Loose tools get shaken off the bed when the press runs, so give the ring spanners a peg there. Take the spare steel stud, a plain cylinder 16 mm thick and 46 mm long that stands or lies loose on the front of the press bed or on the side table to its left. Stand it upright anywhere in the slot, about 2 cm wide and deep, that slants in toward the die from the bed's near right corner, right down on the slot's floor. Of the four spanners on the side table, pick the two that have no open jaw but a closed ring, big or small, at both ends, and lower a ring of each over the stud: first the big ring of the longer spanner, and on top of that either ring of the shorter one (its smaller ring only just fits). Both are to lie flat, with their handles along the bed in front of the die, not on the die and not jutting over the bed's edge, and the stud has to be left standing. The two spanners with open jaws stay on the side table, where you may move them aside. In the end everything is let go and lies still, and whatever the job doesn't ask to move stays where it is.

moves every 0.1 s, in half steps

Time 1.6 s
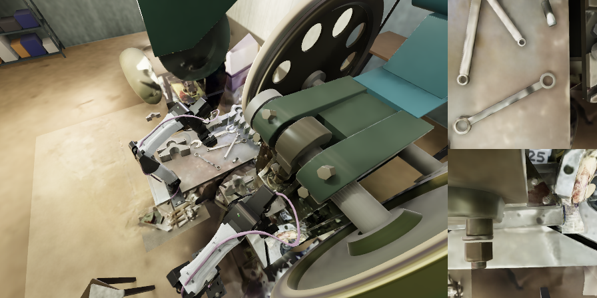C555 R537677298542587525548502412095 L484680394539588526550503414094

R495504507 L499506506498498502461
R490506516502498498500 L498514512499494504461
R479514533503498495486 L508534525495488507460
R469520549503498492486 L517552536491482509477
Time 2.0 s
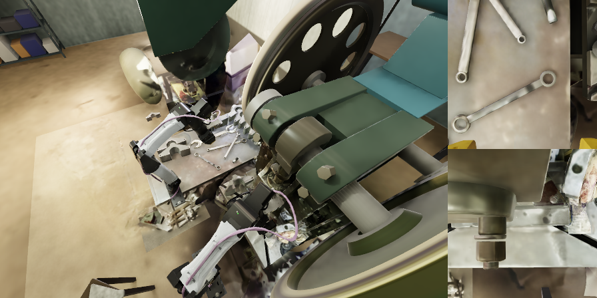C555 R535680302541587526551502414085 L484683395537590524551503414042

R462520558506500489480 L531564548488476512486
R464516560508502485488 L540566553488472512500
R469516561510506484482 L544566552489470510500
R471514561512506482488 L545564548489470508500
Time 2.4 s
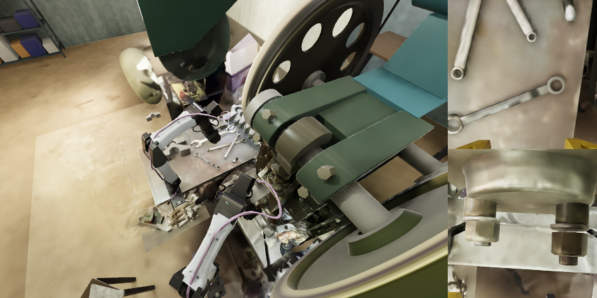C555 R527685313543585530556501417061 L490694402526594521561501421034

R473514563512508482484 L545564546489470508500
R477518564512508482490 L547566546489470510500
R482520567512508484488 L549564545489470510500
R488528570510506484493 L549558547491470507500
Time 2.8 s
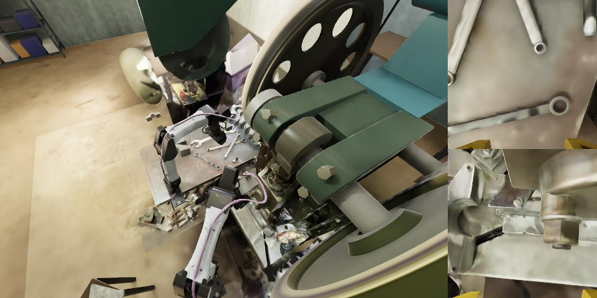C555 R520689324547581534558501418044 L496707409515598515571500429034

R493532574510506484493 L550552549493470507500
R495534574510504484500 L549552547491470507500
R501536577512504484500 L547556546489470510500
R503536578512504484500 L545560544490470512500
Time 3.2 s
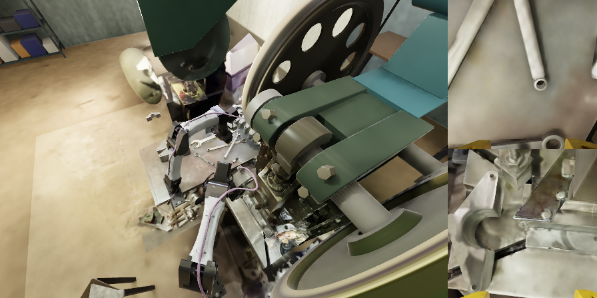C555 R518696335550578537559500420039 L504717416509599511579500439034

R506536580512502484500 L542562540488470514500
R504536580512502484500 L538562537486468514500
R504536580512500484500 L533564532486470514500
R504538580514500484500 L526566526484472516500
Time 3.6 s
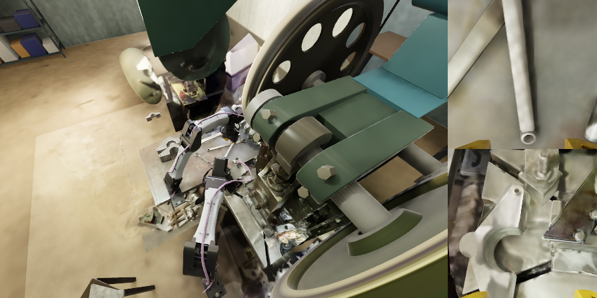C555 R517704348553574541561500421039 L513728424503600507586501450034

R504538580514500484500 L512574514488478514500
R502538581512498484500 L501580504490484512500
R502536583512498482500 L491558493493490509500
R502536583512496482500 L495534497497494505500
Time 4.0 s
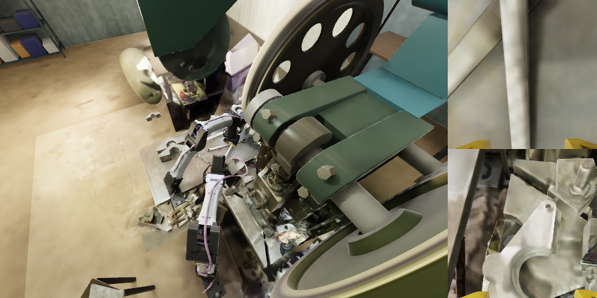C555 R516713360556570545563500422039 L514737425498600503589503455034

R502534583512496482500 L500518500498494502500
R500530583512496482500 L498514498
R500528585514498484500 L495514497497496505500
R499522589516496484500 L493514495495498507500
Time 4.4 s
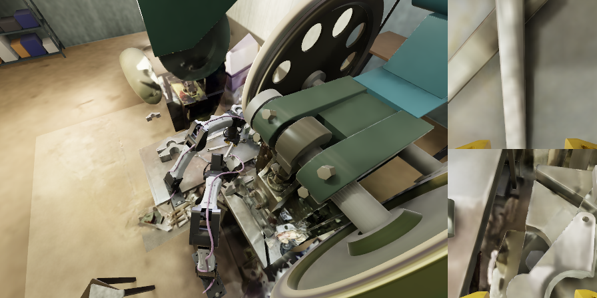C555 R515722371557566549566499425039 L515738426499600504590502456034

R501518591516496484500 L491512495497498507500
R499518591516496484500 L493510495497498505500
R499520591516496484500 L493500497
R496522585514498484500 L493498497
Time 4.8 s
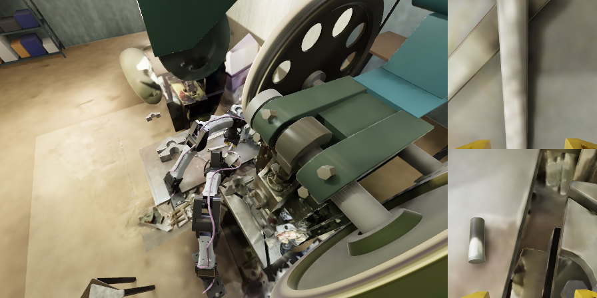C555 R515729384559561554568499427039 L514740425498600503590503457034

R499510561512498486500 L495498497
R500506555510500486500 L498498498
R501504548510500488500
R501508550510500488500
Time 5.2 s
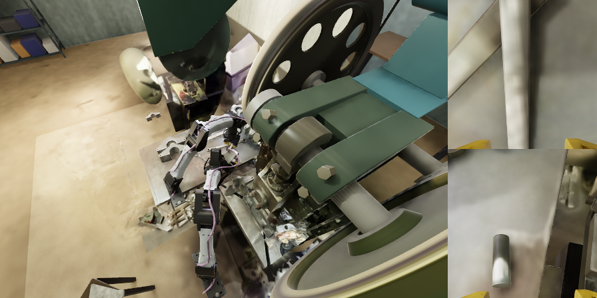C555 R515733392560556557570499428039 L514740425497600502590504457034

R499510536507500491500
R499514522505502491500
R500510516505502493500
R500508514505502493500
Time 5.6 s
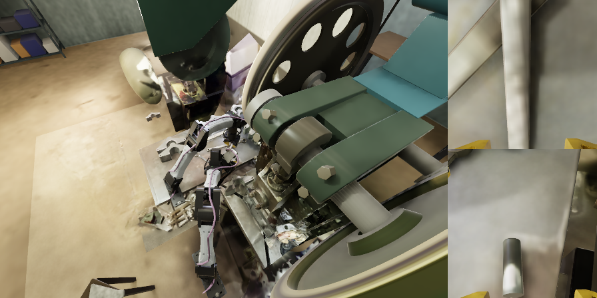C555 R515736395560554559570499429039 L514740425497600502590504457034

R502514512503502493500
R501518510501502494500
R501520508501502494500
R501522506
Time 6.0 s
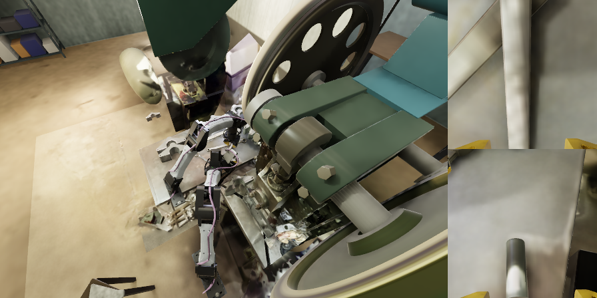C555 R515738396560553559570499429039 L514740425497600502590504457034

R501516504
R500512502
R500512500
R500512498
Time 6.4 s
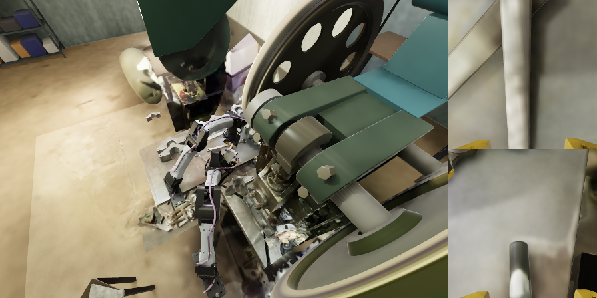C555 R515738397560552560571500429039 L514740425497600502590504457034

R500512498497504496500
R500514498497504496500
R500512498
R500504500
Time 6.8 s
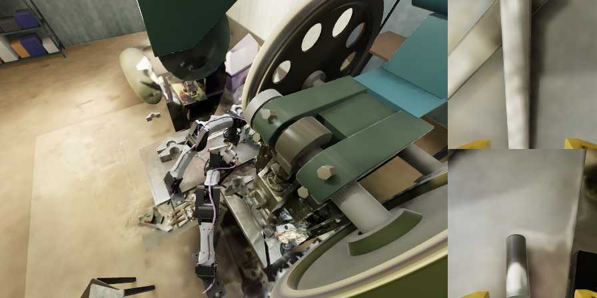C555 R514740396562553559570498428039 L514740425497600502590504457034

R502496500
R502494502
R500494502
R500494502
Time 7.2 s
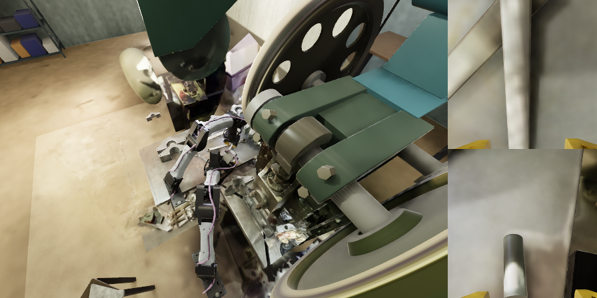C555 R515740396562552558569498428039 L514740425497600502590504457034

R500494502
R500494502
R500496502
R500496502
R500496502
R500496502
R500496502
R500496502
R500496502
R500496502
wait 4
R503504506500498500500 L496506501
R506508511 L494510503500502500500
R512522527500494500500 L492524503
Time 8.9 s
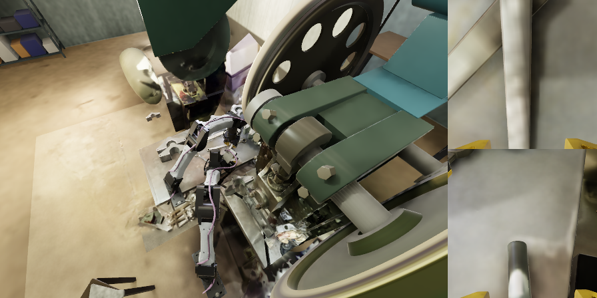C555 R515739398562551559569499428039 L514741425497600502590504457034

R513536534498490500500 L491530505500504500500
R512546529494490501500 L491526505
R514554516492492501500 L495526509
R514546512494494501500 L497526508
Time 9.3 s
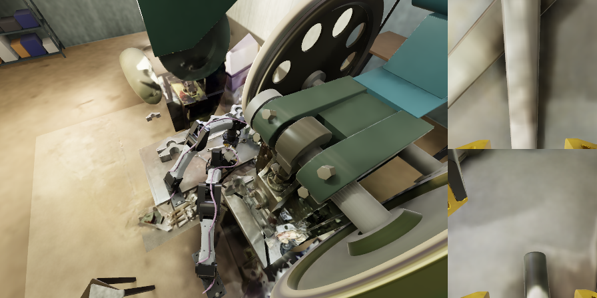C555 R516743402560551561572499430039 L513744425496600501590504456034

R510542511496494501500 L499528506
R507534507 L497522507
R507532503 L499518506
R508530501 L497520507
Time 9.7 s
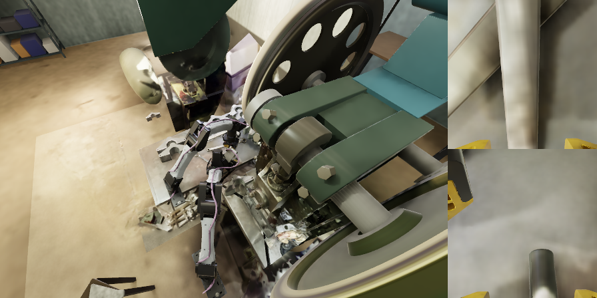C555 R516746403559552562573499432039 L513747425497600502590504456034

R508534501 L497524505
R508538499 L496526503
R508540497 L494528503
R508534497 L494526503
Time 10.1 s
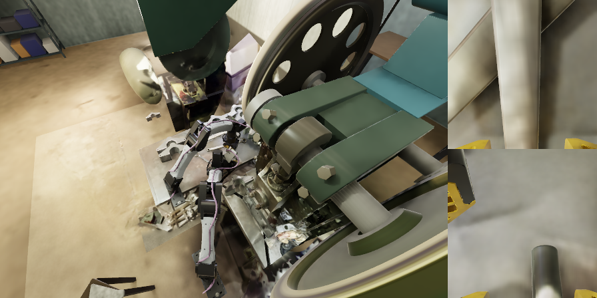C555 R516748404559551563573499432039 L513749425497600503590504456034

R508528497 L494520503
R508524497 L494516503
R507524495 L494516503
R507524495 L492516501
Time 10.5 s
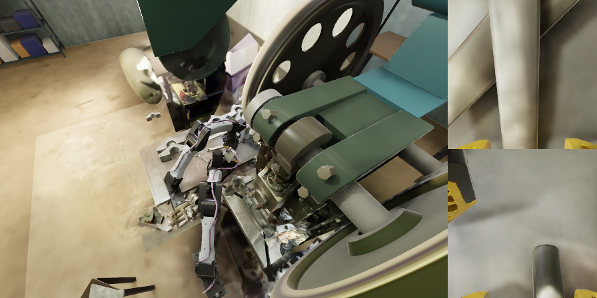C555 R516749404559551563573499432039 L513750425498600503590503456034

R507522495 L492516501
R505516495 L492514499
R501508496 L494512499
R500504498 L498510500
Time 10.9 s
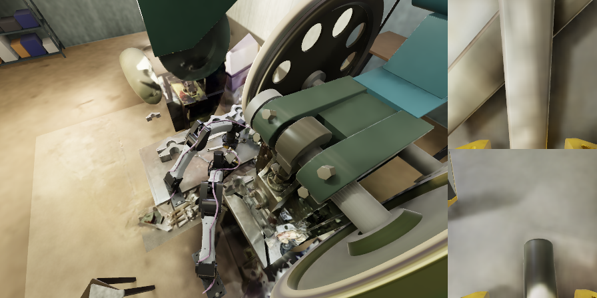C555 R517751403558552562574498432039 L512751425497600503589504456034

L500508500
R498502498 L500506500
R498502498
R499504496
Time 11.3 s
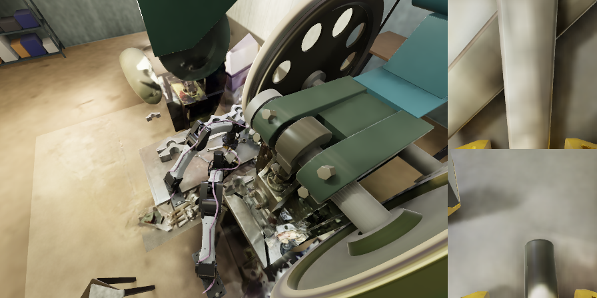C555 R517751404558552562574498432039 L512752425497600502589504455034

R498504498
R498502498
R500502498
hold
R500502498500500500461 L500498500500500500467
R500502498500500500461 L500498500500500500467
R498500500500500500484 L500498500500500500486
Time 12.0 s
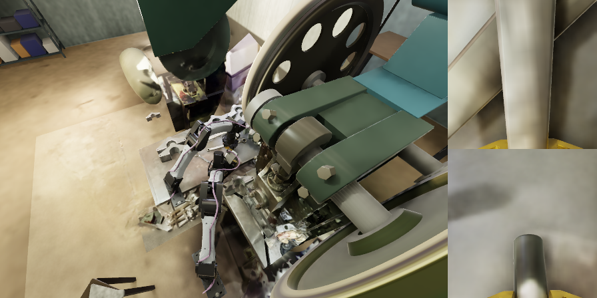C555 R517751403558552562574498432016 L512752425497600502589504455015

R498500500500500500485 L500498500500500500486
R500500500500500500485 L500498500500500500486
R500500500500500500485
R498490500 L500490500
R498482500 L500480500
R500456500 L500454500
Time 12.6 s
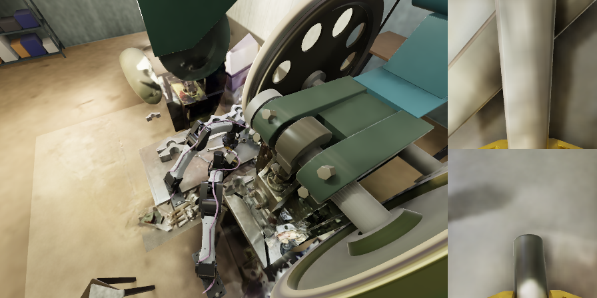C555 R517751403558552562574498432016 L512752425497600502589504455015

R500430500 L502428502
R501412490503504504490 L502414500504506497490
R502394484507506507490 L499414492504512497490
R505396467520514515490 L491434477502528500490
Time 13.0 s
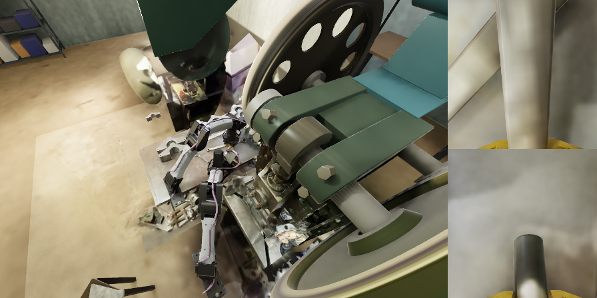C555 R517748400558556560573497432016 L512745425495600501588505453015

R508408446529522522490 L491438469502540498490
R512434428535528529490 L495442466503550493490
R517450425539532533490 L497446464505556491490
R520450428543534534490 L501458465507560491490
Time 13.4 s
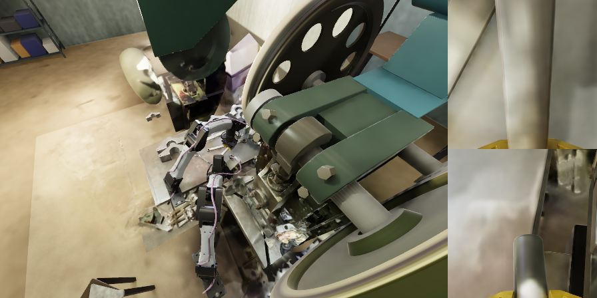C555 R517746387558559556564510424016 L509743420493600499576505435015

R520442432548536535490 L506470471506562489490
R519436437552536535490 L509480476508562487490
R517434437554536537490 L511484480508562487490
R517440437554536537490 L514486486510552484490
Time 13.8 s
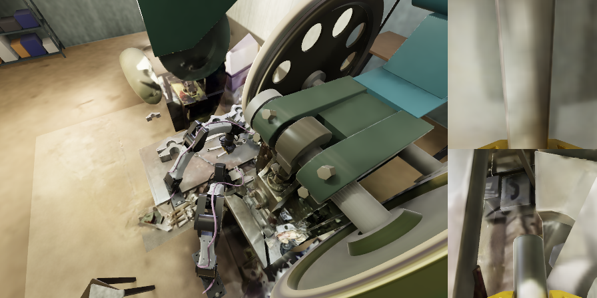C555 R519745373558561554546530417016 L507747415492600498555503416015

R517446437552536535490 L519486493510542484490
R517450437550536535490 L520490499510526484490
R517452435550534535490 L523494503510516484490
R517454435550534535490 L521500503510510484490
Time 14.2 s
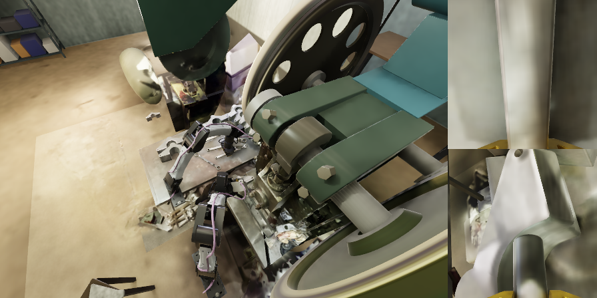C555 R520744361557562554528547416016 L507751414493600499544502410015

R516456433548534535490 L521504503508506487490
R517458435548534535490 L520496501508504487490
R515460435548534535490 L518496499506504489490
R514464433545534534490 L518496501506504489490
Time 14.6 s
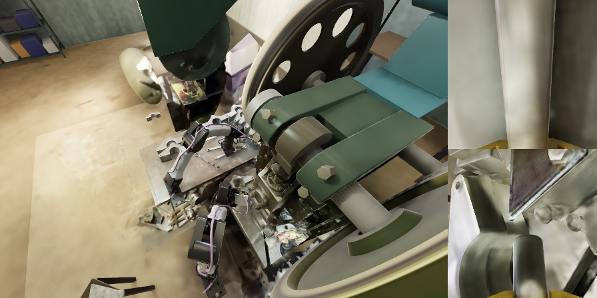C555 R523743345555564554501564424016 L506752414495600500543503410015

R512466433545534534490 L518496501505504491490
R512468433543534534490 L518496499505502491490
R514470431543532534490 L518496499505502491490
R514474431543532534490 L518496501505502491490
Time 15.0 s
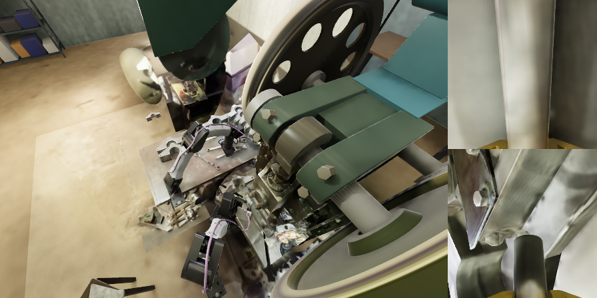C555 R525742333554564554479573435016 L506752414495600501543503410015

R512478430541532534490 L516496502505502491490
R512480432539530535490 L516496502505502491490
R512480433538530537490 L516496502503502492490
R514486431532528538490 L516496502503502492490
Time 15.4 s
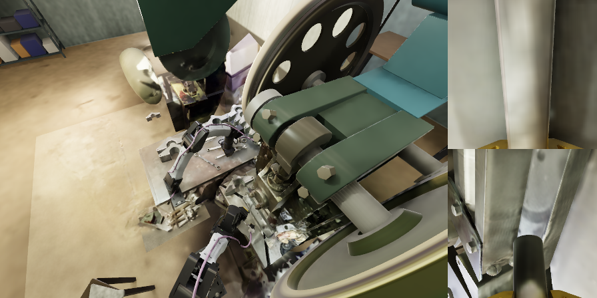C555 R529740318554563556454577457016 L506752414495600501542503409015

R512494432528526540490 L516496502503502492490
R514500431523524543490 L516496502503502492490
R514504431519522544490 L516496502503502492490
R515504435517522546490 L516496502503500492490
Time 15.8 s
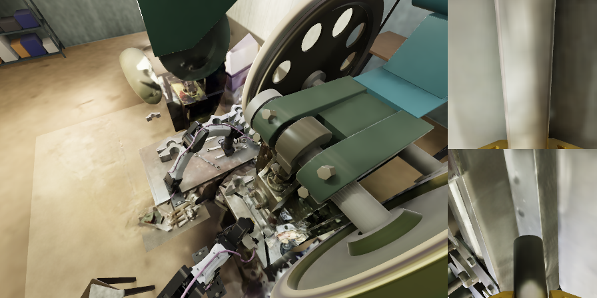C555 R534740305551567554433570475016 L506752414495600501542503409015

R515504439515520546490 L516496502503500492490
R520498444515518548490 L516496502503500492490
R529488451515516546490 L516496502503500492490
R534486455513516547490 L516496502503500492490
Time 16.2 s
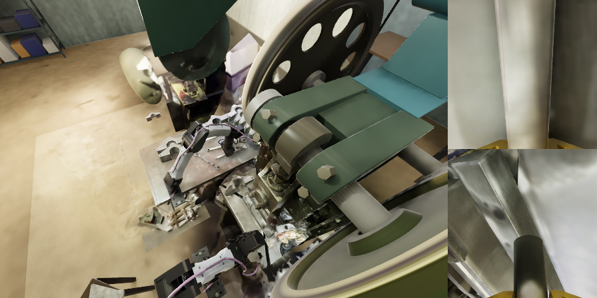C555 R541742293543576549415552492016 L506752414495600501542503409015

R530490455513512547490 L516496502503500492490
R528492454511512547490 L516496502503500492490
R527492452511514545490 L516496502503500492490
R527490452511514545490 L516496502503500492490
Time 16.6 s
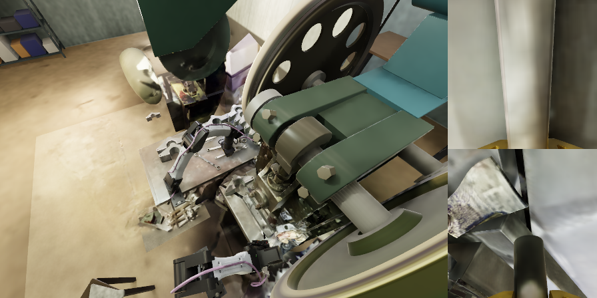C555 R548743284531583547406533504016 L506752414495600501542503409015

R527490452511514545490 L516496502503500492490
R511488468509508533490 L516496502503500492490
R504488475509506531490 L516496502503500492490
R499488478510506529490 L516496502503500492490
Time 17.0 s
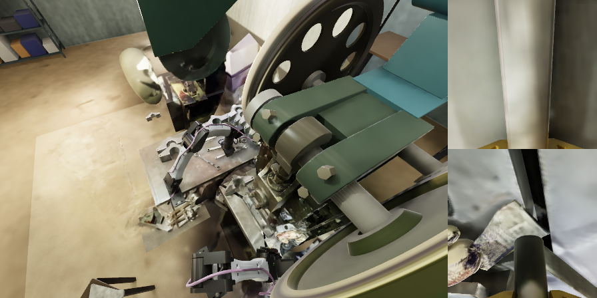C555 R555744276520586547402515515016 L506752414495600501542503409015

R508490473509508531490 L516496502503500492490
R505488479507508523490 L516496502503500492490
R500492488507502517490 L516496502503500492490
R495496495508500513490 L516496502503500492490
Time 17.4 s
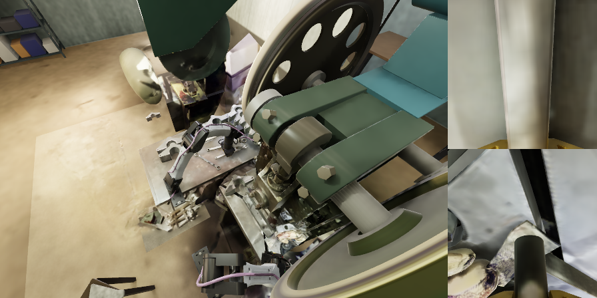C555 R558745272514587547402505519016 L506752414495600501542503409015

R497498496508500511490 L516496502503500492490
R499498496505500507490 L516496502503500492490
R503494495505500505490 L516496502503500492490
R505494495505500505490 L516496502503500492490
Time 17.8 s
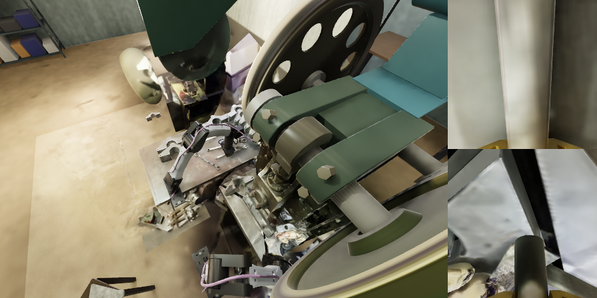C555 R558747270511587548402502520016 L506752414495600501542503409015

R507494495505500503490 L516496502503500492490
R504490499505500503490 L516496502503500492490
R500486502 L516496502503500492490
R500484502 L516496502503500492490
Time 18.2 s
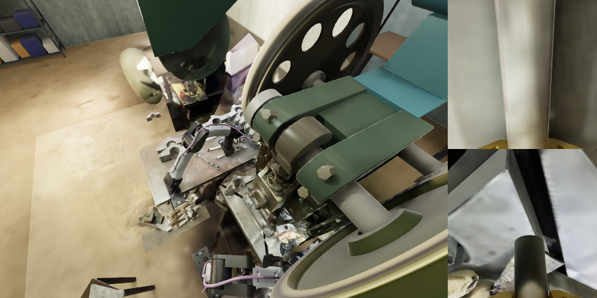C555 R559748270511587547402501520016 L506752414495600501542503409015

R500484502 L516496502503500492490
R500484502 L516496502503500492490
R500484502 L516496502503500492490
R498486502 L516496502503500492490
R494492503 L516496502503500492490
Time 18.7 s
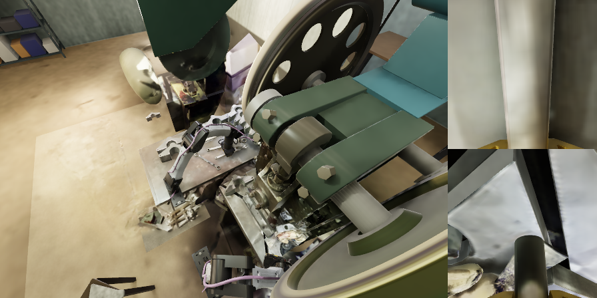C555 R560747270511587548402501520016 L506752414495600501542503409015

R494494503 L516496502503500492490
R496496503 L516496502503500492490
L516496502503500492490
L516496502503500492490
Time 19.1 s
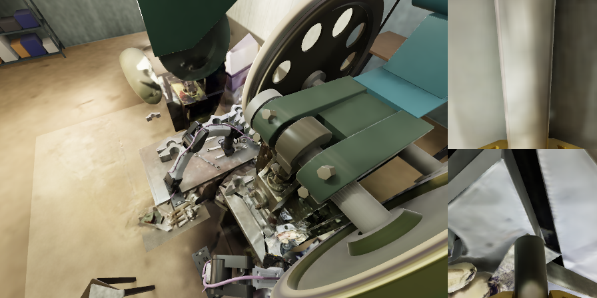C555 R559747270509586549402499520016 L506752414495600501542503409015

L516496502503500492490
L516496502503500492490
L516496502503500492490
L516496502503500492490
L516496502503500492490
L516496502503500492490
L516496502503500492490
L516496502503500492519
L516496502503500492519
L516496502503500492516
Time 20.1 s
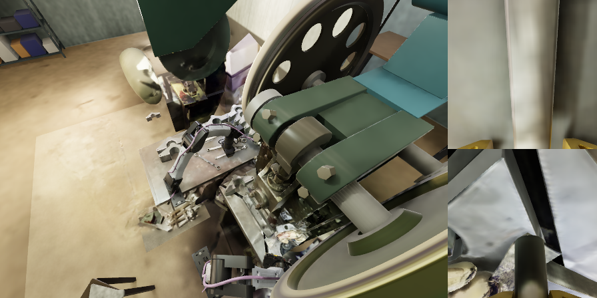C555 R559746270509586549402499520016 L507752415496600503542504409032

L511496494
L509496495
L509496495
R500504498 L509488495
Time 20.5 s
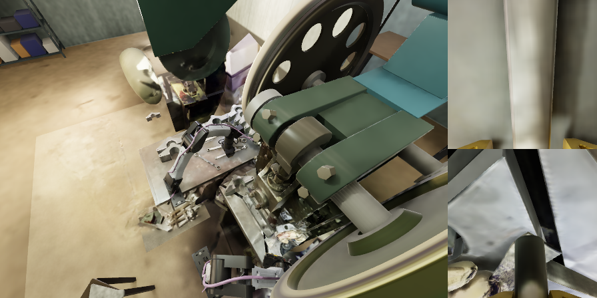C555 R559746270510586549402499520016 L508752415497600504542504409032

R500506498 L507478495
R497514494 L503454495
R495522491 L495428497
R490532489 L494404501
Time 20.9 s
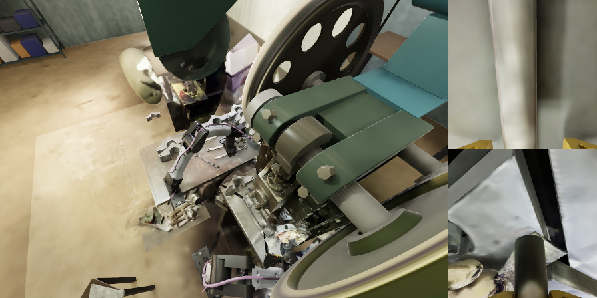C555 R560746269512586549402502521016 L511749415500600504541503409032

R486540488 L492392501500500500500
R483546492 L493402507503500492500
R485548496501498506490 L492420511506502483500
R486542498501498506490 L499446522510504472500
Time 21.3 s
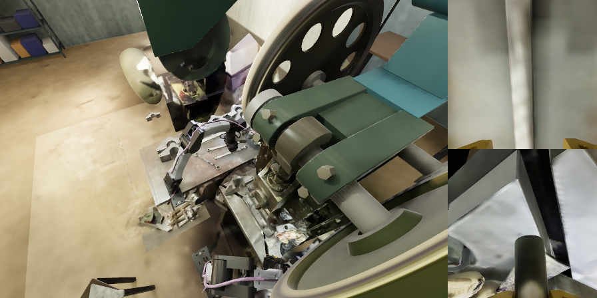C555 R560750268513586549402503521016 L513737417508599507541503409032

R486534498501498506490 L505464536513504464500
R486526498501500506490 L515476550516504457500
R484524498501500508490 L529478558519506451500
R482526499501500508490 L539474561522508446500
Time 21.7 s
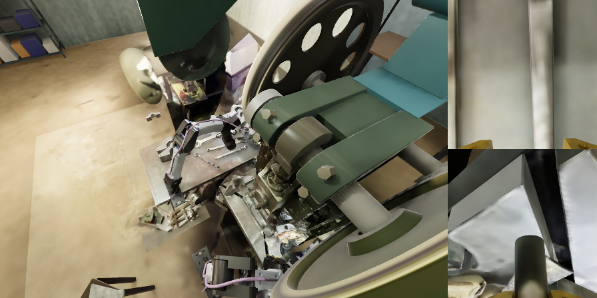C555 R560750268513586549402503520016 L513738422526596511540500409032

R482526499501500510490 L544468562526508444500
R484522498501500508490 L548462564528508441500
R490512499 L548458568530508441500
R496504501 L551454569530510441505
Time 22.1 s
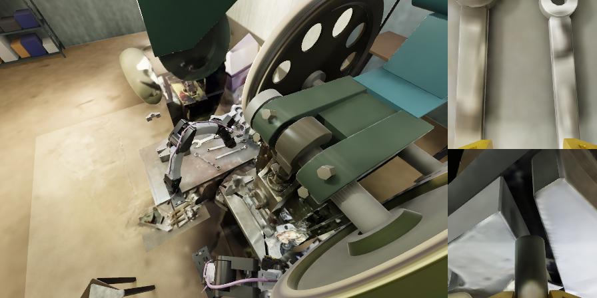C555 R558753268510587549402500521016 L518739428548586518538498408033

L551452569529510439505
L548452566530508441500
L544458562528508443500
L536462549522506456500
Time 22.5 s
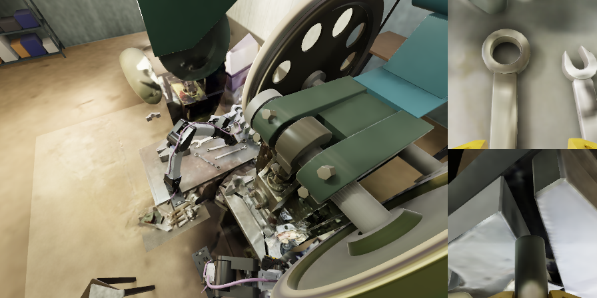C555 R558753268510586549402500520016 L522738435566571524536499407037

L528476536516504469500
L518496526510504482500
L509516517505502491500
L502528514
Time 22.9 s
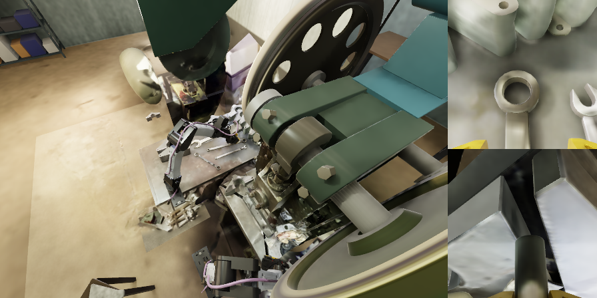C555 R558753268510586549402500520016 L526735438575560527533501406037

L500528512
L500526514
L500524514499498496500
L498520512
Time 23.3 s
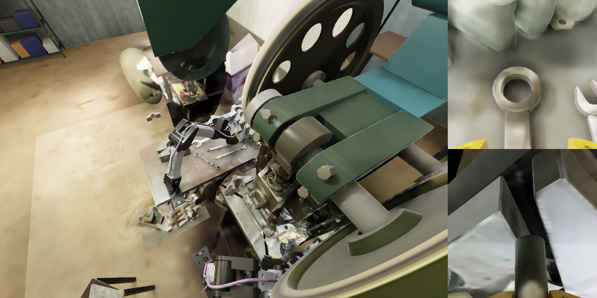C555 R558754268510586549402500520016 L527737438576559527533502406037

L496516513
L496512513
L496508513
L496510513
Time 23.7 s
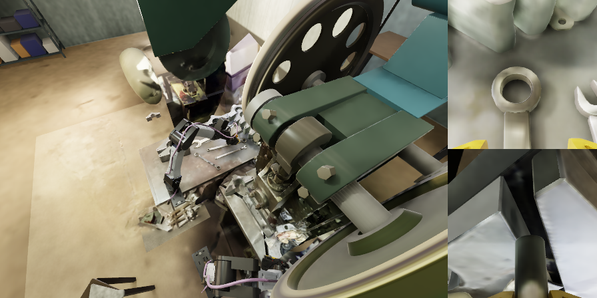C555 R558754268510586549402500520016 L527738438576558527533502405037

L496512511
L496510511
L499504506
L501496504
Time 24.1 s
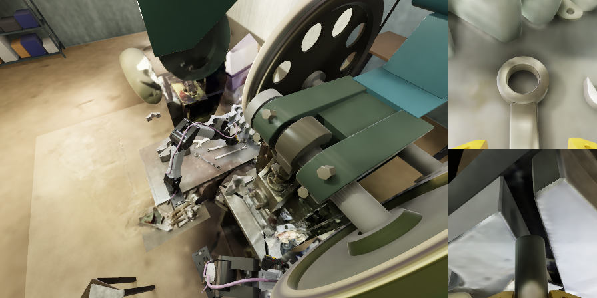C555 R558754268510586549402500520016 L526740439576559527534501406037

L503494504
L503494504
L503494504
L503494504
L503494504
L503494504
L502496502
hold
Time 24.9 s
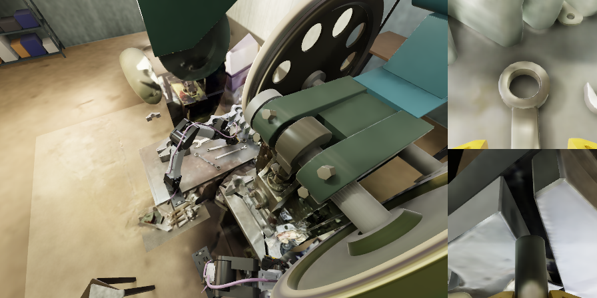C555 R558754268510586549402500520016 L526740440576559528534501406037

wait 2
R498500500 L500506500
R498502500 L500512500
R498508500 L498528500
R498512500 L496542501
R498512500 L494538499
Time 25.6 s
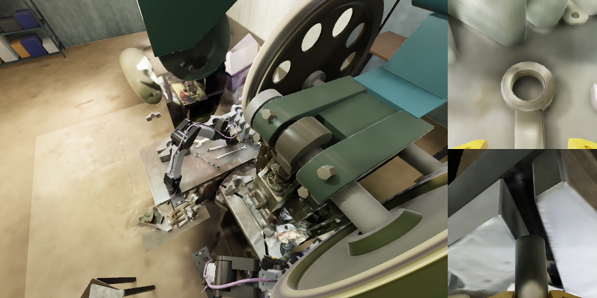C555 R558754268510586549402500520016 L527742441576558528534501406037

R498514500 L491542495
R500512500 L491540493
R500512500 L491542491
R498512500 L490542489
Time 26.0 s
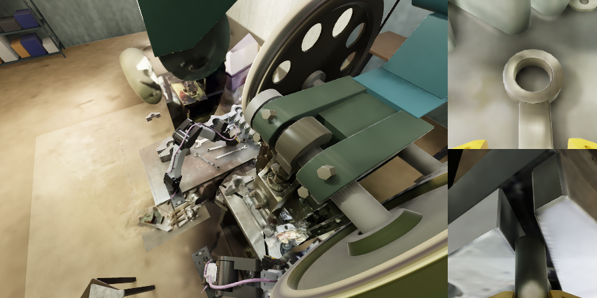C555 R558756268510586549402500520016 L526746441576558528534501406037

R498514500 L490532489
R498518500 L493522491
R500516500 L493516491
R500516500 L493516491
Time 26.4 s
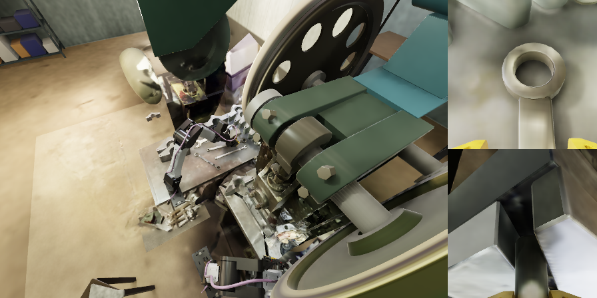C555 R558758268510586549402499520016 L526747441577557529534501406037

R500516500 L490518489
R498514500 L490518489
R498510500 L490516489
R500504500 L495510495
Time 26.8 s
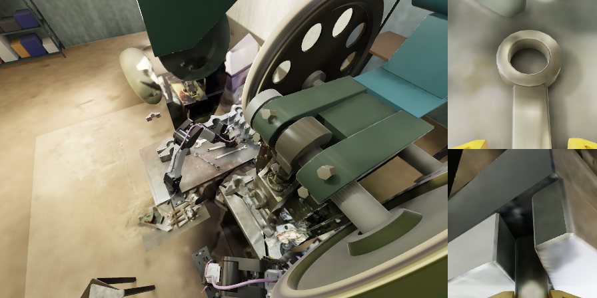C555 R558760268510586549402500520016 L525749440576558528534501406037

L498504498
L500502498
R498504500
hold
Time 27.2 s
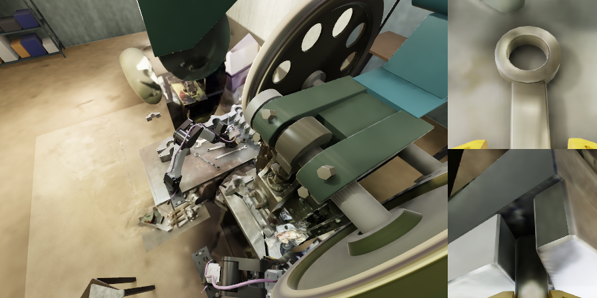C555 R558760268510586549402500520016 L525749440576559528534500406037

hold
hold
hold
R498500500500500500523 L500500500502502500463
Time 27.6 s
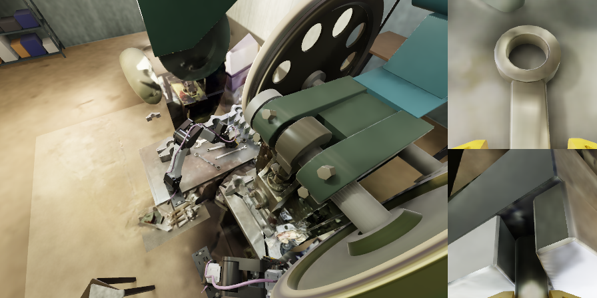C555 R558760268510586549402500520017 L525749440576559528534500406028

R498500500500500500523 L500500500502502500463
R498500500500500500519 L500500500502502500483
L500500500502502500483
L500500500502502500483
hold
R499492496 L500490500
R499486494 L500480500
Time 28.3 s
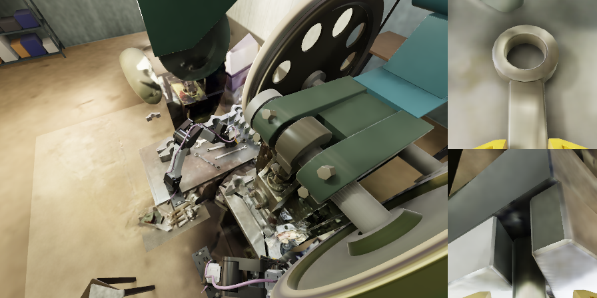C555 R558760268510586550402500520037 L525749440576559527534501406019

R498468488 L500454500
R497450480 L500428500
R500432474501496496500 L501408492
R506424473501490490500 L502390484502502500490
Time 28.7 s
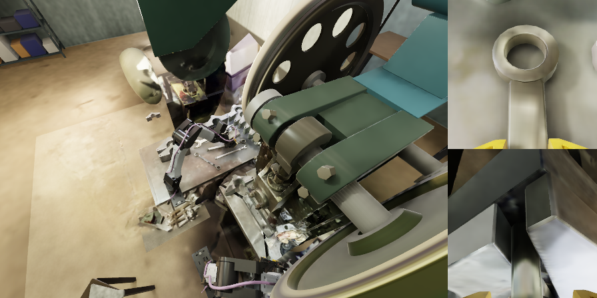C555 R557755265510586550402500521037 L524748438575562525532498405019

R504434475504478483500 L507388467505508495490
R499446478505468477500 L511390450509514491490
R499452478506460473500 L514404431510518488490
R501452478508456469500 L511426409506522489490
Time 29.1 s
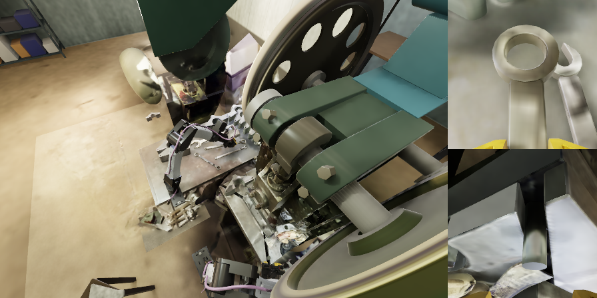C555 R557749262512584553401508509037 L523741430575562521527499404019

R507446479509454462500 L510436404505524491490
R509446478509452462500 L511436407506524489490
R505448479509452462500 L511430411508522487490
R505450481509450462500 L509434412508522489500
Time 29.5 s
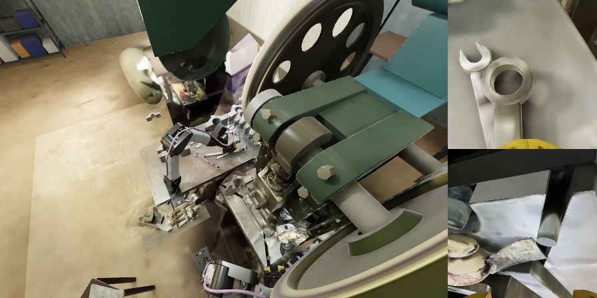C555 R559742257515580559404526489037 L523737415579561511515499401000

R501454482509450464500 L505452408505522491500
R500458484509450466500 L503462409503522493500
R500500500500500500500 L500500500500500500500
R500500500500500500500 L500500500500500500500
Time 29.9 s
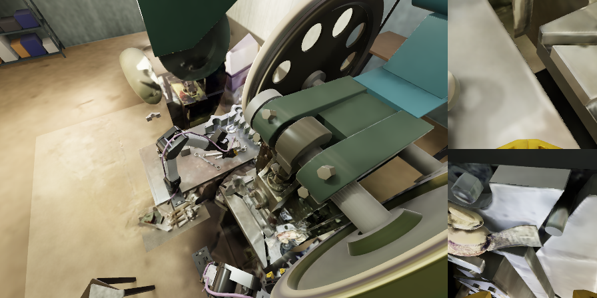C555 R559739255515577563410536477037 L523736405580560504506499400000

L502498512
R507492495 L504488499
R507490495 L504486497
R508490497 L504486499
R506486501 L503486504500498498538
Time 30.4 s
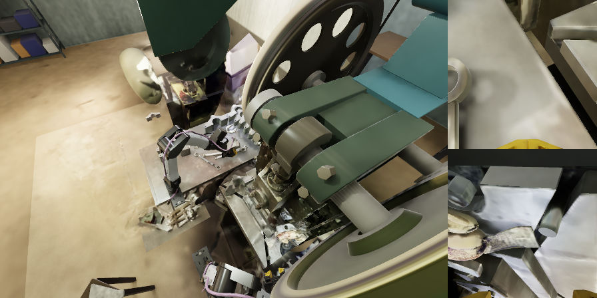C555 R559740255514577563409535479037 L522737406580560505507499400007

R505482505497496496500 L501488510499496496538
R508472497500486486500 L498492527495492495524
R508462489502474475500 L494496543493488491500
R510454482506464469500 L490502558488484490500
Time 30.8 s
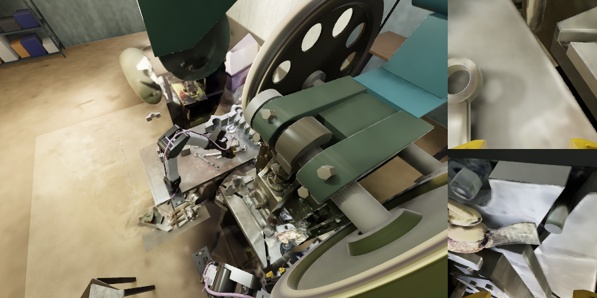C555 R560737255515576563413540472037 L521737409581559507509498400038

R505456481507460467500 L491508566484482490500
R498472488509468478500 L499500547486486490500
R493474491509466478500 L506498538490490489500
R493470491511462476500 L507500531492492489500
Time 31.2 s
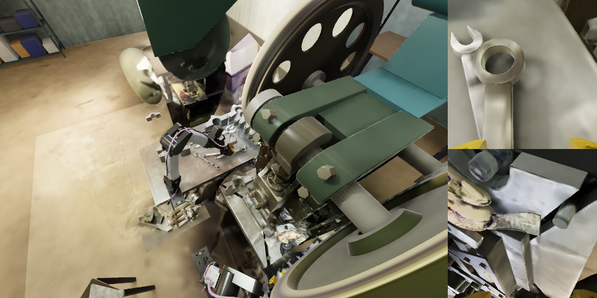C555 R560733251514573567425552459037 L519739416582557509516493402038

R495472491509472480500 L506500525493494493500
R495478497508482487500 L505508519495494495500
R491486505507490495500 L508506515497496494500
R493490507506494499500 L510508513497498494500
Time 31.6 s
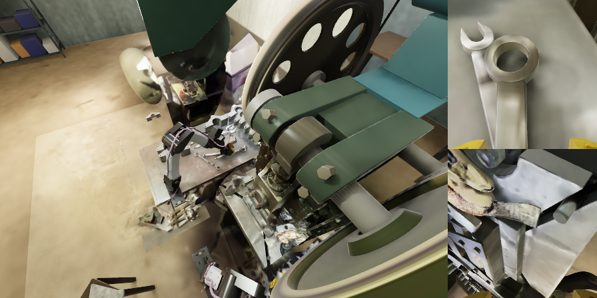C555 R560731250513571569433557453037 L519742418582556510517492402038

R497492505506496499500 L505510509
R498492502506498501500 L503510508
R500492502 L503510508
R500496500 L501514506
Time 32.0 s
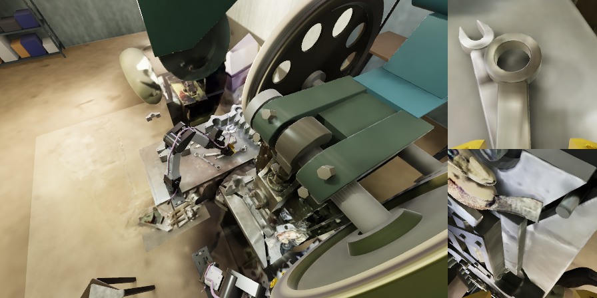C555 R560730251512570571433558453037 L520743418583555509517492402038

L501520506
L499518504
L498514502496496501500
L496508501496496501500
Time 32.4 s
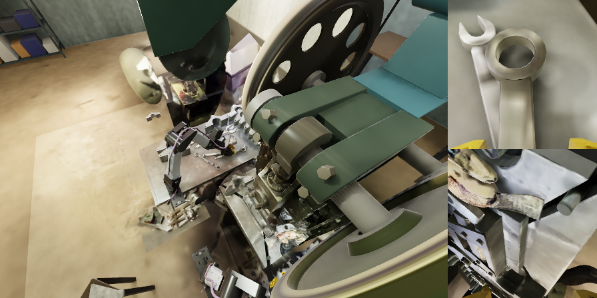C555 R560730251512569571433558454037 L520745418583555510517492402038

L496506503496496501500
L496506503494496501500
L496506503494496501500
L498506502494496501500
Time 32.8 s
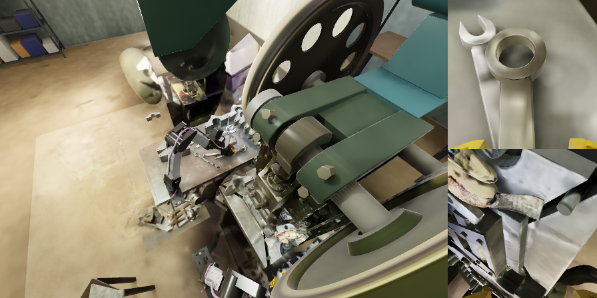C555 R560730251512569571433558454037 L520745418583555510517491402038

L498506500
L498504500
hold
hold
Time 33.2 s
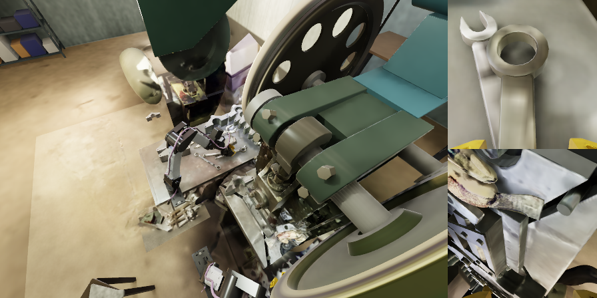C555 R560730251512569571433558454037 L520745418583555510518489402038

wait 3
L496504501
L494506503
L492510503
L490512503
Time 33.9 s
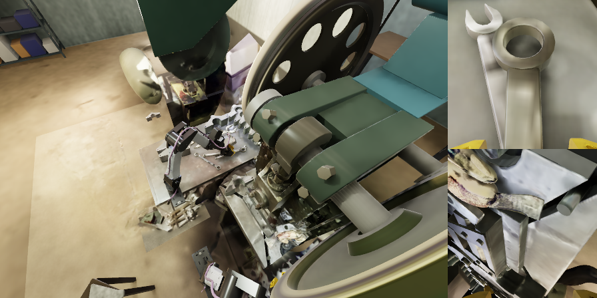C555 R560730251512569571433558454037 L519747419583555510520489403038

L490512501
L494506501
L500500500504504497500
L504496497504506497500
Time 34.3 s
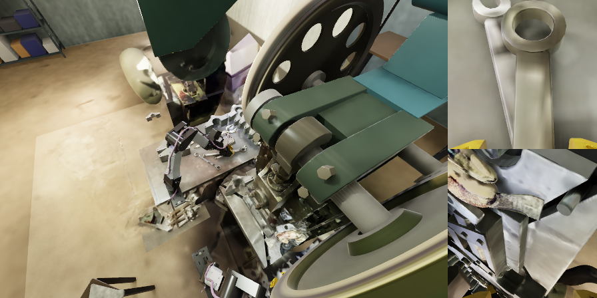C555 R560730251512569571433558454037 L518748420582556511521488403038

L504496497504506497500
L504496497504506497500
L504496497504504497500
L504496497
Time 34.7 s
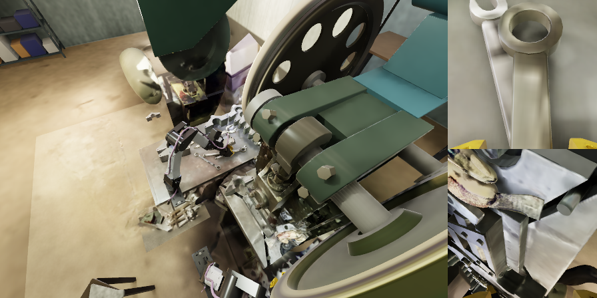C555 R560730251512569571433558454037 L518748419583556510520488403038

L502496498
hold
hold
hold
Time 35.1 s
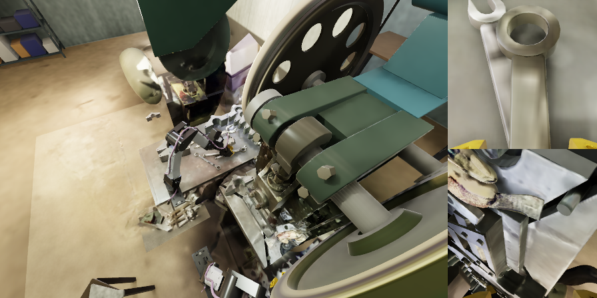C555 R560730251512569571433558454037 L518748419583555510519489402038

hold
hold
L500498500500500500462
L502498500500500500462
L502498500500500500483
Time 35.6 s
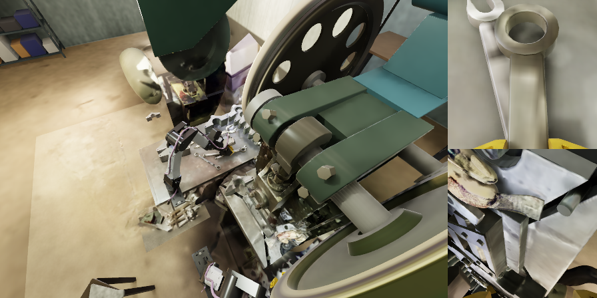C555 R560730251512569571433558454037 L518748419583555510519489402019

L500498500500500500483
L500498502500500500483
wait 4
L500488500
L500478500
L500452500
L500426500
L503410492504502499490
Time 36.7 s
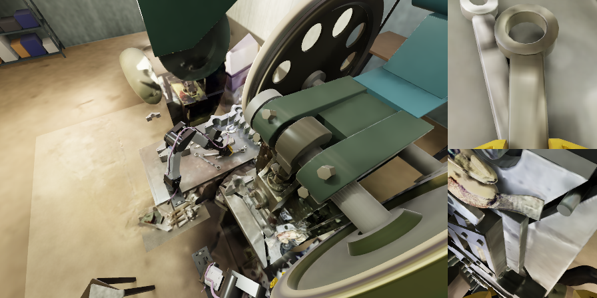C555 R560730251512569571433558454037 L517746417581558508519486403019

L506396489509506495490
L507406467513512492490
L504424445513518494490
L503442423511522494490
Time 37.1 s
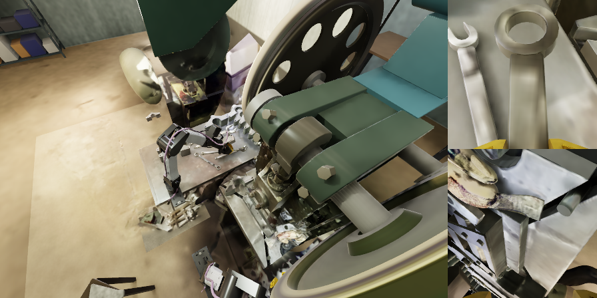C555 R560730251512569571433558454037 L516736412582557506514489402019

L497458410510524497490
L493464408510524497490
L495462410511524494490
L495460414513524492490
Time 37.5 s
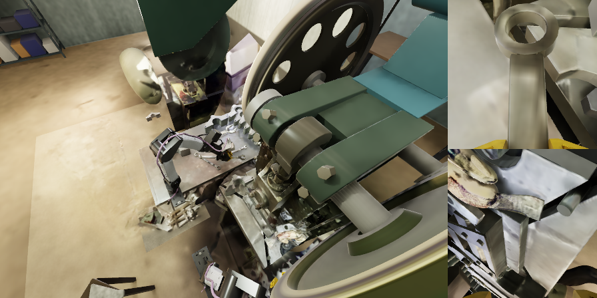C555 R560730251512569571433558454037 L514734397581559497502491400019

L497462413513524490490
L497466413511524490490
L495470414511522492490
L498472415511522492490
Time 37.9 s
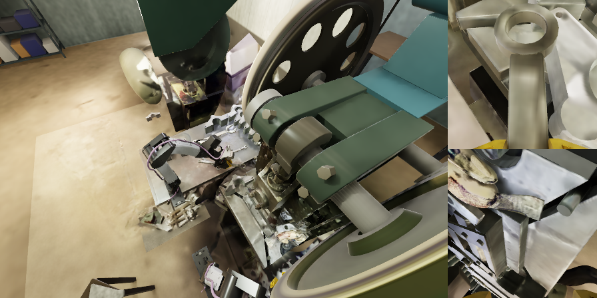C555 R560730251512569571433558454037 L513733382580558487489493401019

L498474417511522492490
L501478421511520492490
L501482423511518492490
L505486422511518492490
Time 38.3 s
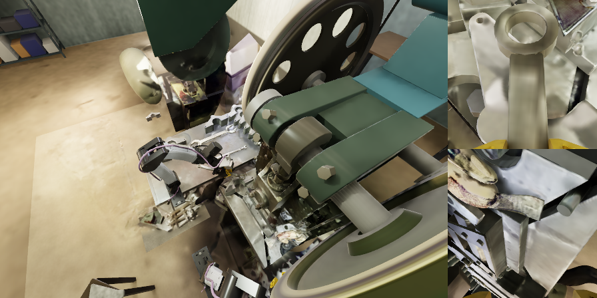C555 R560730251512569571433558454037 L511732366578559477475496403019

L509486424509516491490
L516486427509516491490
L522484430506514489490
L528480431506512487490
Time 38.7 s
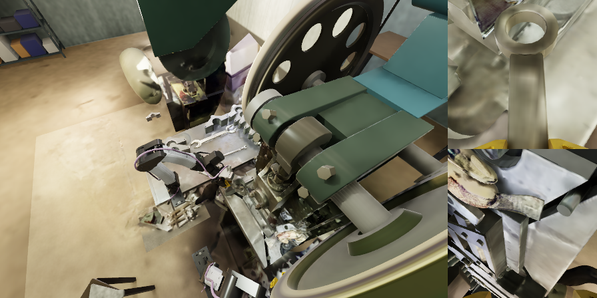C555 R560730251512569571433558454037 L510735351572561467461497408019

L532480431504512485490
L534484430504512485490
L534490430502512486490
L534494428500510488490
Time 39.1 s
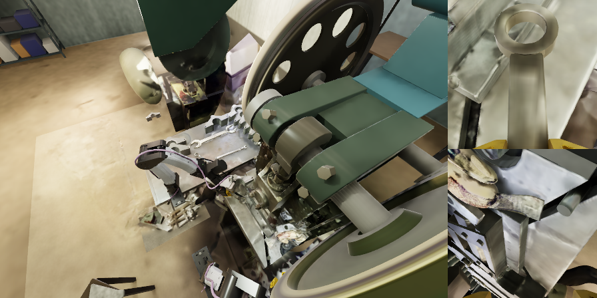C555 R560730251512569571433558454037 L512736337568560459450498413019

L536492428500510488490
L538488426500510486490
L542484427500510486490
L548478424500512484490
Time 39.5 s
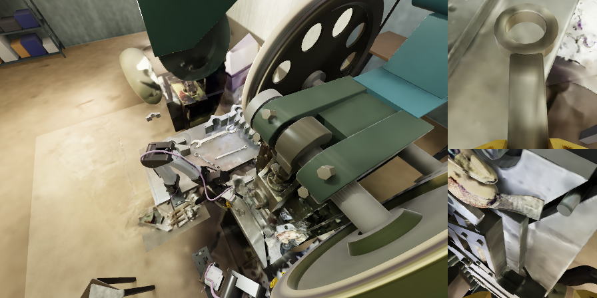C555 R560730251512569571433558454037 L511741324561563452441496420019

L555470423497512480490
L559466421497512478490
L557466419497512478490
L554468415495512481490
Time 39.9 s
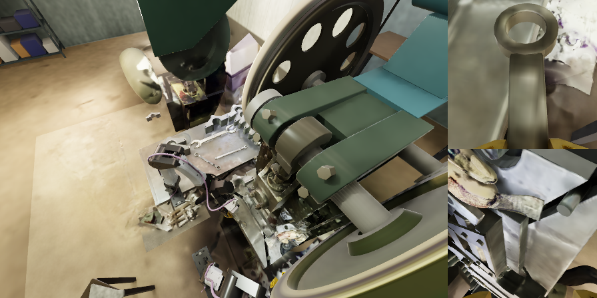C555 R560730250512569571433558454037 L514743310555563445431497427019

L554470413495512481490
L554472413493512481490
L552472412493512483490
L554474413493514483490
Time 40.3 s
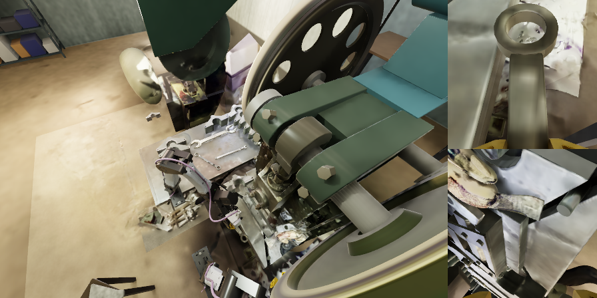C555 R560730250512569571433558454037 L516746297549562439424497435019

L558476413493514483490
L567484419493516483490
L572492425491518483490
L557484447492512485490
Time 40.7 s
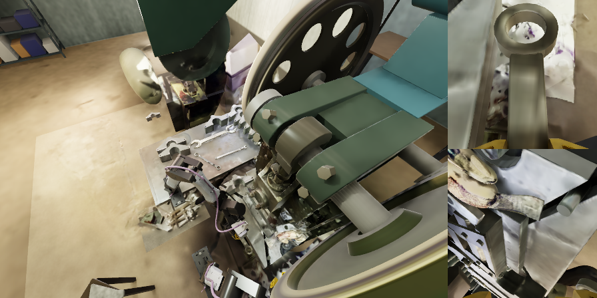C555 R560730250512569571433558454037 L523749286544562436419497442019

L554486456492514485490
L553482460492514485490
L558486457492516485490
L542484470492512487490
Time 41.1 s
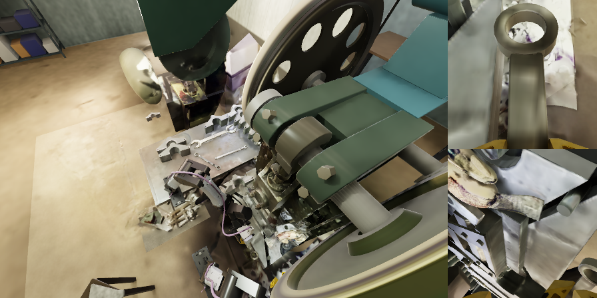C555 R560730250512569571433558454037 L529752282542560432416498446019

L534484481494508489490
L531484489495506491490
L539484492495504491490
L542482494495502491490
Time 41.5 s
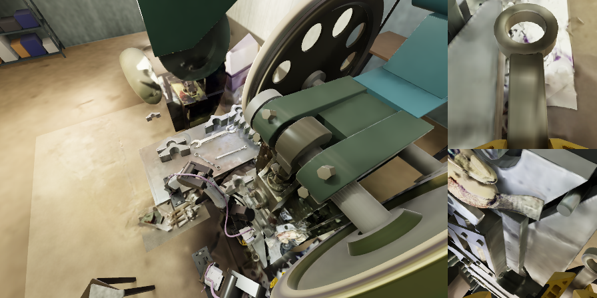C555 R560730250512569571433558454037 L532753281541560431414498448019

L540482496495502491490
L536482495495502491490
L535482493493504491490
L533484493493504491490
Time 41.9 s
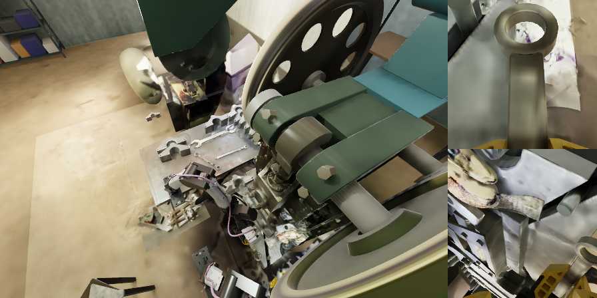C555 R560730250512569571433558454037 L534755281540560431414498448019

L529480494495502491490
L525476492495502491490
L521474491495502491490
L521472491495502491490
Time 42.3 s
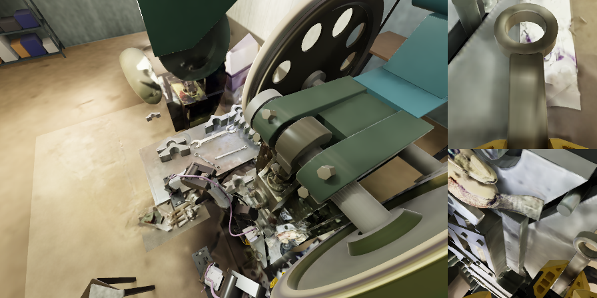C555 R560730250512569571433558454037 L535755282540560431414498448019

L521474491495502491490
L521474491495502491490
L519476491495502491490
L514484496495500493490
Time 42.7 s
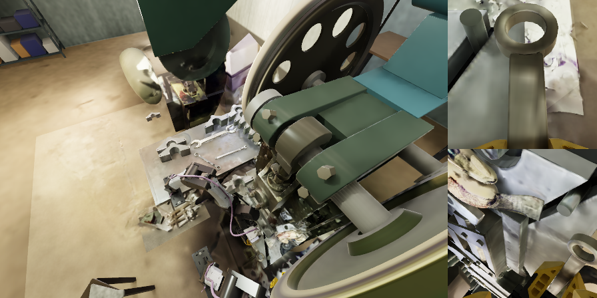C555 R560730250512569571433558454037 L537753281541559430414499449019

L508490499
L506494499
L504496499
hold
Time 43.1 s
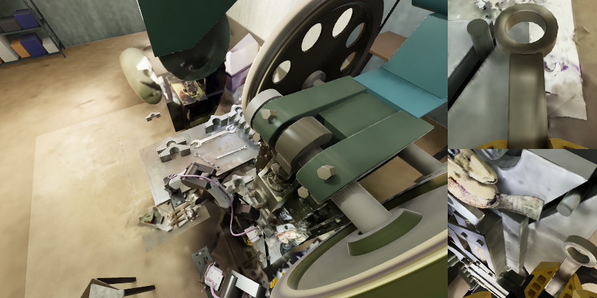C555 R560730250512569571433558454037 L538752280542557429414501449019

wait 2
L498504500
L496504501
L496504501
L496504501
L496504501
L496504501
L496504501
L496504501
L498504500
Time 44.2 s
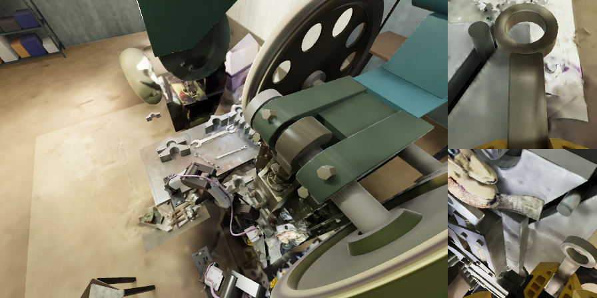C555 R560730250512569571433558454037 L538752280543556429414501449019

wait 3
L504502499
L510502499
L524500498
L538494496
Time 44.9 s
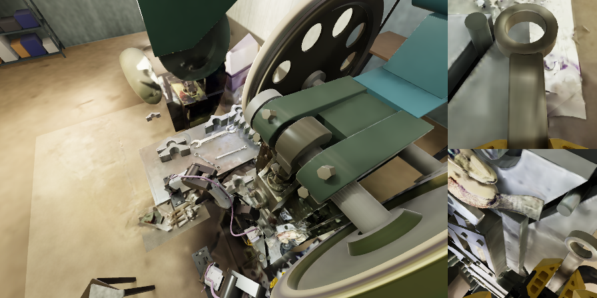C555 R560730250512569571433558454037 L539754280542557430414500449019

L538486496
L536484499
L531490502
L528496500
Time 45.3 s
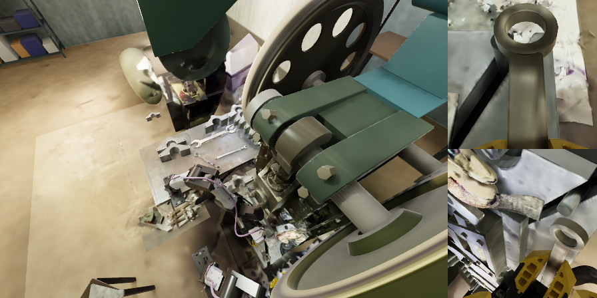C555 R560730250512569571433558454037 L543753280543556429414501448019

L526498500
L518494501
L516496500
L516498500
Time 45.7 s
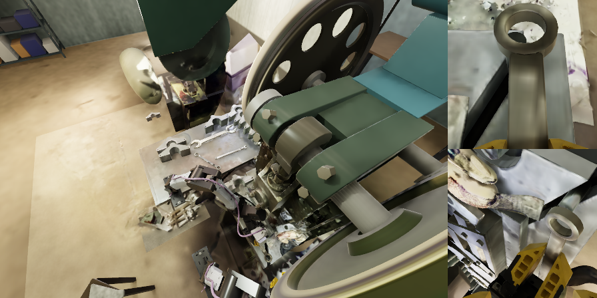C555 R560730250512569571433558454037 L546754280543557430415500448019

L518502499
L516502502
L512496502
L510492503
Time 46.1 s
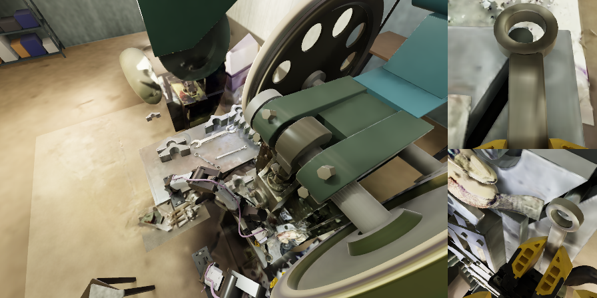C555 R560730250512569571433558454037 L547755280543557430415499448019

L508490501
L508490501
L508490501
L508490501
L508490501
L504494501
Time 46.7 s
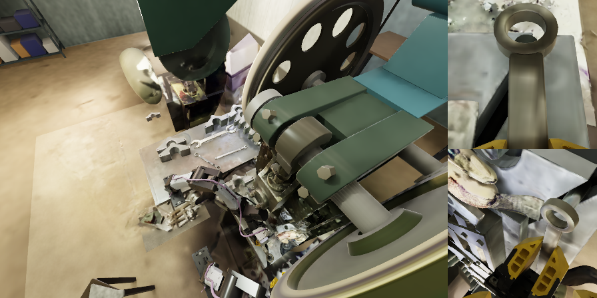C555 R560730250512569571433558454037 L548754280543556429414500448019

hold
hold
hold
hold
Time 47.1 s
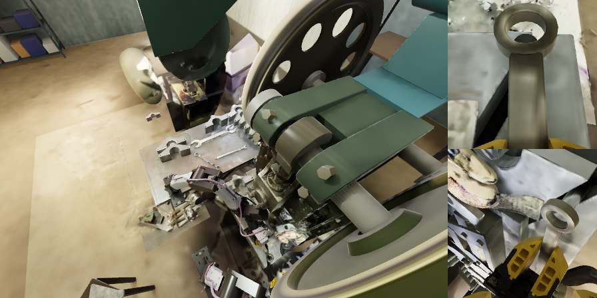C555 R560730250512569571433558454037 L548754280542557429414500449019

hold
L500504500
L498508500500500502490
L498512500
L496516501503500504490
L498518500
L500516500
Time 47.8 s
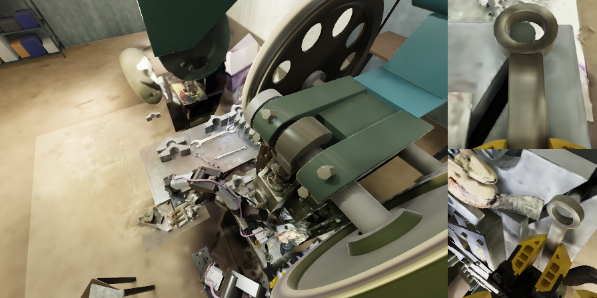C555 R560730250512569571433558454037 L548756280541558430414499449019

L500516500
L502516500
L502508500
L504504499
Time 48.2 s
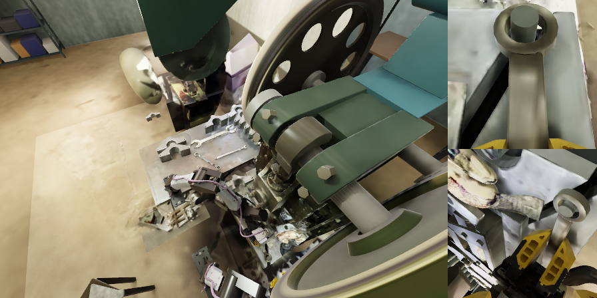C555 R560730250512569571433558454037 L547759280540559430414498449019

L504500497
L504500497
L504498497
L504500497
L504498497
hold
L504498499
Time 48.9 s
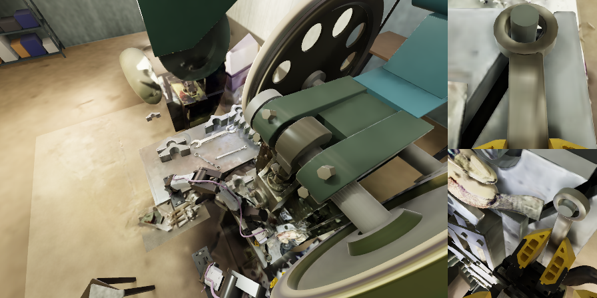C555 R560730250512569571433558454037 L547759280541559430414499449019

hold
hold
hold
hold
L500500500500500500517
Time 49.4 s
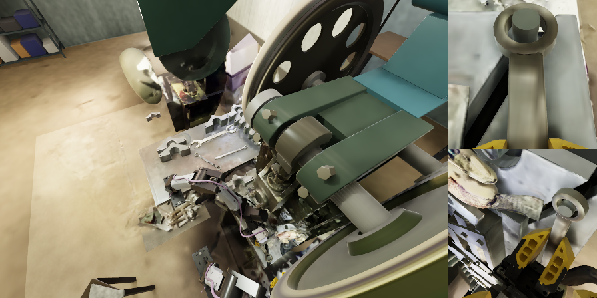C555 R560730250512569571433558454037 L548759280541558430414499449019

L500500500500500500517
L500500500500500500514
L492510503
L486516504503500508500
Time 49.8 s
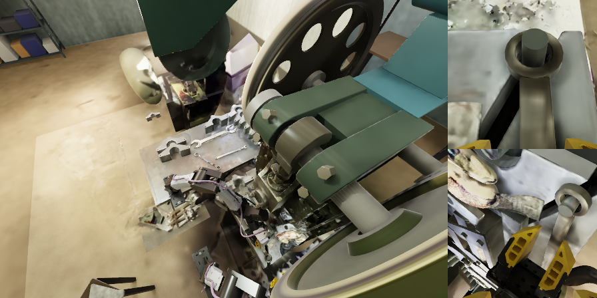C555 R560730250512569571433558454037 L550757279543556429414502449034

L487516506503500510500
L486508504501500506500
L486500504499500504500
L488474504492500499500
L490450503485500494500
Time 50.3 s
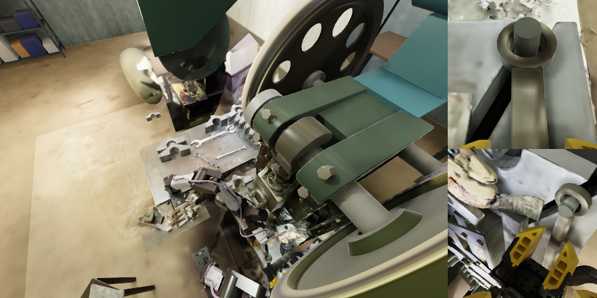C555 R560730250512569571433558454037 L548758280541557429414500450034

L483430507482498490500
L479410507480494487500
L461410512484492486500
L446422516488490490500
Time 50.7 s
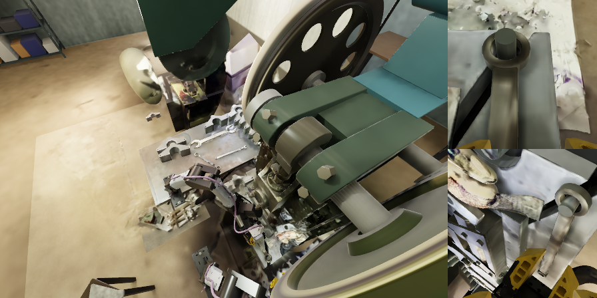C555 R560730250512569571433558454037 L541751282544551426414499449034

L434436520493488493500
L435446524497484496500
L439450527499482496500
L444454532499480494500
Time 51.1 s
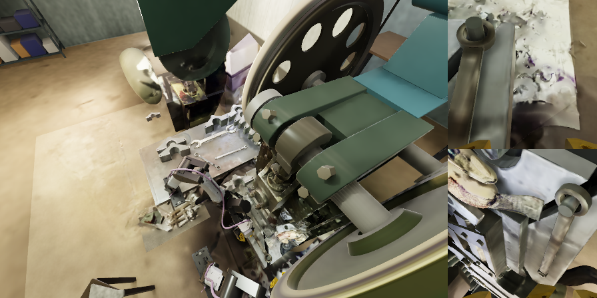C555 R560730250512569571433558454037 L529746286546551428416499445034

L450458546499478496500
L455464553501478496500
L461466562501476496500
L464468570502476498500
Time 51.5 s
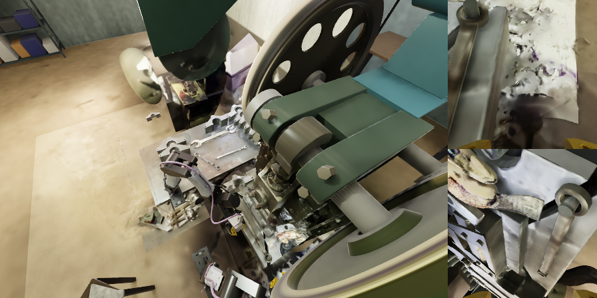C555 R560730250512569571433558454037 L519741293551552431420499440034

L469472579502474498500
L470474585502474500500
L464484586503474504500
L458490585503474506500
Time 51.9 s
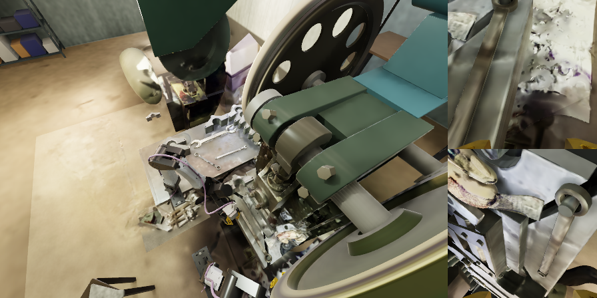C555 R560730250512569571433558454037 L514737305559551437427501432034

L456494583503476508500
L454496584505476507500
L454496584505476507500
L449500582505478509500
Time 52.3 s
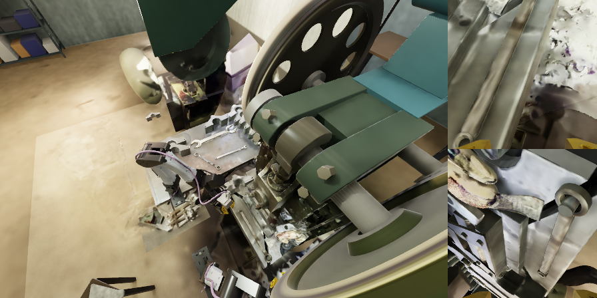C555 R560730250512569571433558454037 L508733317566551445436501424034

L447502581505480509500
L445506579504482512500
L440508575504486512500
L438510572502486514500
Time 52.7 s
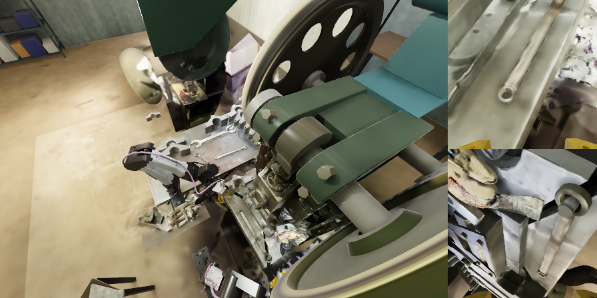C555 R560730250512569571433558454037 L504730330572552454445503417034

L435512568502488514500
L433512564502490514500
L432514562500492514500
L432514561500492514500
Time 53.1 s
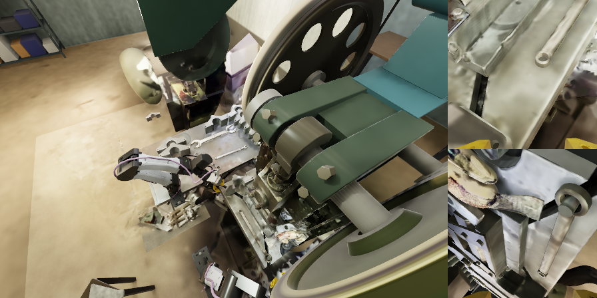C555 R560730250512569571433558454037 L496728345576554464455504411034

L440514557498496514500
L445508555497500510500
L458502557497506507500
L466498558499512504500
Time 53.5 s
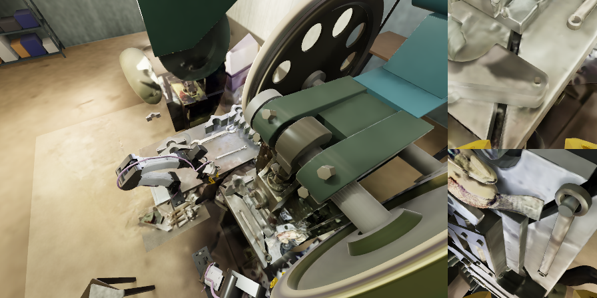C555 R560730250512569571433558454037 L490729359576558470462502407034

L472500557498518500500
L476502554498522498500
L478504554497522496500
L482498553497524494500
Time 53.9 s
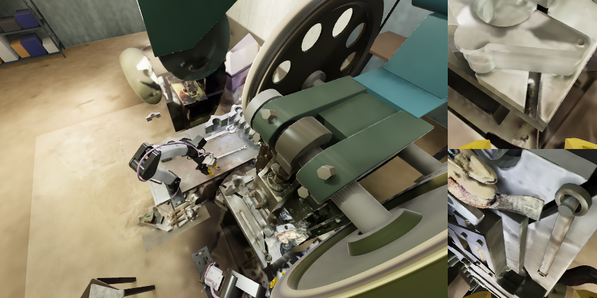C555 R560730250512569571433558454037 L487731373573560467458500409034

L484496555497522494500
L484496555495520497500
L482496553495520497500
L481498549492518497500
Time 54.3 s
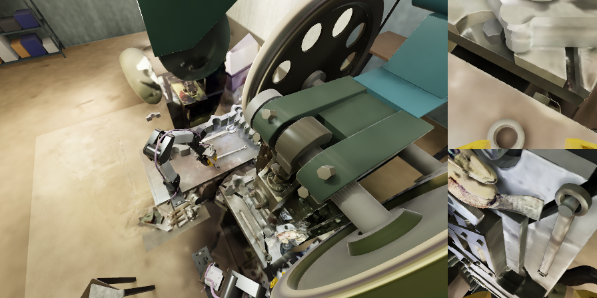C555 R560730250512569571433558454037 L487732388572560464452504412034

L483496523490514497500
L482498513488512500500
L483498509488510500500
L484500516486508502500
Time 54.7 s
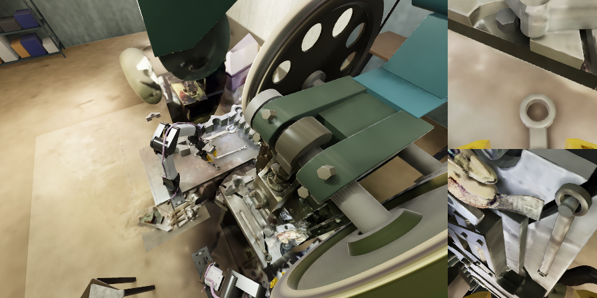C555 R560730250512569571433558454037 L486733395571559460447506415034

L487500506486506502500
L488506490486504504500
L489512479484502504500
L489518479485500506500
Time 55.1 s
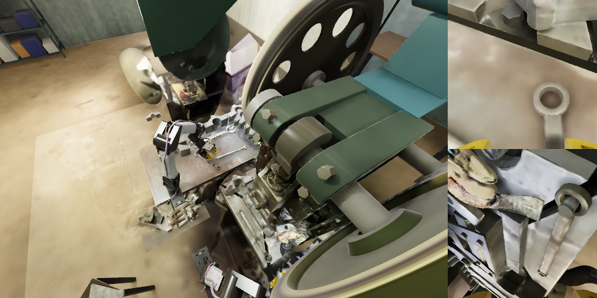C555 R560730250512569571433558454037 L486734398570558459445507416034

L489522481485500506500
L489522481486500504500
L487524482486500504500
L487524482487500506500
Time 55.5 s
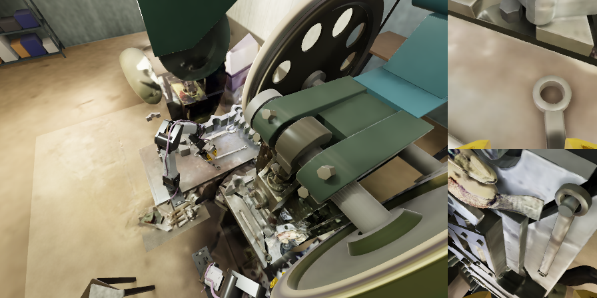C555 R560730250512569571433558454037 L485737398570558458445507417034

L487520482487498506500
L489514479487498506500
L489510477487498506500
L487508478485498506500
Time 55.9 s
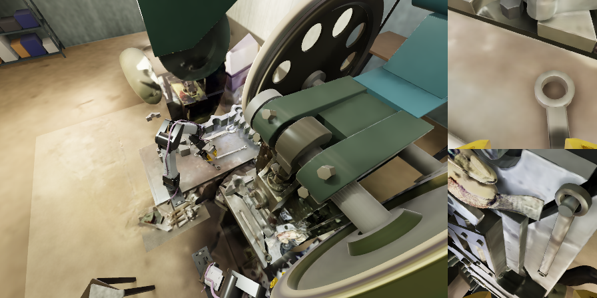C555 R560730250512569571433558454037 L486739398570558459445507417034

L487506478485498506500
L487506478485498506500
L489504479485500506500
L491502483488500504500
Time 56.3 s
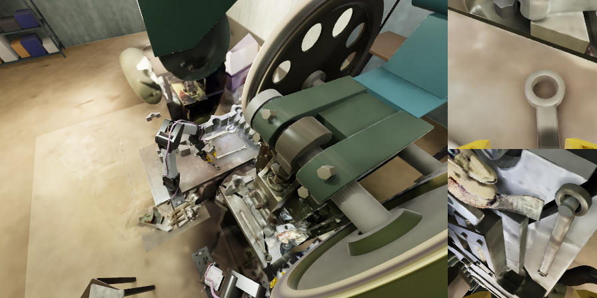C555 R560730250512569571433558454037 L484739397569557457445503416034

L494500489492500503500
L497498494
L499498496
hold
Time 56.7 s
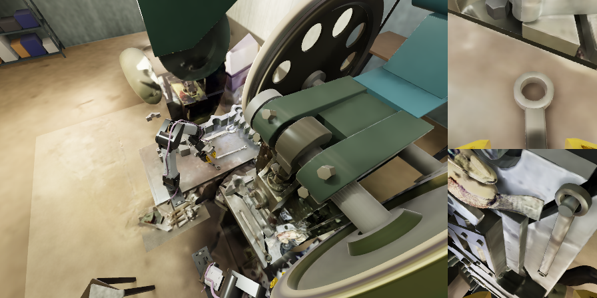C555 R560730250512569571433558454037 L484739396569557455445500416034

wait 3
L500502502
L500506502
L498516502
L496526503
L495536505
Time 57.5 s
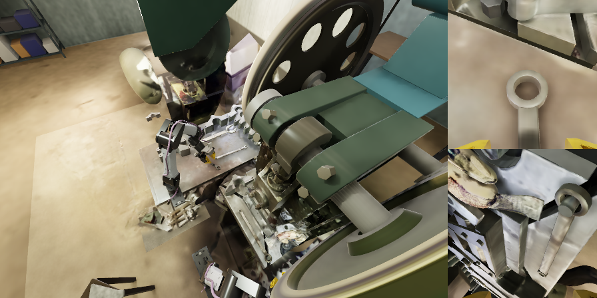C555 R560730250512569571433558454037 L483741394568557454445499416034

L495538507
L495536509
L499524510506500497500
L499522510506500497500
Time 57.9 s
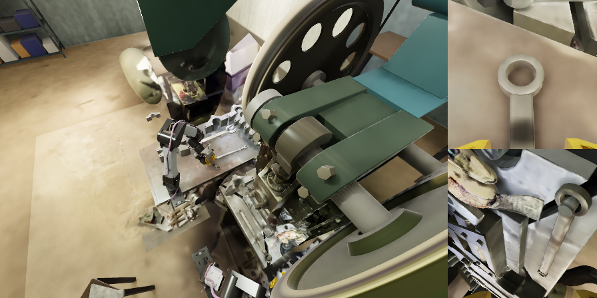C555 R560730250512569571433558454037 L482745394569556454445498416034

L499522510
L497524508
L497526508
L497524507
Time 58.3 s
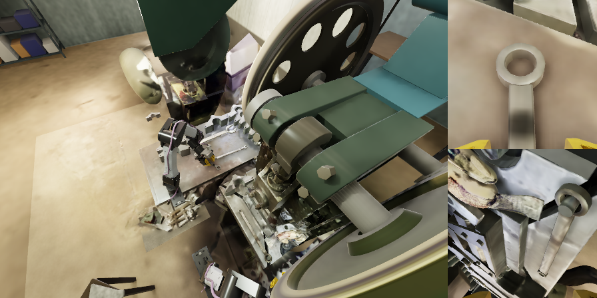C555 R560730250512569571433558454037 L482748394569556454446499416034

L499518508
L501514508
L501510508
L501508508
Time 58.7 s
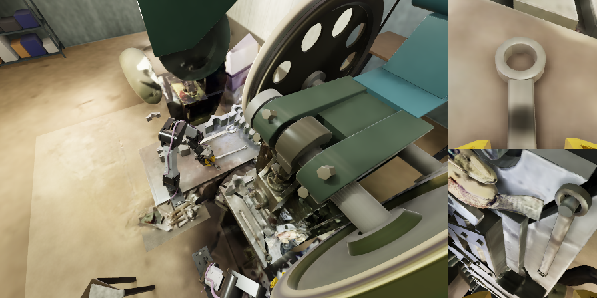C555 R560730250512569571433558454037 L482749394569556455445499416034

L501508506
L501508506
L501508506
L501506504
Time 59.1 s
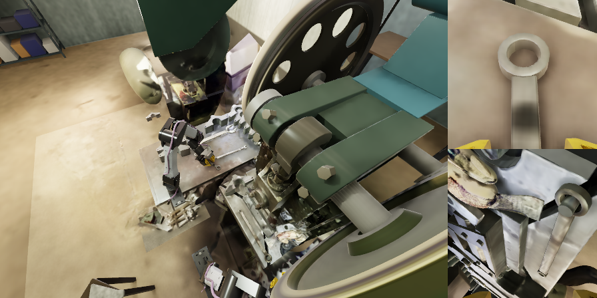C555 R560730250512569571433558454037 L482749395569556455445500416034

hold
hold
hold
hold
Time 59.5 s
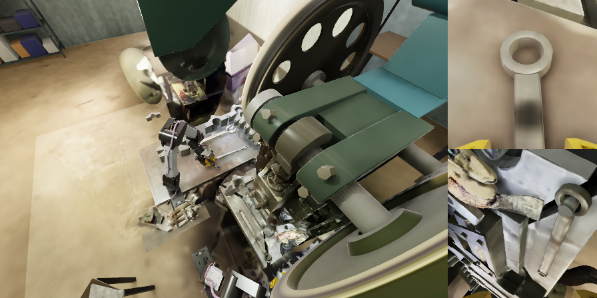C555 R560730250512569571433558454037 L482750395569556455445501416034

L500500500500500502466
L500500498500500502466
L498500498500500502487
L500500500500500502487
L500500500500500502487
L500490500
L500480500
L500452500
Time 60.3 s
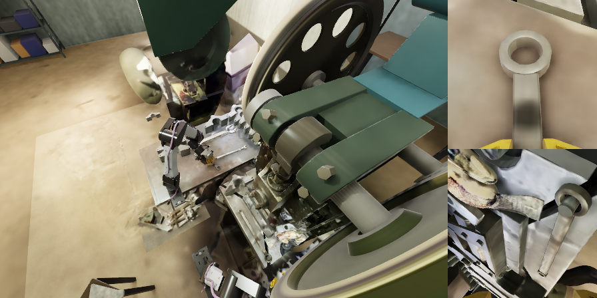C555 R560730250512569571433558454037 L482750395569557455445500416014

L500426500
L505406491500502500490
L510398484500504498490
L518414457496510499490
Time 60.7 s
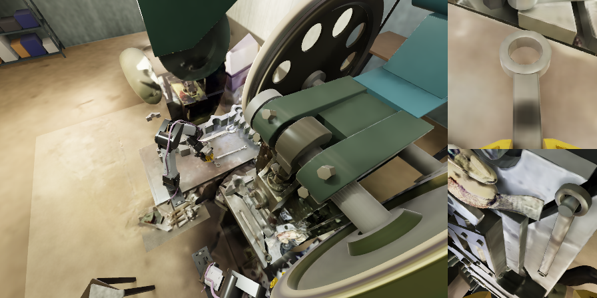C555 R560730250512569571433558454037 L482740395568558456444503417014

L522430432494518499490
L528444417494522499490
L529452411494522499490
L527458407492522499490
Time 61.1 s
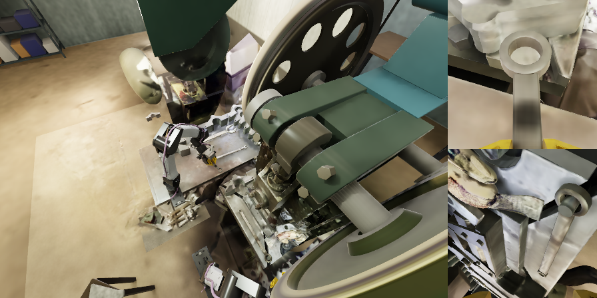C555 R560730250512569571433558454037 L486735385562559448434503425014

L529462409492520499490
L529464411493520497490
L531466411493520497490
L536470414495518495490
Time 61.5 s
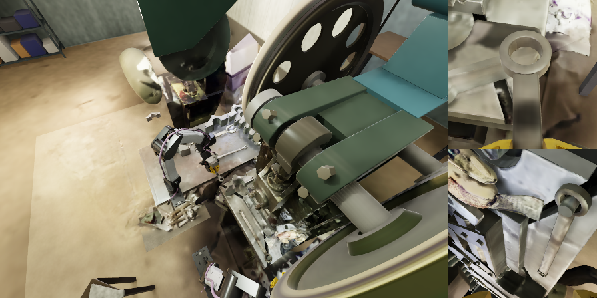C555 R560730250512569571433558454037 L489732368550559437422499437014

L540474417495514493490
L543478419495508493490
L545478421495504491490
L551478422494498489490
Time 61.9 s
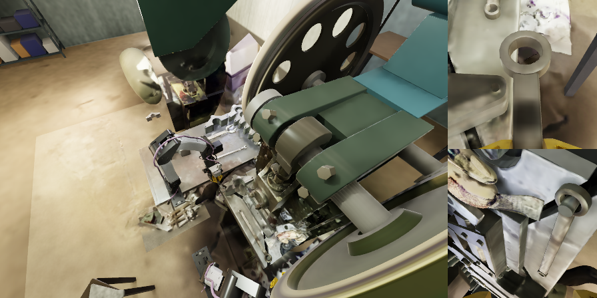C555 R560730250512569571433558454037 L493733354542561433416498445014

L555480423494494487490
L557482423492490487490
L562482424492490487490
L564480426494488487490
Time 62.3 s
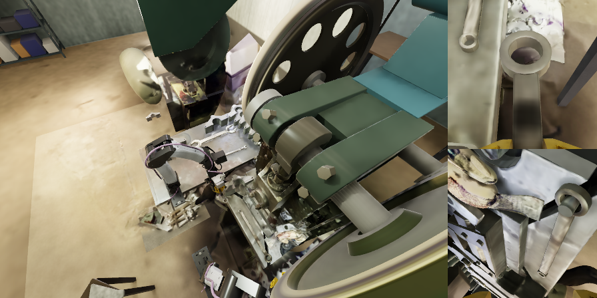C555 R560730250512569571433558454037 L496736340540561432416495446014

L568480427496488484490
L570480429498486484490
L573480431497486482490
L575478430497486482490
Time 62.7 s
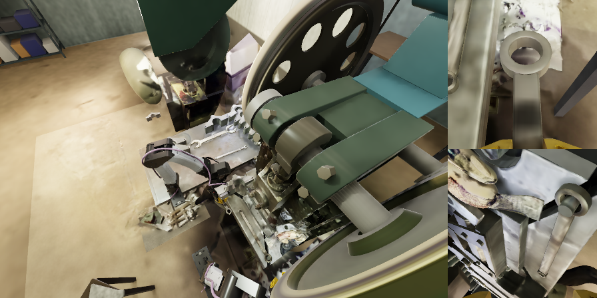C555 R560730250512569571433558454037 L501738326541561432417495445014

L574478428497486482490
L574484426497486482490
L572486425498488484490
L574484424495488482490
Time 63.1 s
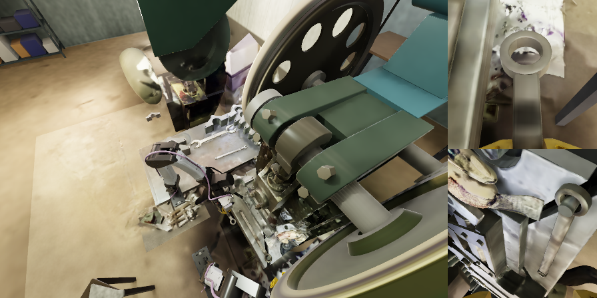C555 R560730250512569571433558454037 L505742314541563434417494444014

L576478422495488481490
L585468419495488477490
L590458414492488475490
L592456412492488473490
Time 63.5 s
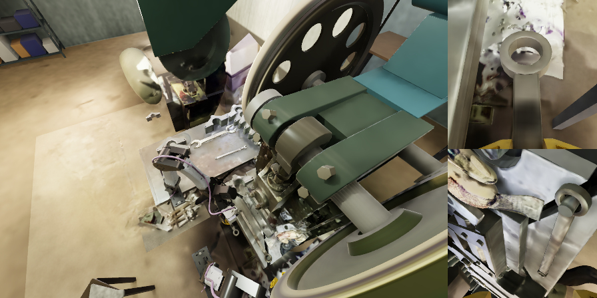C555 R560730250512569571433558454037 L510746302541565436418494442014

L590458410490488475490
L590462412490492475490
L592462414489496477490
L597464417488502475490
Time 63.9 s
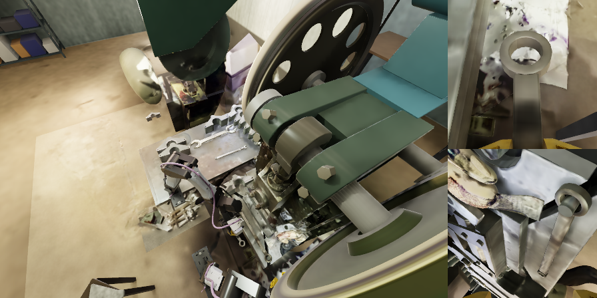C555 R560730250512569571433558454037 L517749290541566437419496442014

L599464419489506477490
L578460440489506477490
L573462449489508479490
L566466456489510481490
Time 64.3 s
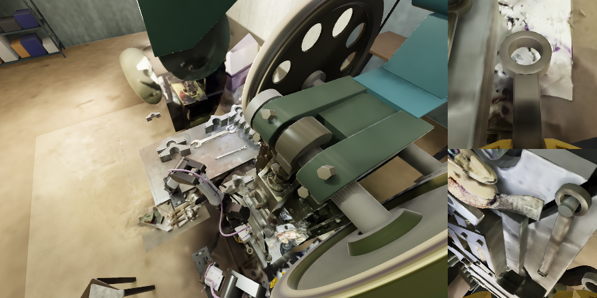C555 R560730250512569571433558454037 L526750283542564435417497444014

L568472452489512483490
L551468460489510483490
L542468472489510483490
L541466478489508483490
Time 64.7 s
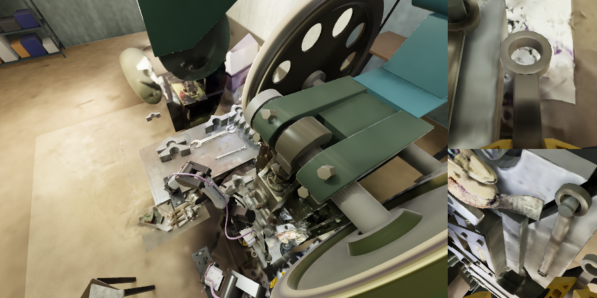C555 R560730250512569571433558454037 L531752280540564435416497445014

L545468479489508483490
L548466483489506483490
L546466485489506483490
L544464483489506483490
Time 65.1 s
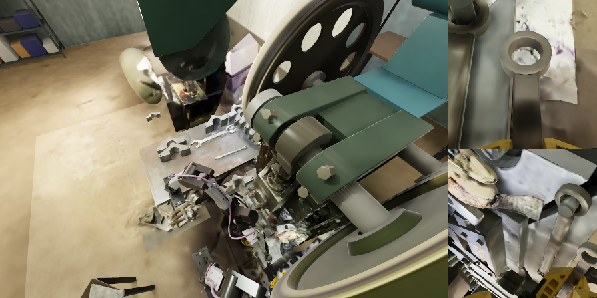C555 R560730250512569571433558454037 L534754280540564435416497446014

L544464483489508483490
L542464484489508483490
L538462482489506483490
L532462481489506483490
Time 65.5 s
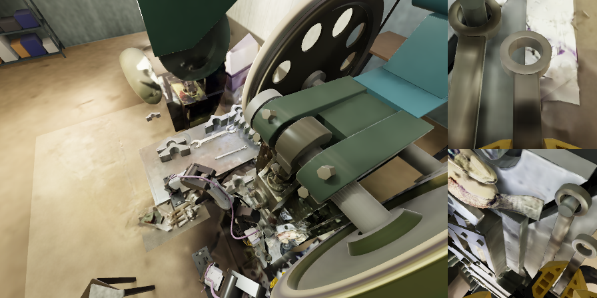C555 R560730250512569571433558454037 L536755281540564434416497446014

L527460480489506483490
L527460480489506483490
L527458480489506483490
L527458480489506483490
L526462482489506483490
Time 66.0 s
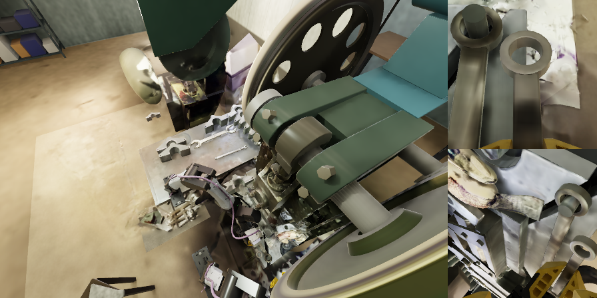C555 R560730250512569571433558454037 L538753279540562433415498447014

L520470487492504487490
L513482492495502491490
L508492497
L504498501
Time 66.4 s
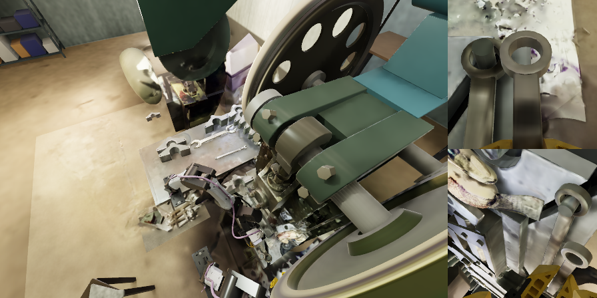C555 R560730250512569571433558454037 L540750278542558430414500449014

hold
hold
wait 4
L502502500
L506502499
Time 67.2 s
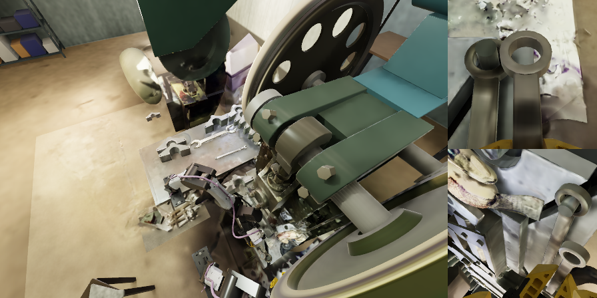C555 R560730250512569571433558454037 L540750278542558430414500449014

L519504495
L533502491
L527500494
L522504499
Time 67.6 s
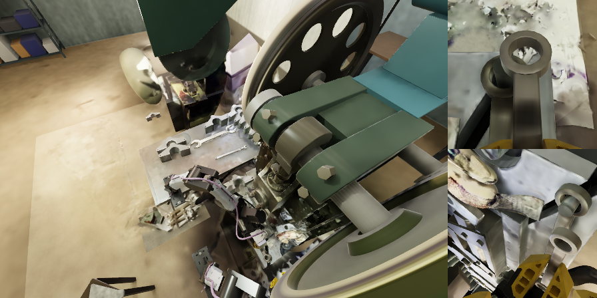C555 R560730250512569571433558454037 L545750276544556430414502448014

L514508500
L514510498503500506490
L512510498503500506490
L506508499503500506490
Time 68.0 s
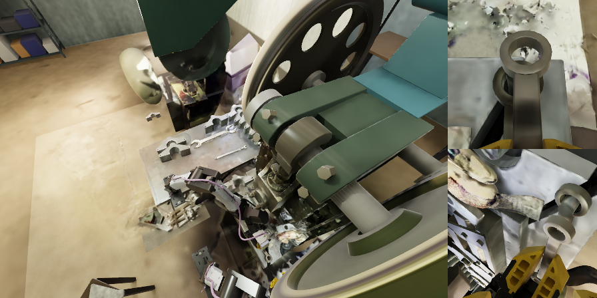C555 R560730250512569571433558454037 L548750276544556430415502448014

L504510501
L505514503
L507518503
L505516503
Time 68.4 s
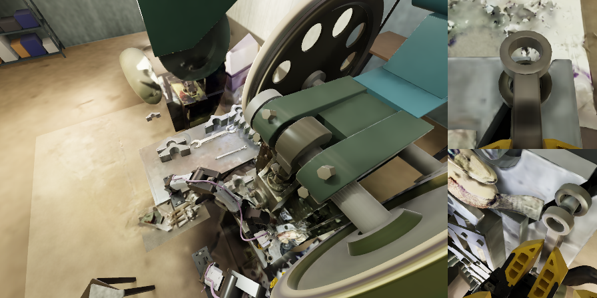C555 R560730250512569571433558454037 L550752276544557430415502448014

L500510502
L498504502
hold
hold
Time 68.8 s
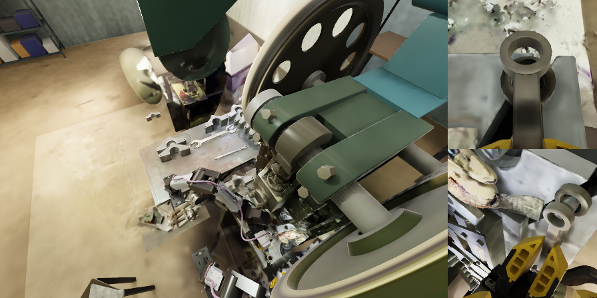C555 R560730250512569571433558454037 L550753276543557430415501448014

hold
L496504501
hold
hold
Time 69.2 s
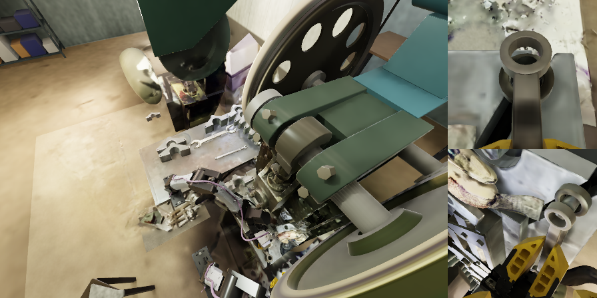C555 R560730250512569571433558454037 L550753276543558431415500448014

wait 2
L500504500
L498510500500500502490
L498514500
L496518501503500504490
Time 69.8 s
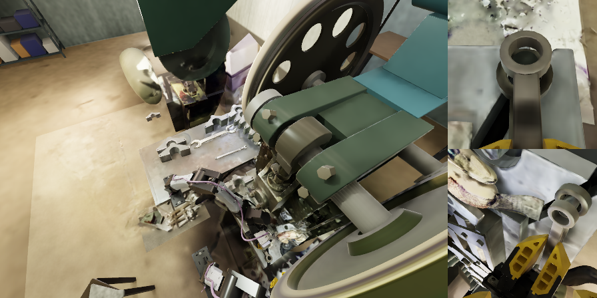C555 R560730250512569571433558454037 L549754276542559431414500448014

L498512500
L498510502
L496510503
L496510503
L496510503
L496510503
L496510503
L496510503
L496508503
L496510503
L496510503
L496508503
L494508503
L494508503
L496508503
L496508503
L496508503
L496508503
L496508503
L496508501
L496508501
L496506503
L496506503
L496506501
L496506501
L496504501
L498500502
L498498502500500500490
L498494502
L498492502
L496490503
L496490503
L496490503
L496490503
L496490503
L496490503
L496490503
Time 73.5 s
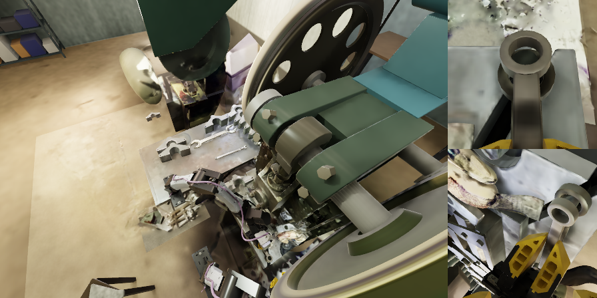C555 R560730250512569571433558454037 L550754276542559431414500448014

L496490503
L498492502
L500492500
L502492498
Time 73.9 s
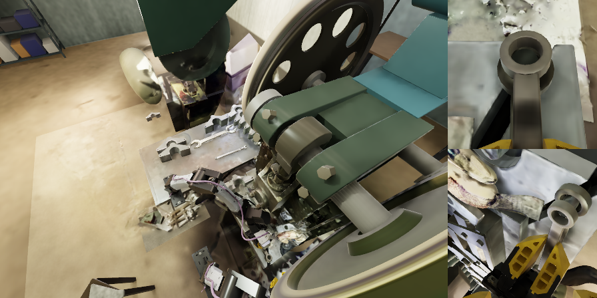C555 R560730250512569571433558454037 L549754277541559431414499448014

L501492496
L501492496
L502492498
L504492497
L504492497
L502492498
L504492499
L504492499
L504492497
L504492497
L504494497
L504494499
L504494497
L504494497
L502494498
L504498499
L504500499
L502504498
L502508498
L502510498500500500490
L502514500
L502518500
L502520500
L502520498
L502520498
L502520500
L502520500
L502520500
L502520500
L502520500
L502518500
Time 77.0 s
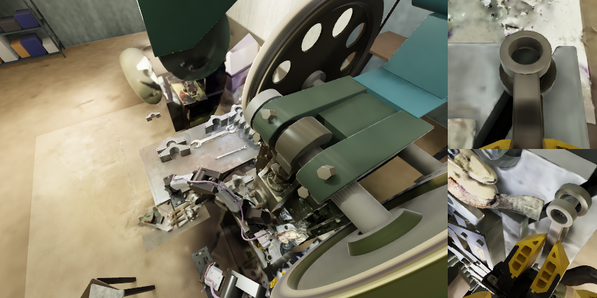C555 R560730250512569571433558454037 L550754277542558431415500448014

L498516500
L496516503
L494516503503500506490
L495516505503500506490
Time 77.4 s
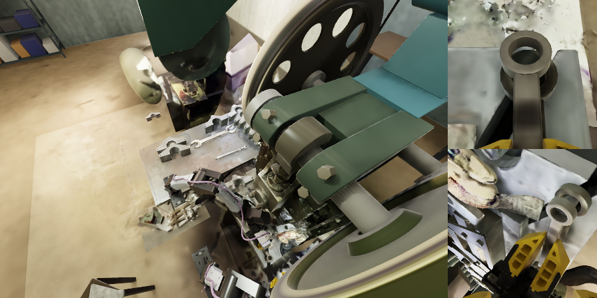C555 R560730250512569571433558454037 L550754276543557430414501449014

L495516505503500506490
L495514505503498506490
L494514503503498506490
L494514503503498506490
L495514505503498506490
L495514505503498506490
L495512505503498506490
L495512505503498506490
L497508505
L497502505
L496498503
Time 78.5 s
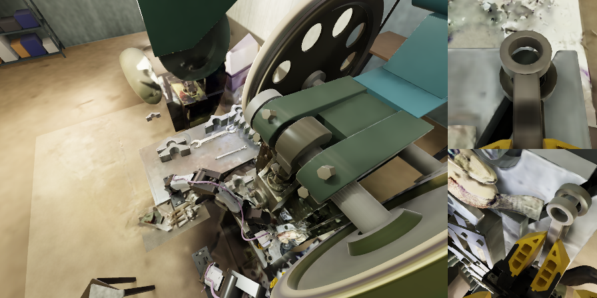C555 R560730250512569571433558454037 L550755276542557430414501449014

L496494503
L496490503
L497486505502500500490
L497486505
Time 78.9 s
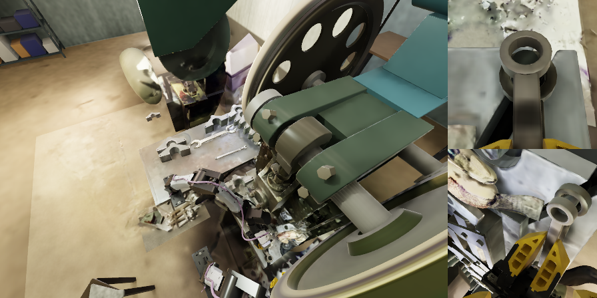C555 R560730250512569571433558454037 L550754276542558430414500449014

L496486503
L496486503
L496486503
L496486503
L496486503
L496486503
L498486502
L498488502
L500488500
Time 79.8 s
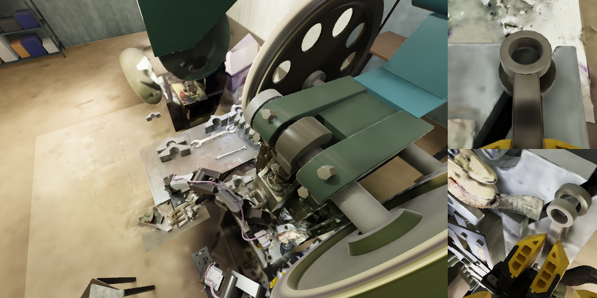C555 R560730250512569571433558454037 L550754277541559431414500448014

L502488500
L502490498
L502492498
L502492498
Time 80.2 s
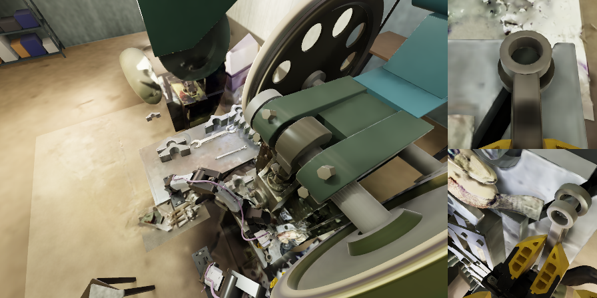C555 R560730250512569571433558454037 L549754277541560432415500448014

L504492497
L504492497
L503492495
L503492495
L503492495
L504492497
L504492497
L504494497
L503494495
L504494497
L504494497
L502498498498500500490
L500504498500500500490
L500504498
L500506500
L500508502
L500510502
L500512500
L500512500
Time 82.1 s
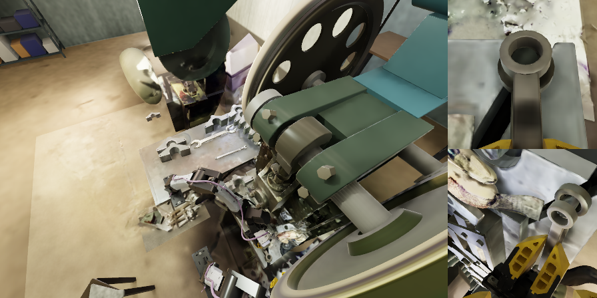C555 R560730250512569571433558454037 L549754277542560431415500448014

L500512500
L500512500
L500512500
L500512500
L500512500
L500512500
L500512500
L500510500
L498510500
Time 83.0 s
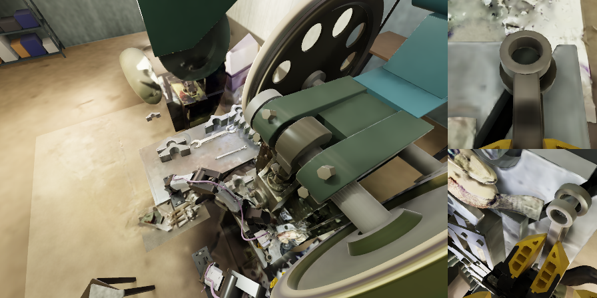C555 R560730250512569571433558454037 L550754277542559431414501448014

L498510500
L496510503
L496510503
L496508503
L496508503
L496508503
L496508503
L496508503
L496508503
L496508503
L496508503
L496508503
L496508503
L498508502
L498506502
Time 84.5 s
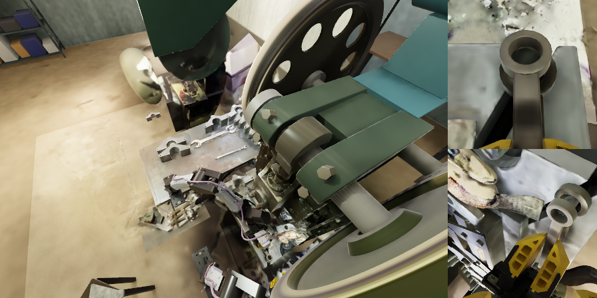C555 R560730250512569571433558454037 L550754277542559431414501448014

L498506502
L498504502
L498504502
L499504504
L501504504
L501504504
L501504504
L501502504
L503502506
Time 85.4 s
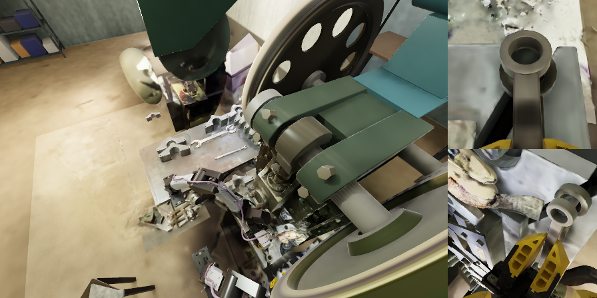C555 R560730250512569571433558454037 L550754277542559431414500448014

L503502506
L503502508
L503502508
L505500507
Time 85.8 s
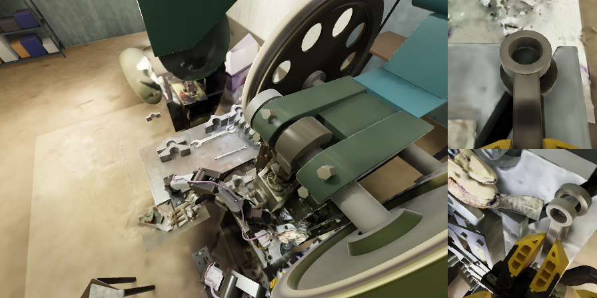C555 R560730250512569571433558454037 L550754277541559431414500449014

L505500509
L505500509
L505500507
L505500507
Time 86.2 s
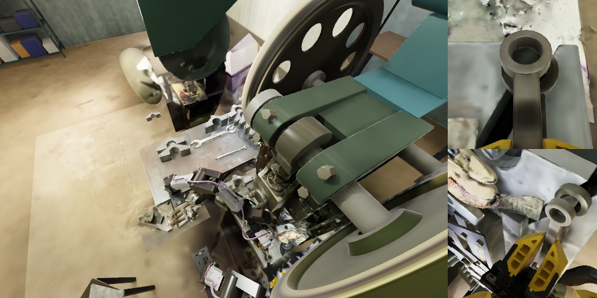C555 R560730250512569571433558454037 L550754277541559431414499449014

L505500507
L505500505
L503500504
L503500504
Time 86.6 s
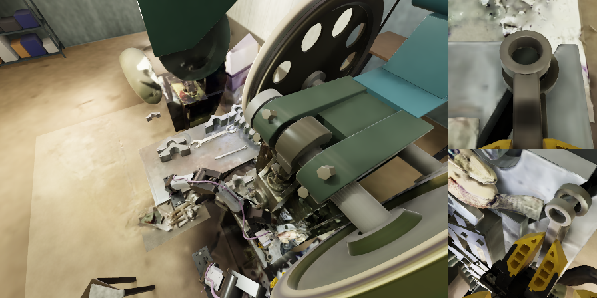C555 R560730250512569571433558454037 L550754277541559430414500449014

L503498504
L503500504
L505500503
L505500505
L505500505
L507500505
L507500507
L509500507
L507500509
L509500509
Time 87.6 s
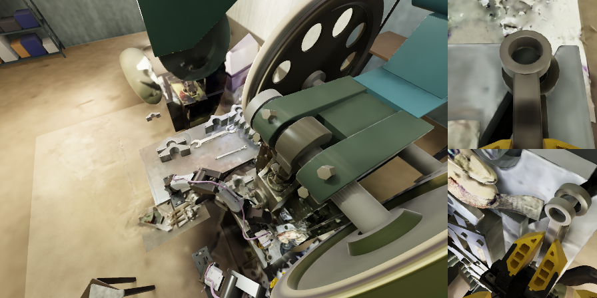C555 R560730250512569571433558454037 L550754277541559430414500450014

L510500511
L510500511
L510500513
L510500513
L510500513
L508500513
L508500513
L508500513
L508500513
L508500513
L508500511
L506500511502498502490
L503498510
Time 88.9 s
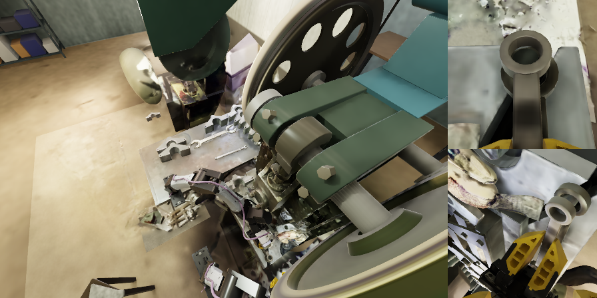C555 R560730250512569571433558454037 L551754277540559430413500450014

L499496506504496501490
L497496505506496499490
L494494503508496499490
L492492501510496499490
L490490499512496498490
L490488499512496500490
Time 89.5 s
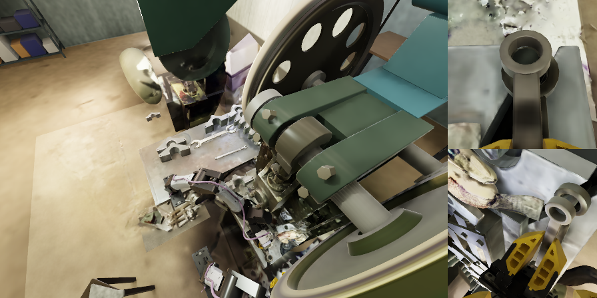C555 R560730250512569571433558454037 L551754277541559431413501450014

L490486499510496501490
L490486497508496501490
L490484497508496501490
L489480494506498499490
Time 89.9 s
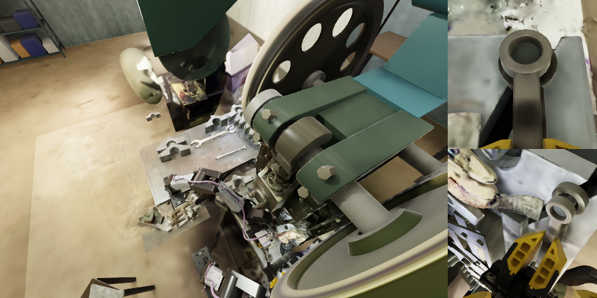C555 R560730250512569571433558454037 L550756278540563433414501449014

L493474493
L498468488501500494490
L500464486501500492490
L500464486501500492490
L500464486501500492490
L500464488501500492490
L500464486501500492490
L500464486501500492490
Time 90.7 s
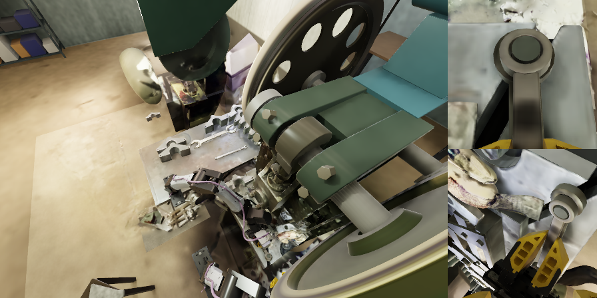C555 R560730250512569571433558454037 L549757279539564434414500449014

L501466490499500492490
L503468492499500492490
L501472492495502495490
L503474490493502495490
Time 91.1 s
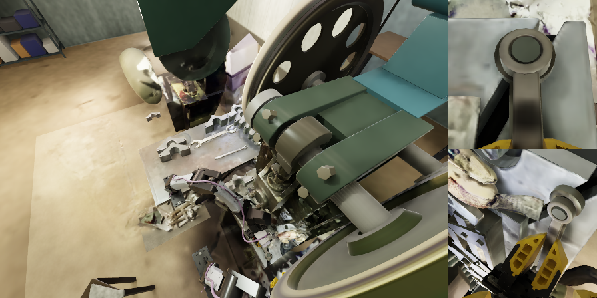C555 R560730250512569571433558454037 L549756279541566438415503447014

L503474490493504495490
L503476490493504495490
L502476488493504495490
L504476487493504495490
L504478487491504493490
L504482487489504492490
L504486487482504488490
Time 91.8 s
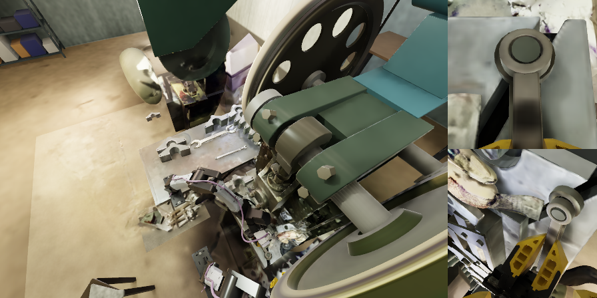C555 R560730250512569571433558454037 L549756280542566438416504447014

L504492487476504487490
L506490485478504489519
L506488485483504492519
L508486485487504494516
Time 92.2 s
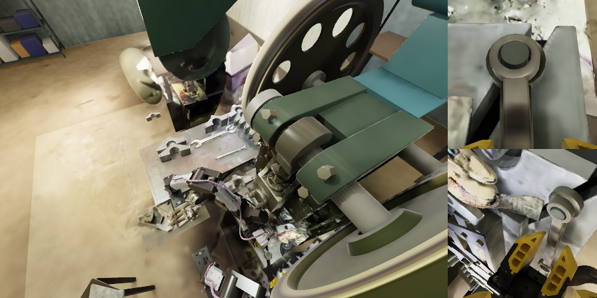C555 R560730250512569571433558454037 L548756279543560432415502448031

L513488490491500493500
L513492494495498493500
L514494496495498493500
L512498498497498494500
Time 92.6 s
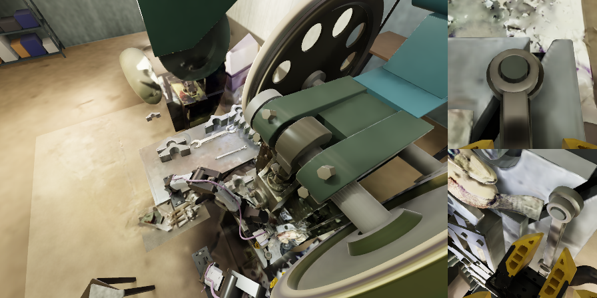C555 R560730250512569571433558454037 L549754278544557431415502448031

L508502499
L506506501
L502508502
L502510502
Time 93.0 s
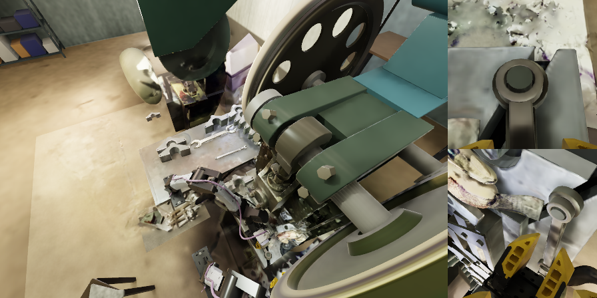C555 R560730250512569571433558454037 L549753277545556430415503448031

L500510502
L500510502
L500510502
L500510502
L500510502
L500510502
L500508502
L500508500
L500508500
L500506500
hold
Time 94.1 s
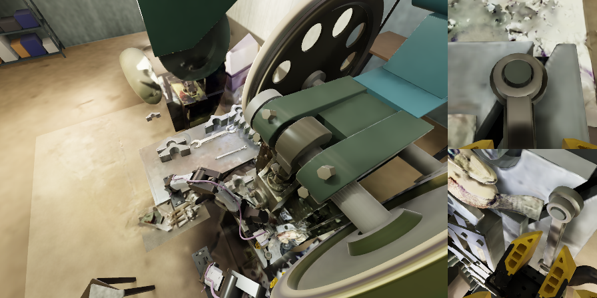C555 R560730250512569571433558454037 L549755278544557430415502448031

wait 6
L500494500498500498500
L500488500
L498472500491498493500
L495454497486496490500
L472446502486494490500
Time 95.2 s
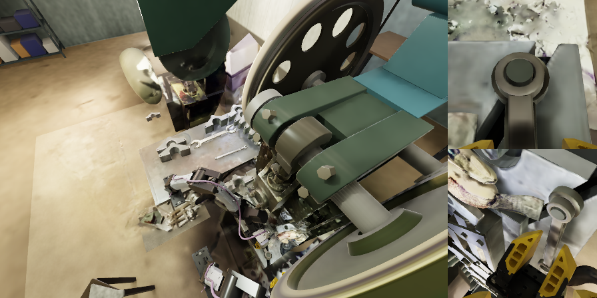C555 R560730250512569571433558454037 L549755278545556430415502447031

L454434505488494490500
L442418506488492488500
L440414503490490487500
L462430500490492489500
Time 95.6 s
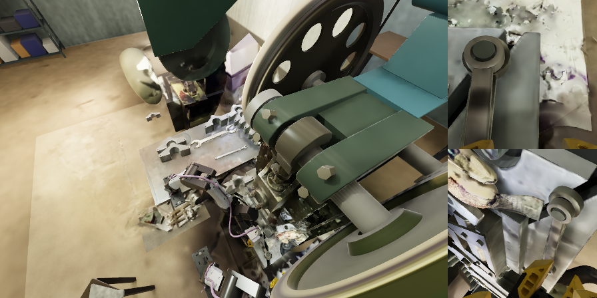C555 R560730250512569571433558454037 L538750280548554431418500443031

L466440501493492491500
L468448505493492491500
L457454510495492493500
L470454504493494491500
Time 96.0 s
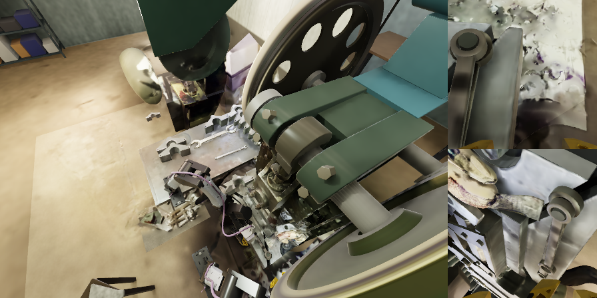C555 R560730250512569571433558454037 L533748281550554432419500441031

L480452501493494491500
L484454502493494491500
L478458503495494493500
L478458501495496493500
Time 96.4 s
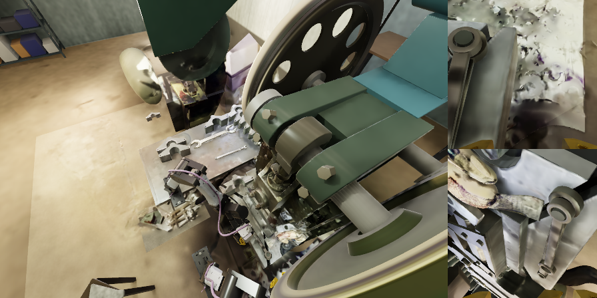C555 R560730250512569571433558454037 L530746281551554433421500439031

L482458501495496491500
L482462503495496491500
L482464503495496493500
L484464502495498493500
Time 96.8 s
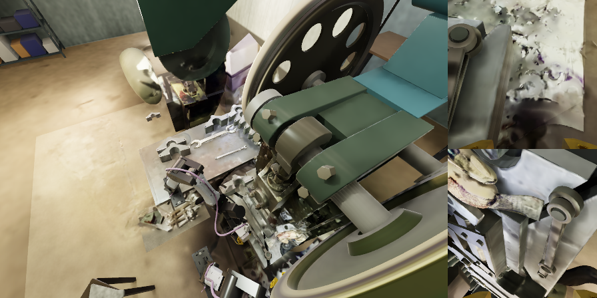C555 R560730250512569571433558454037 L527744282552554434422500438031

L490464499495498493500
L494466501495498493500
L494470501495498493500
L494472501495500493500
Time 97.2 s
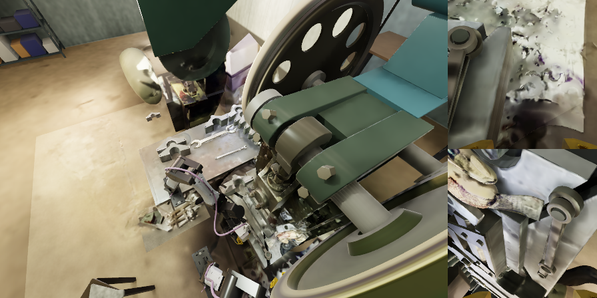C555 R560730250512569571433558454037 L526744282553553434422500437031

L494472499495500493500
L496470499495500493500
L498472498495500493500
L500480498497500494500
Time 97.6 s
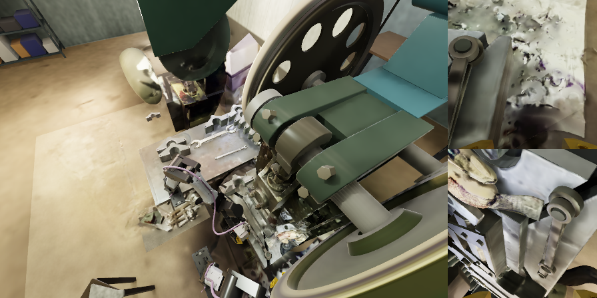C555 R560730250512569571433558454037 L526740282555551433422501437031

L500494500
hold
L498506500
L500504500
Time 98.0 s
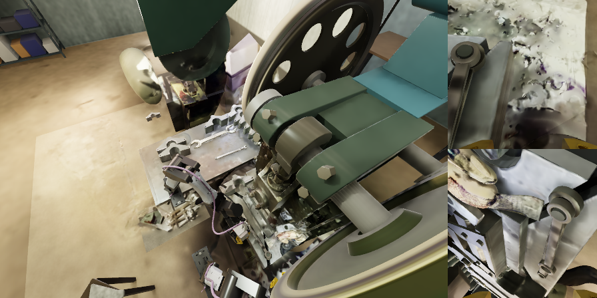C555 R560730250512569571433558454037 L526739282555550433422501437031

hold
hold
hold
hold
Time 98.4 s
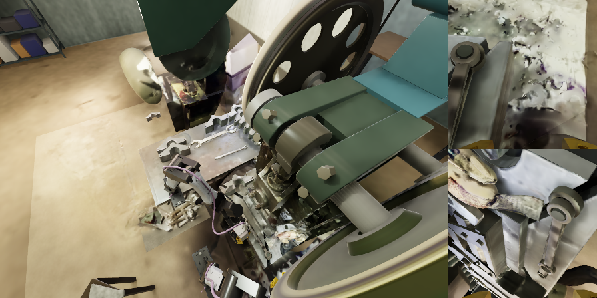C555 R560730250512569571433558454037 L526739282555550433422501437031

hold
hold
hold
hold
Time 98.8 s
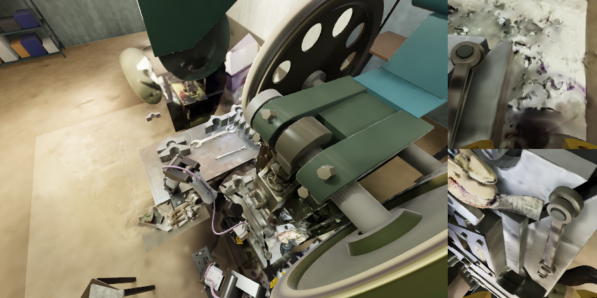C555 R560730250512569571433558454037 L526739282555550433422501437031

hold
hold
hold
hold
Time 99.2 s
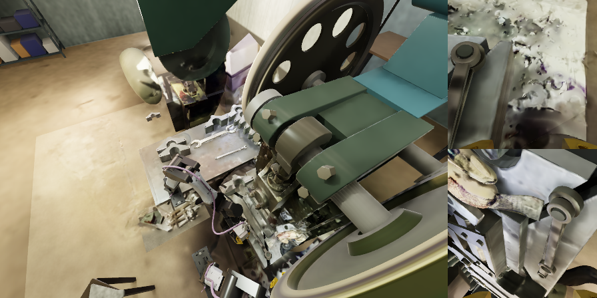C555 R560730250512569571433558454037 L526739282555550433422501437031

done
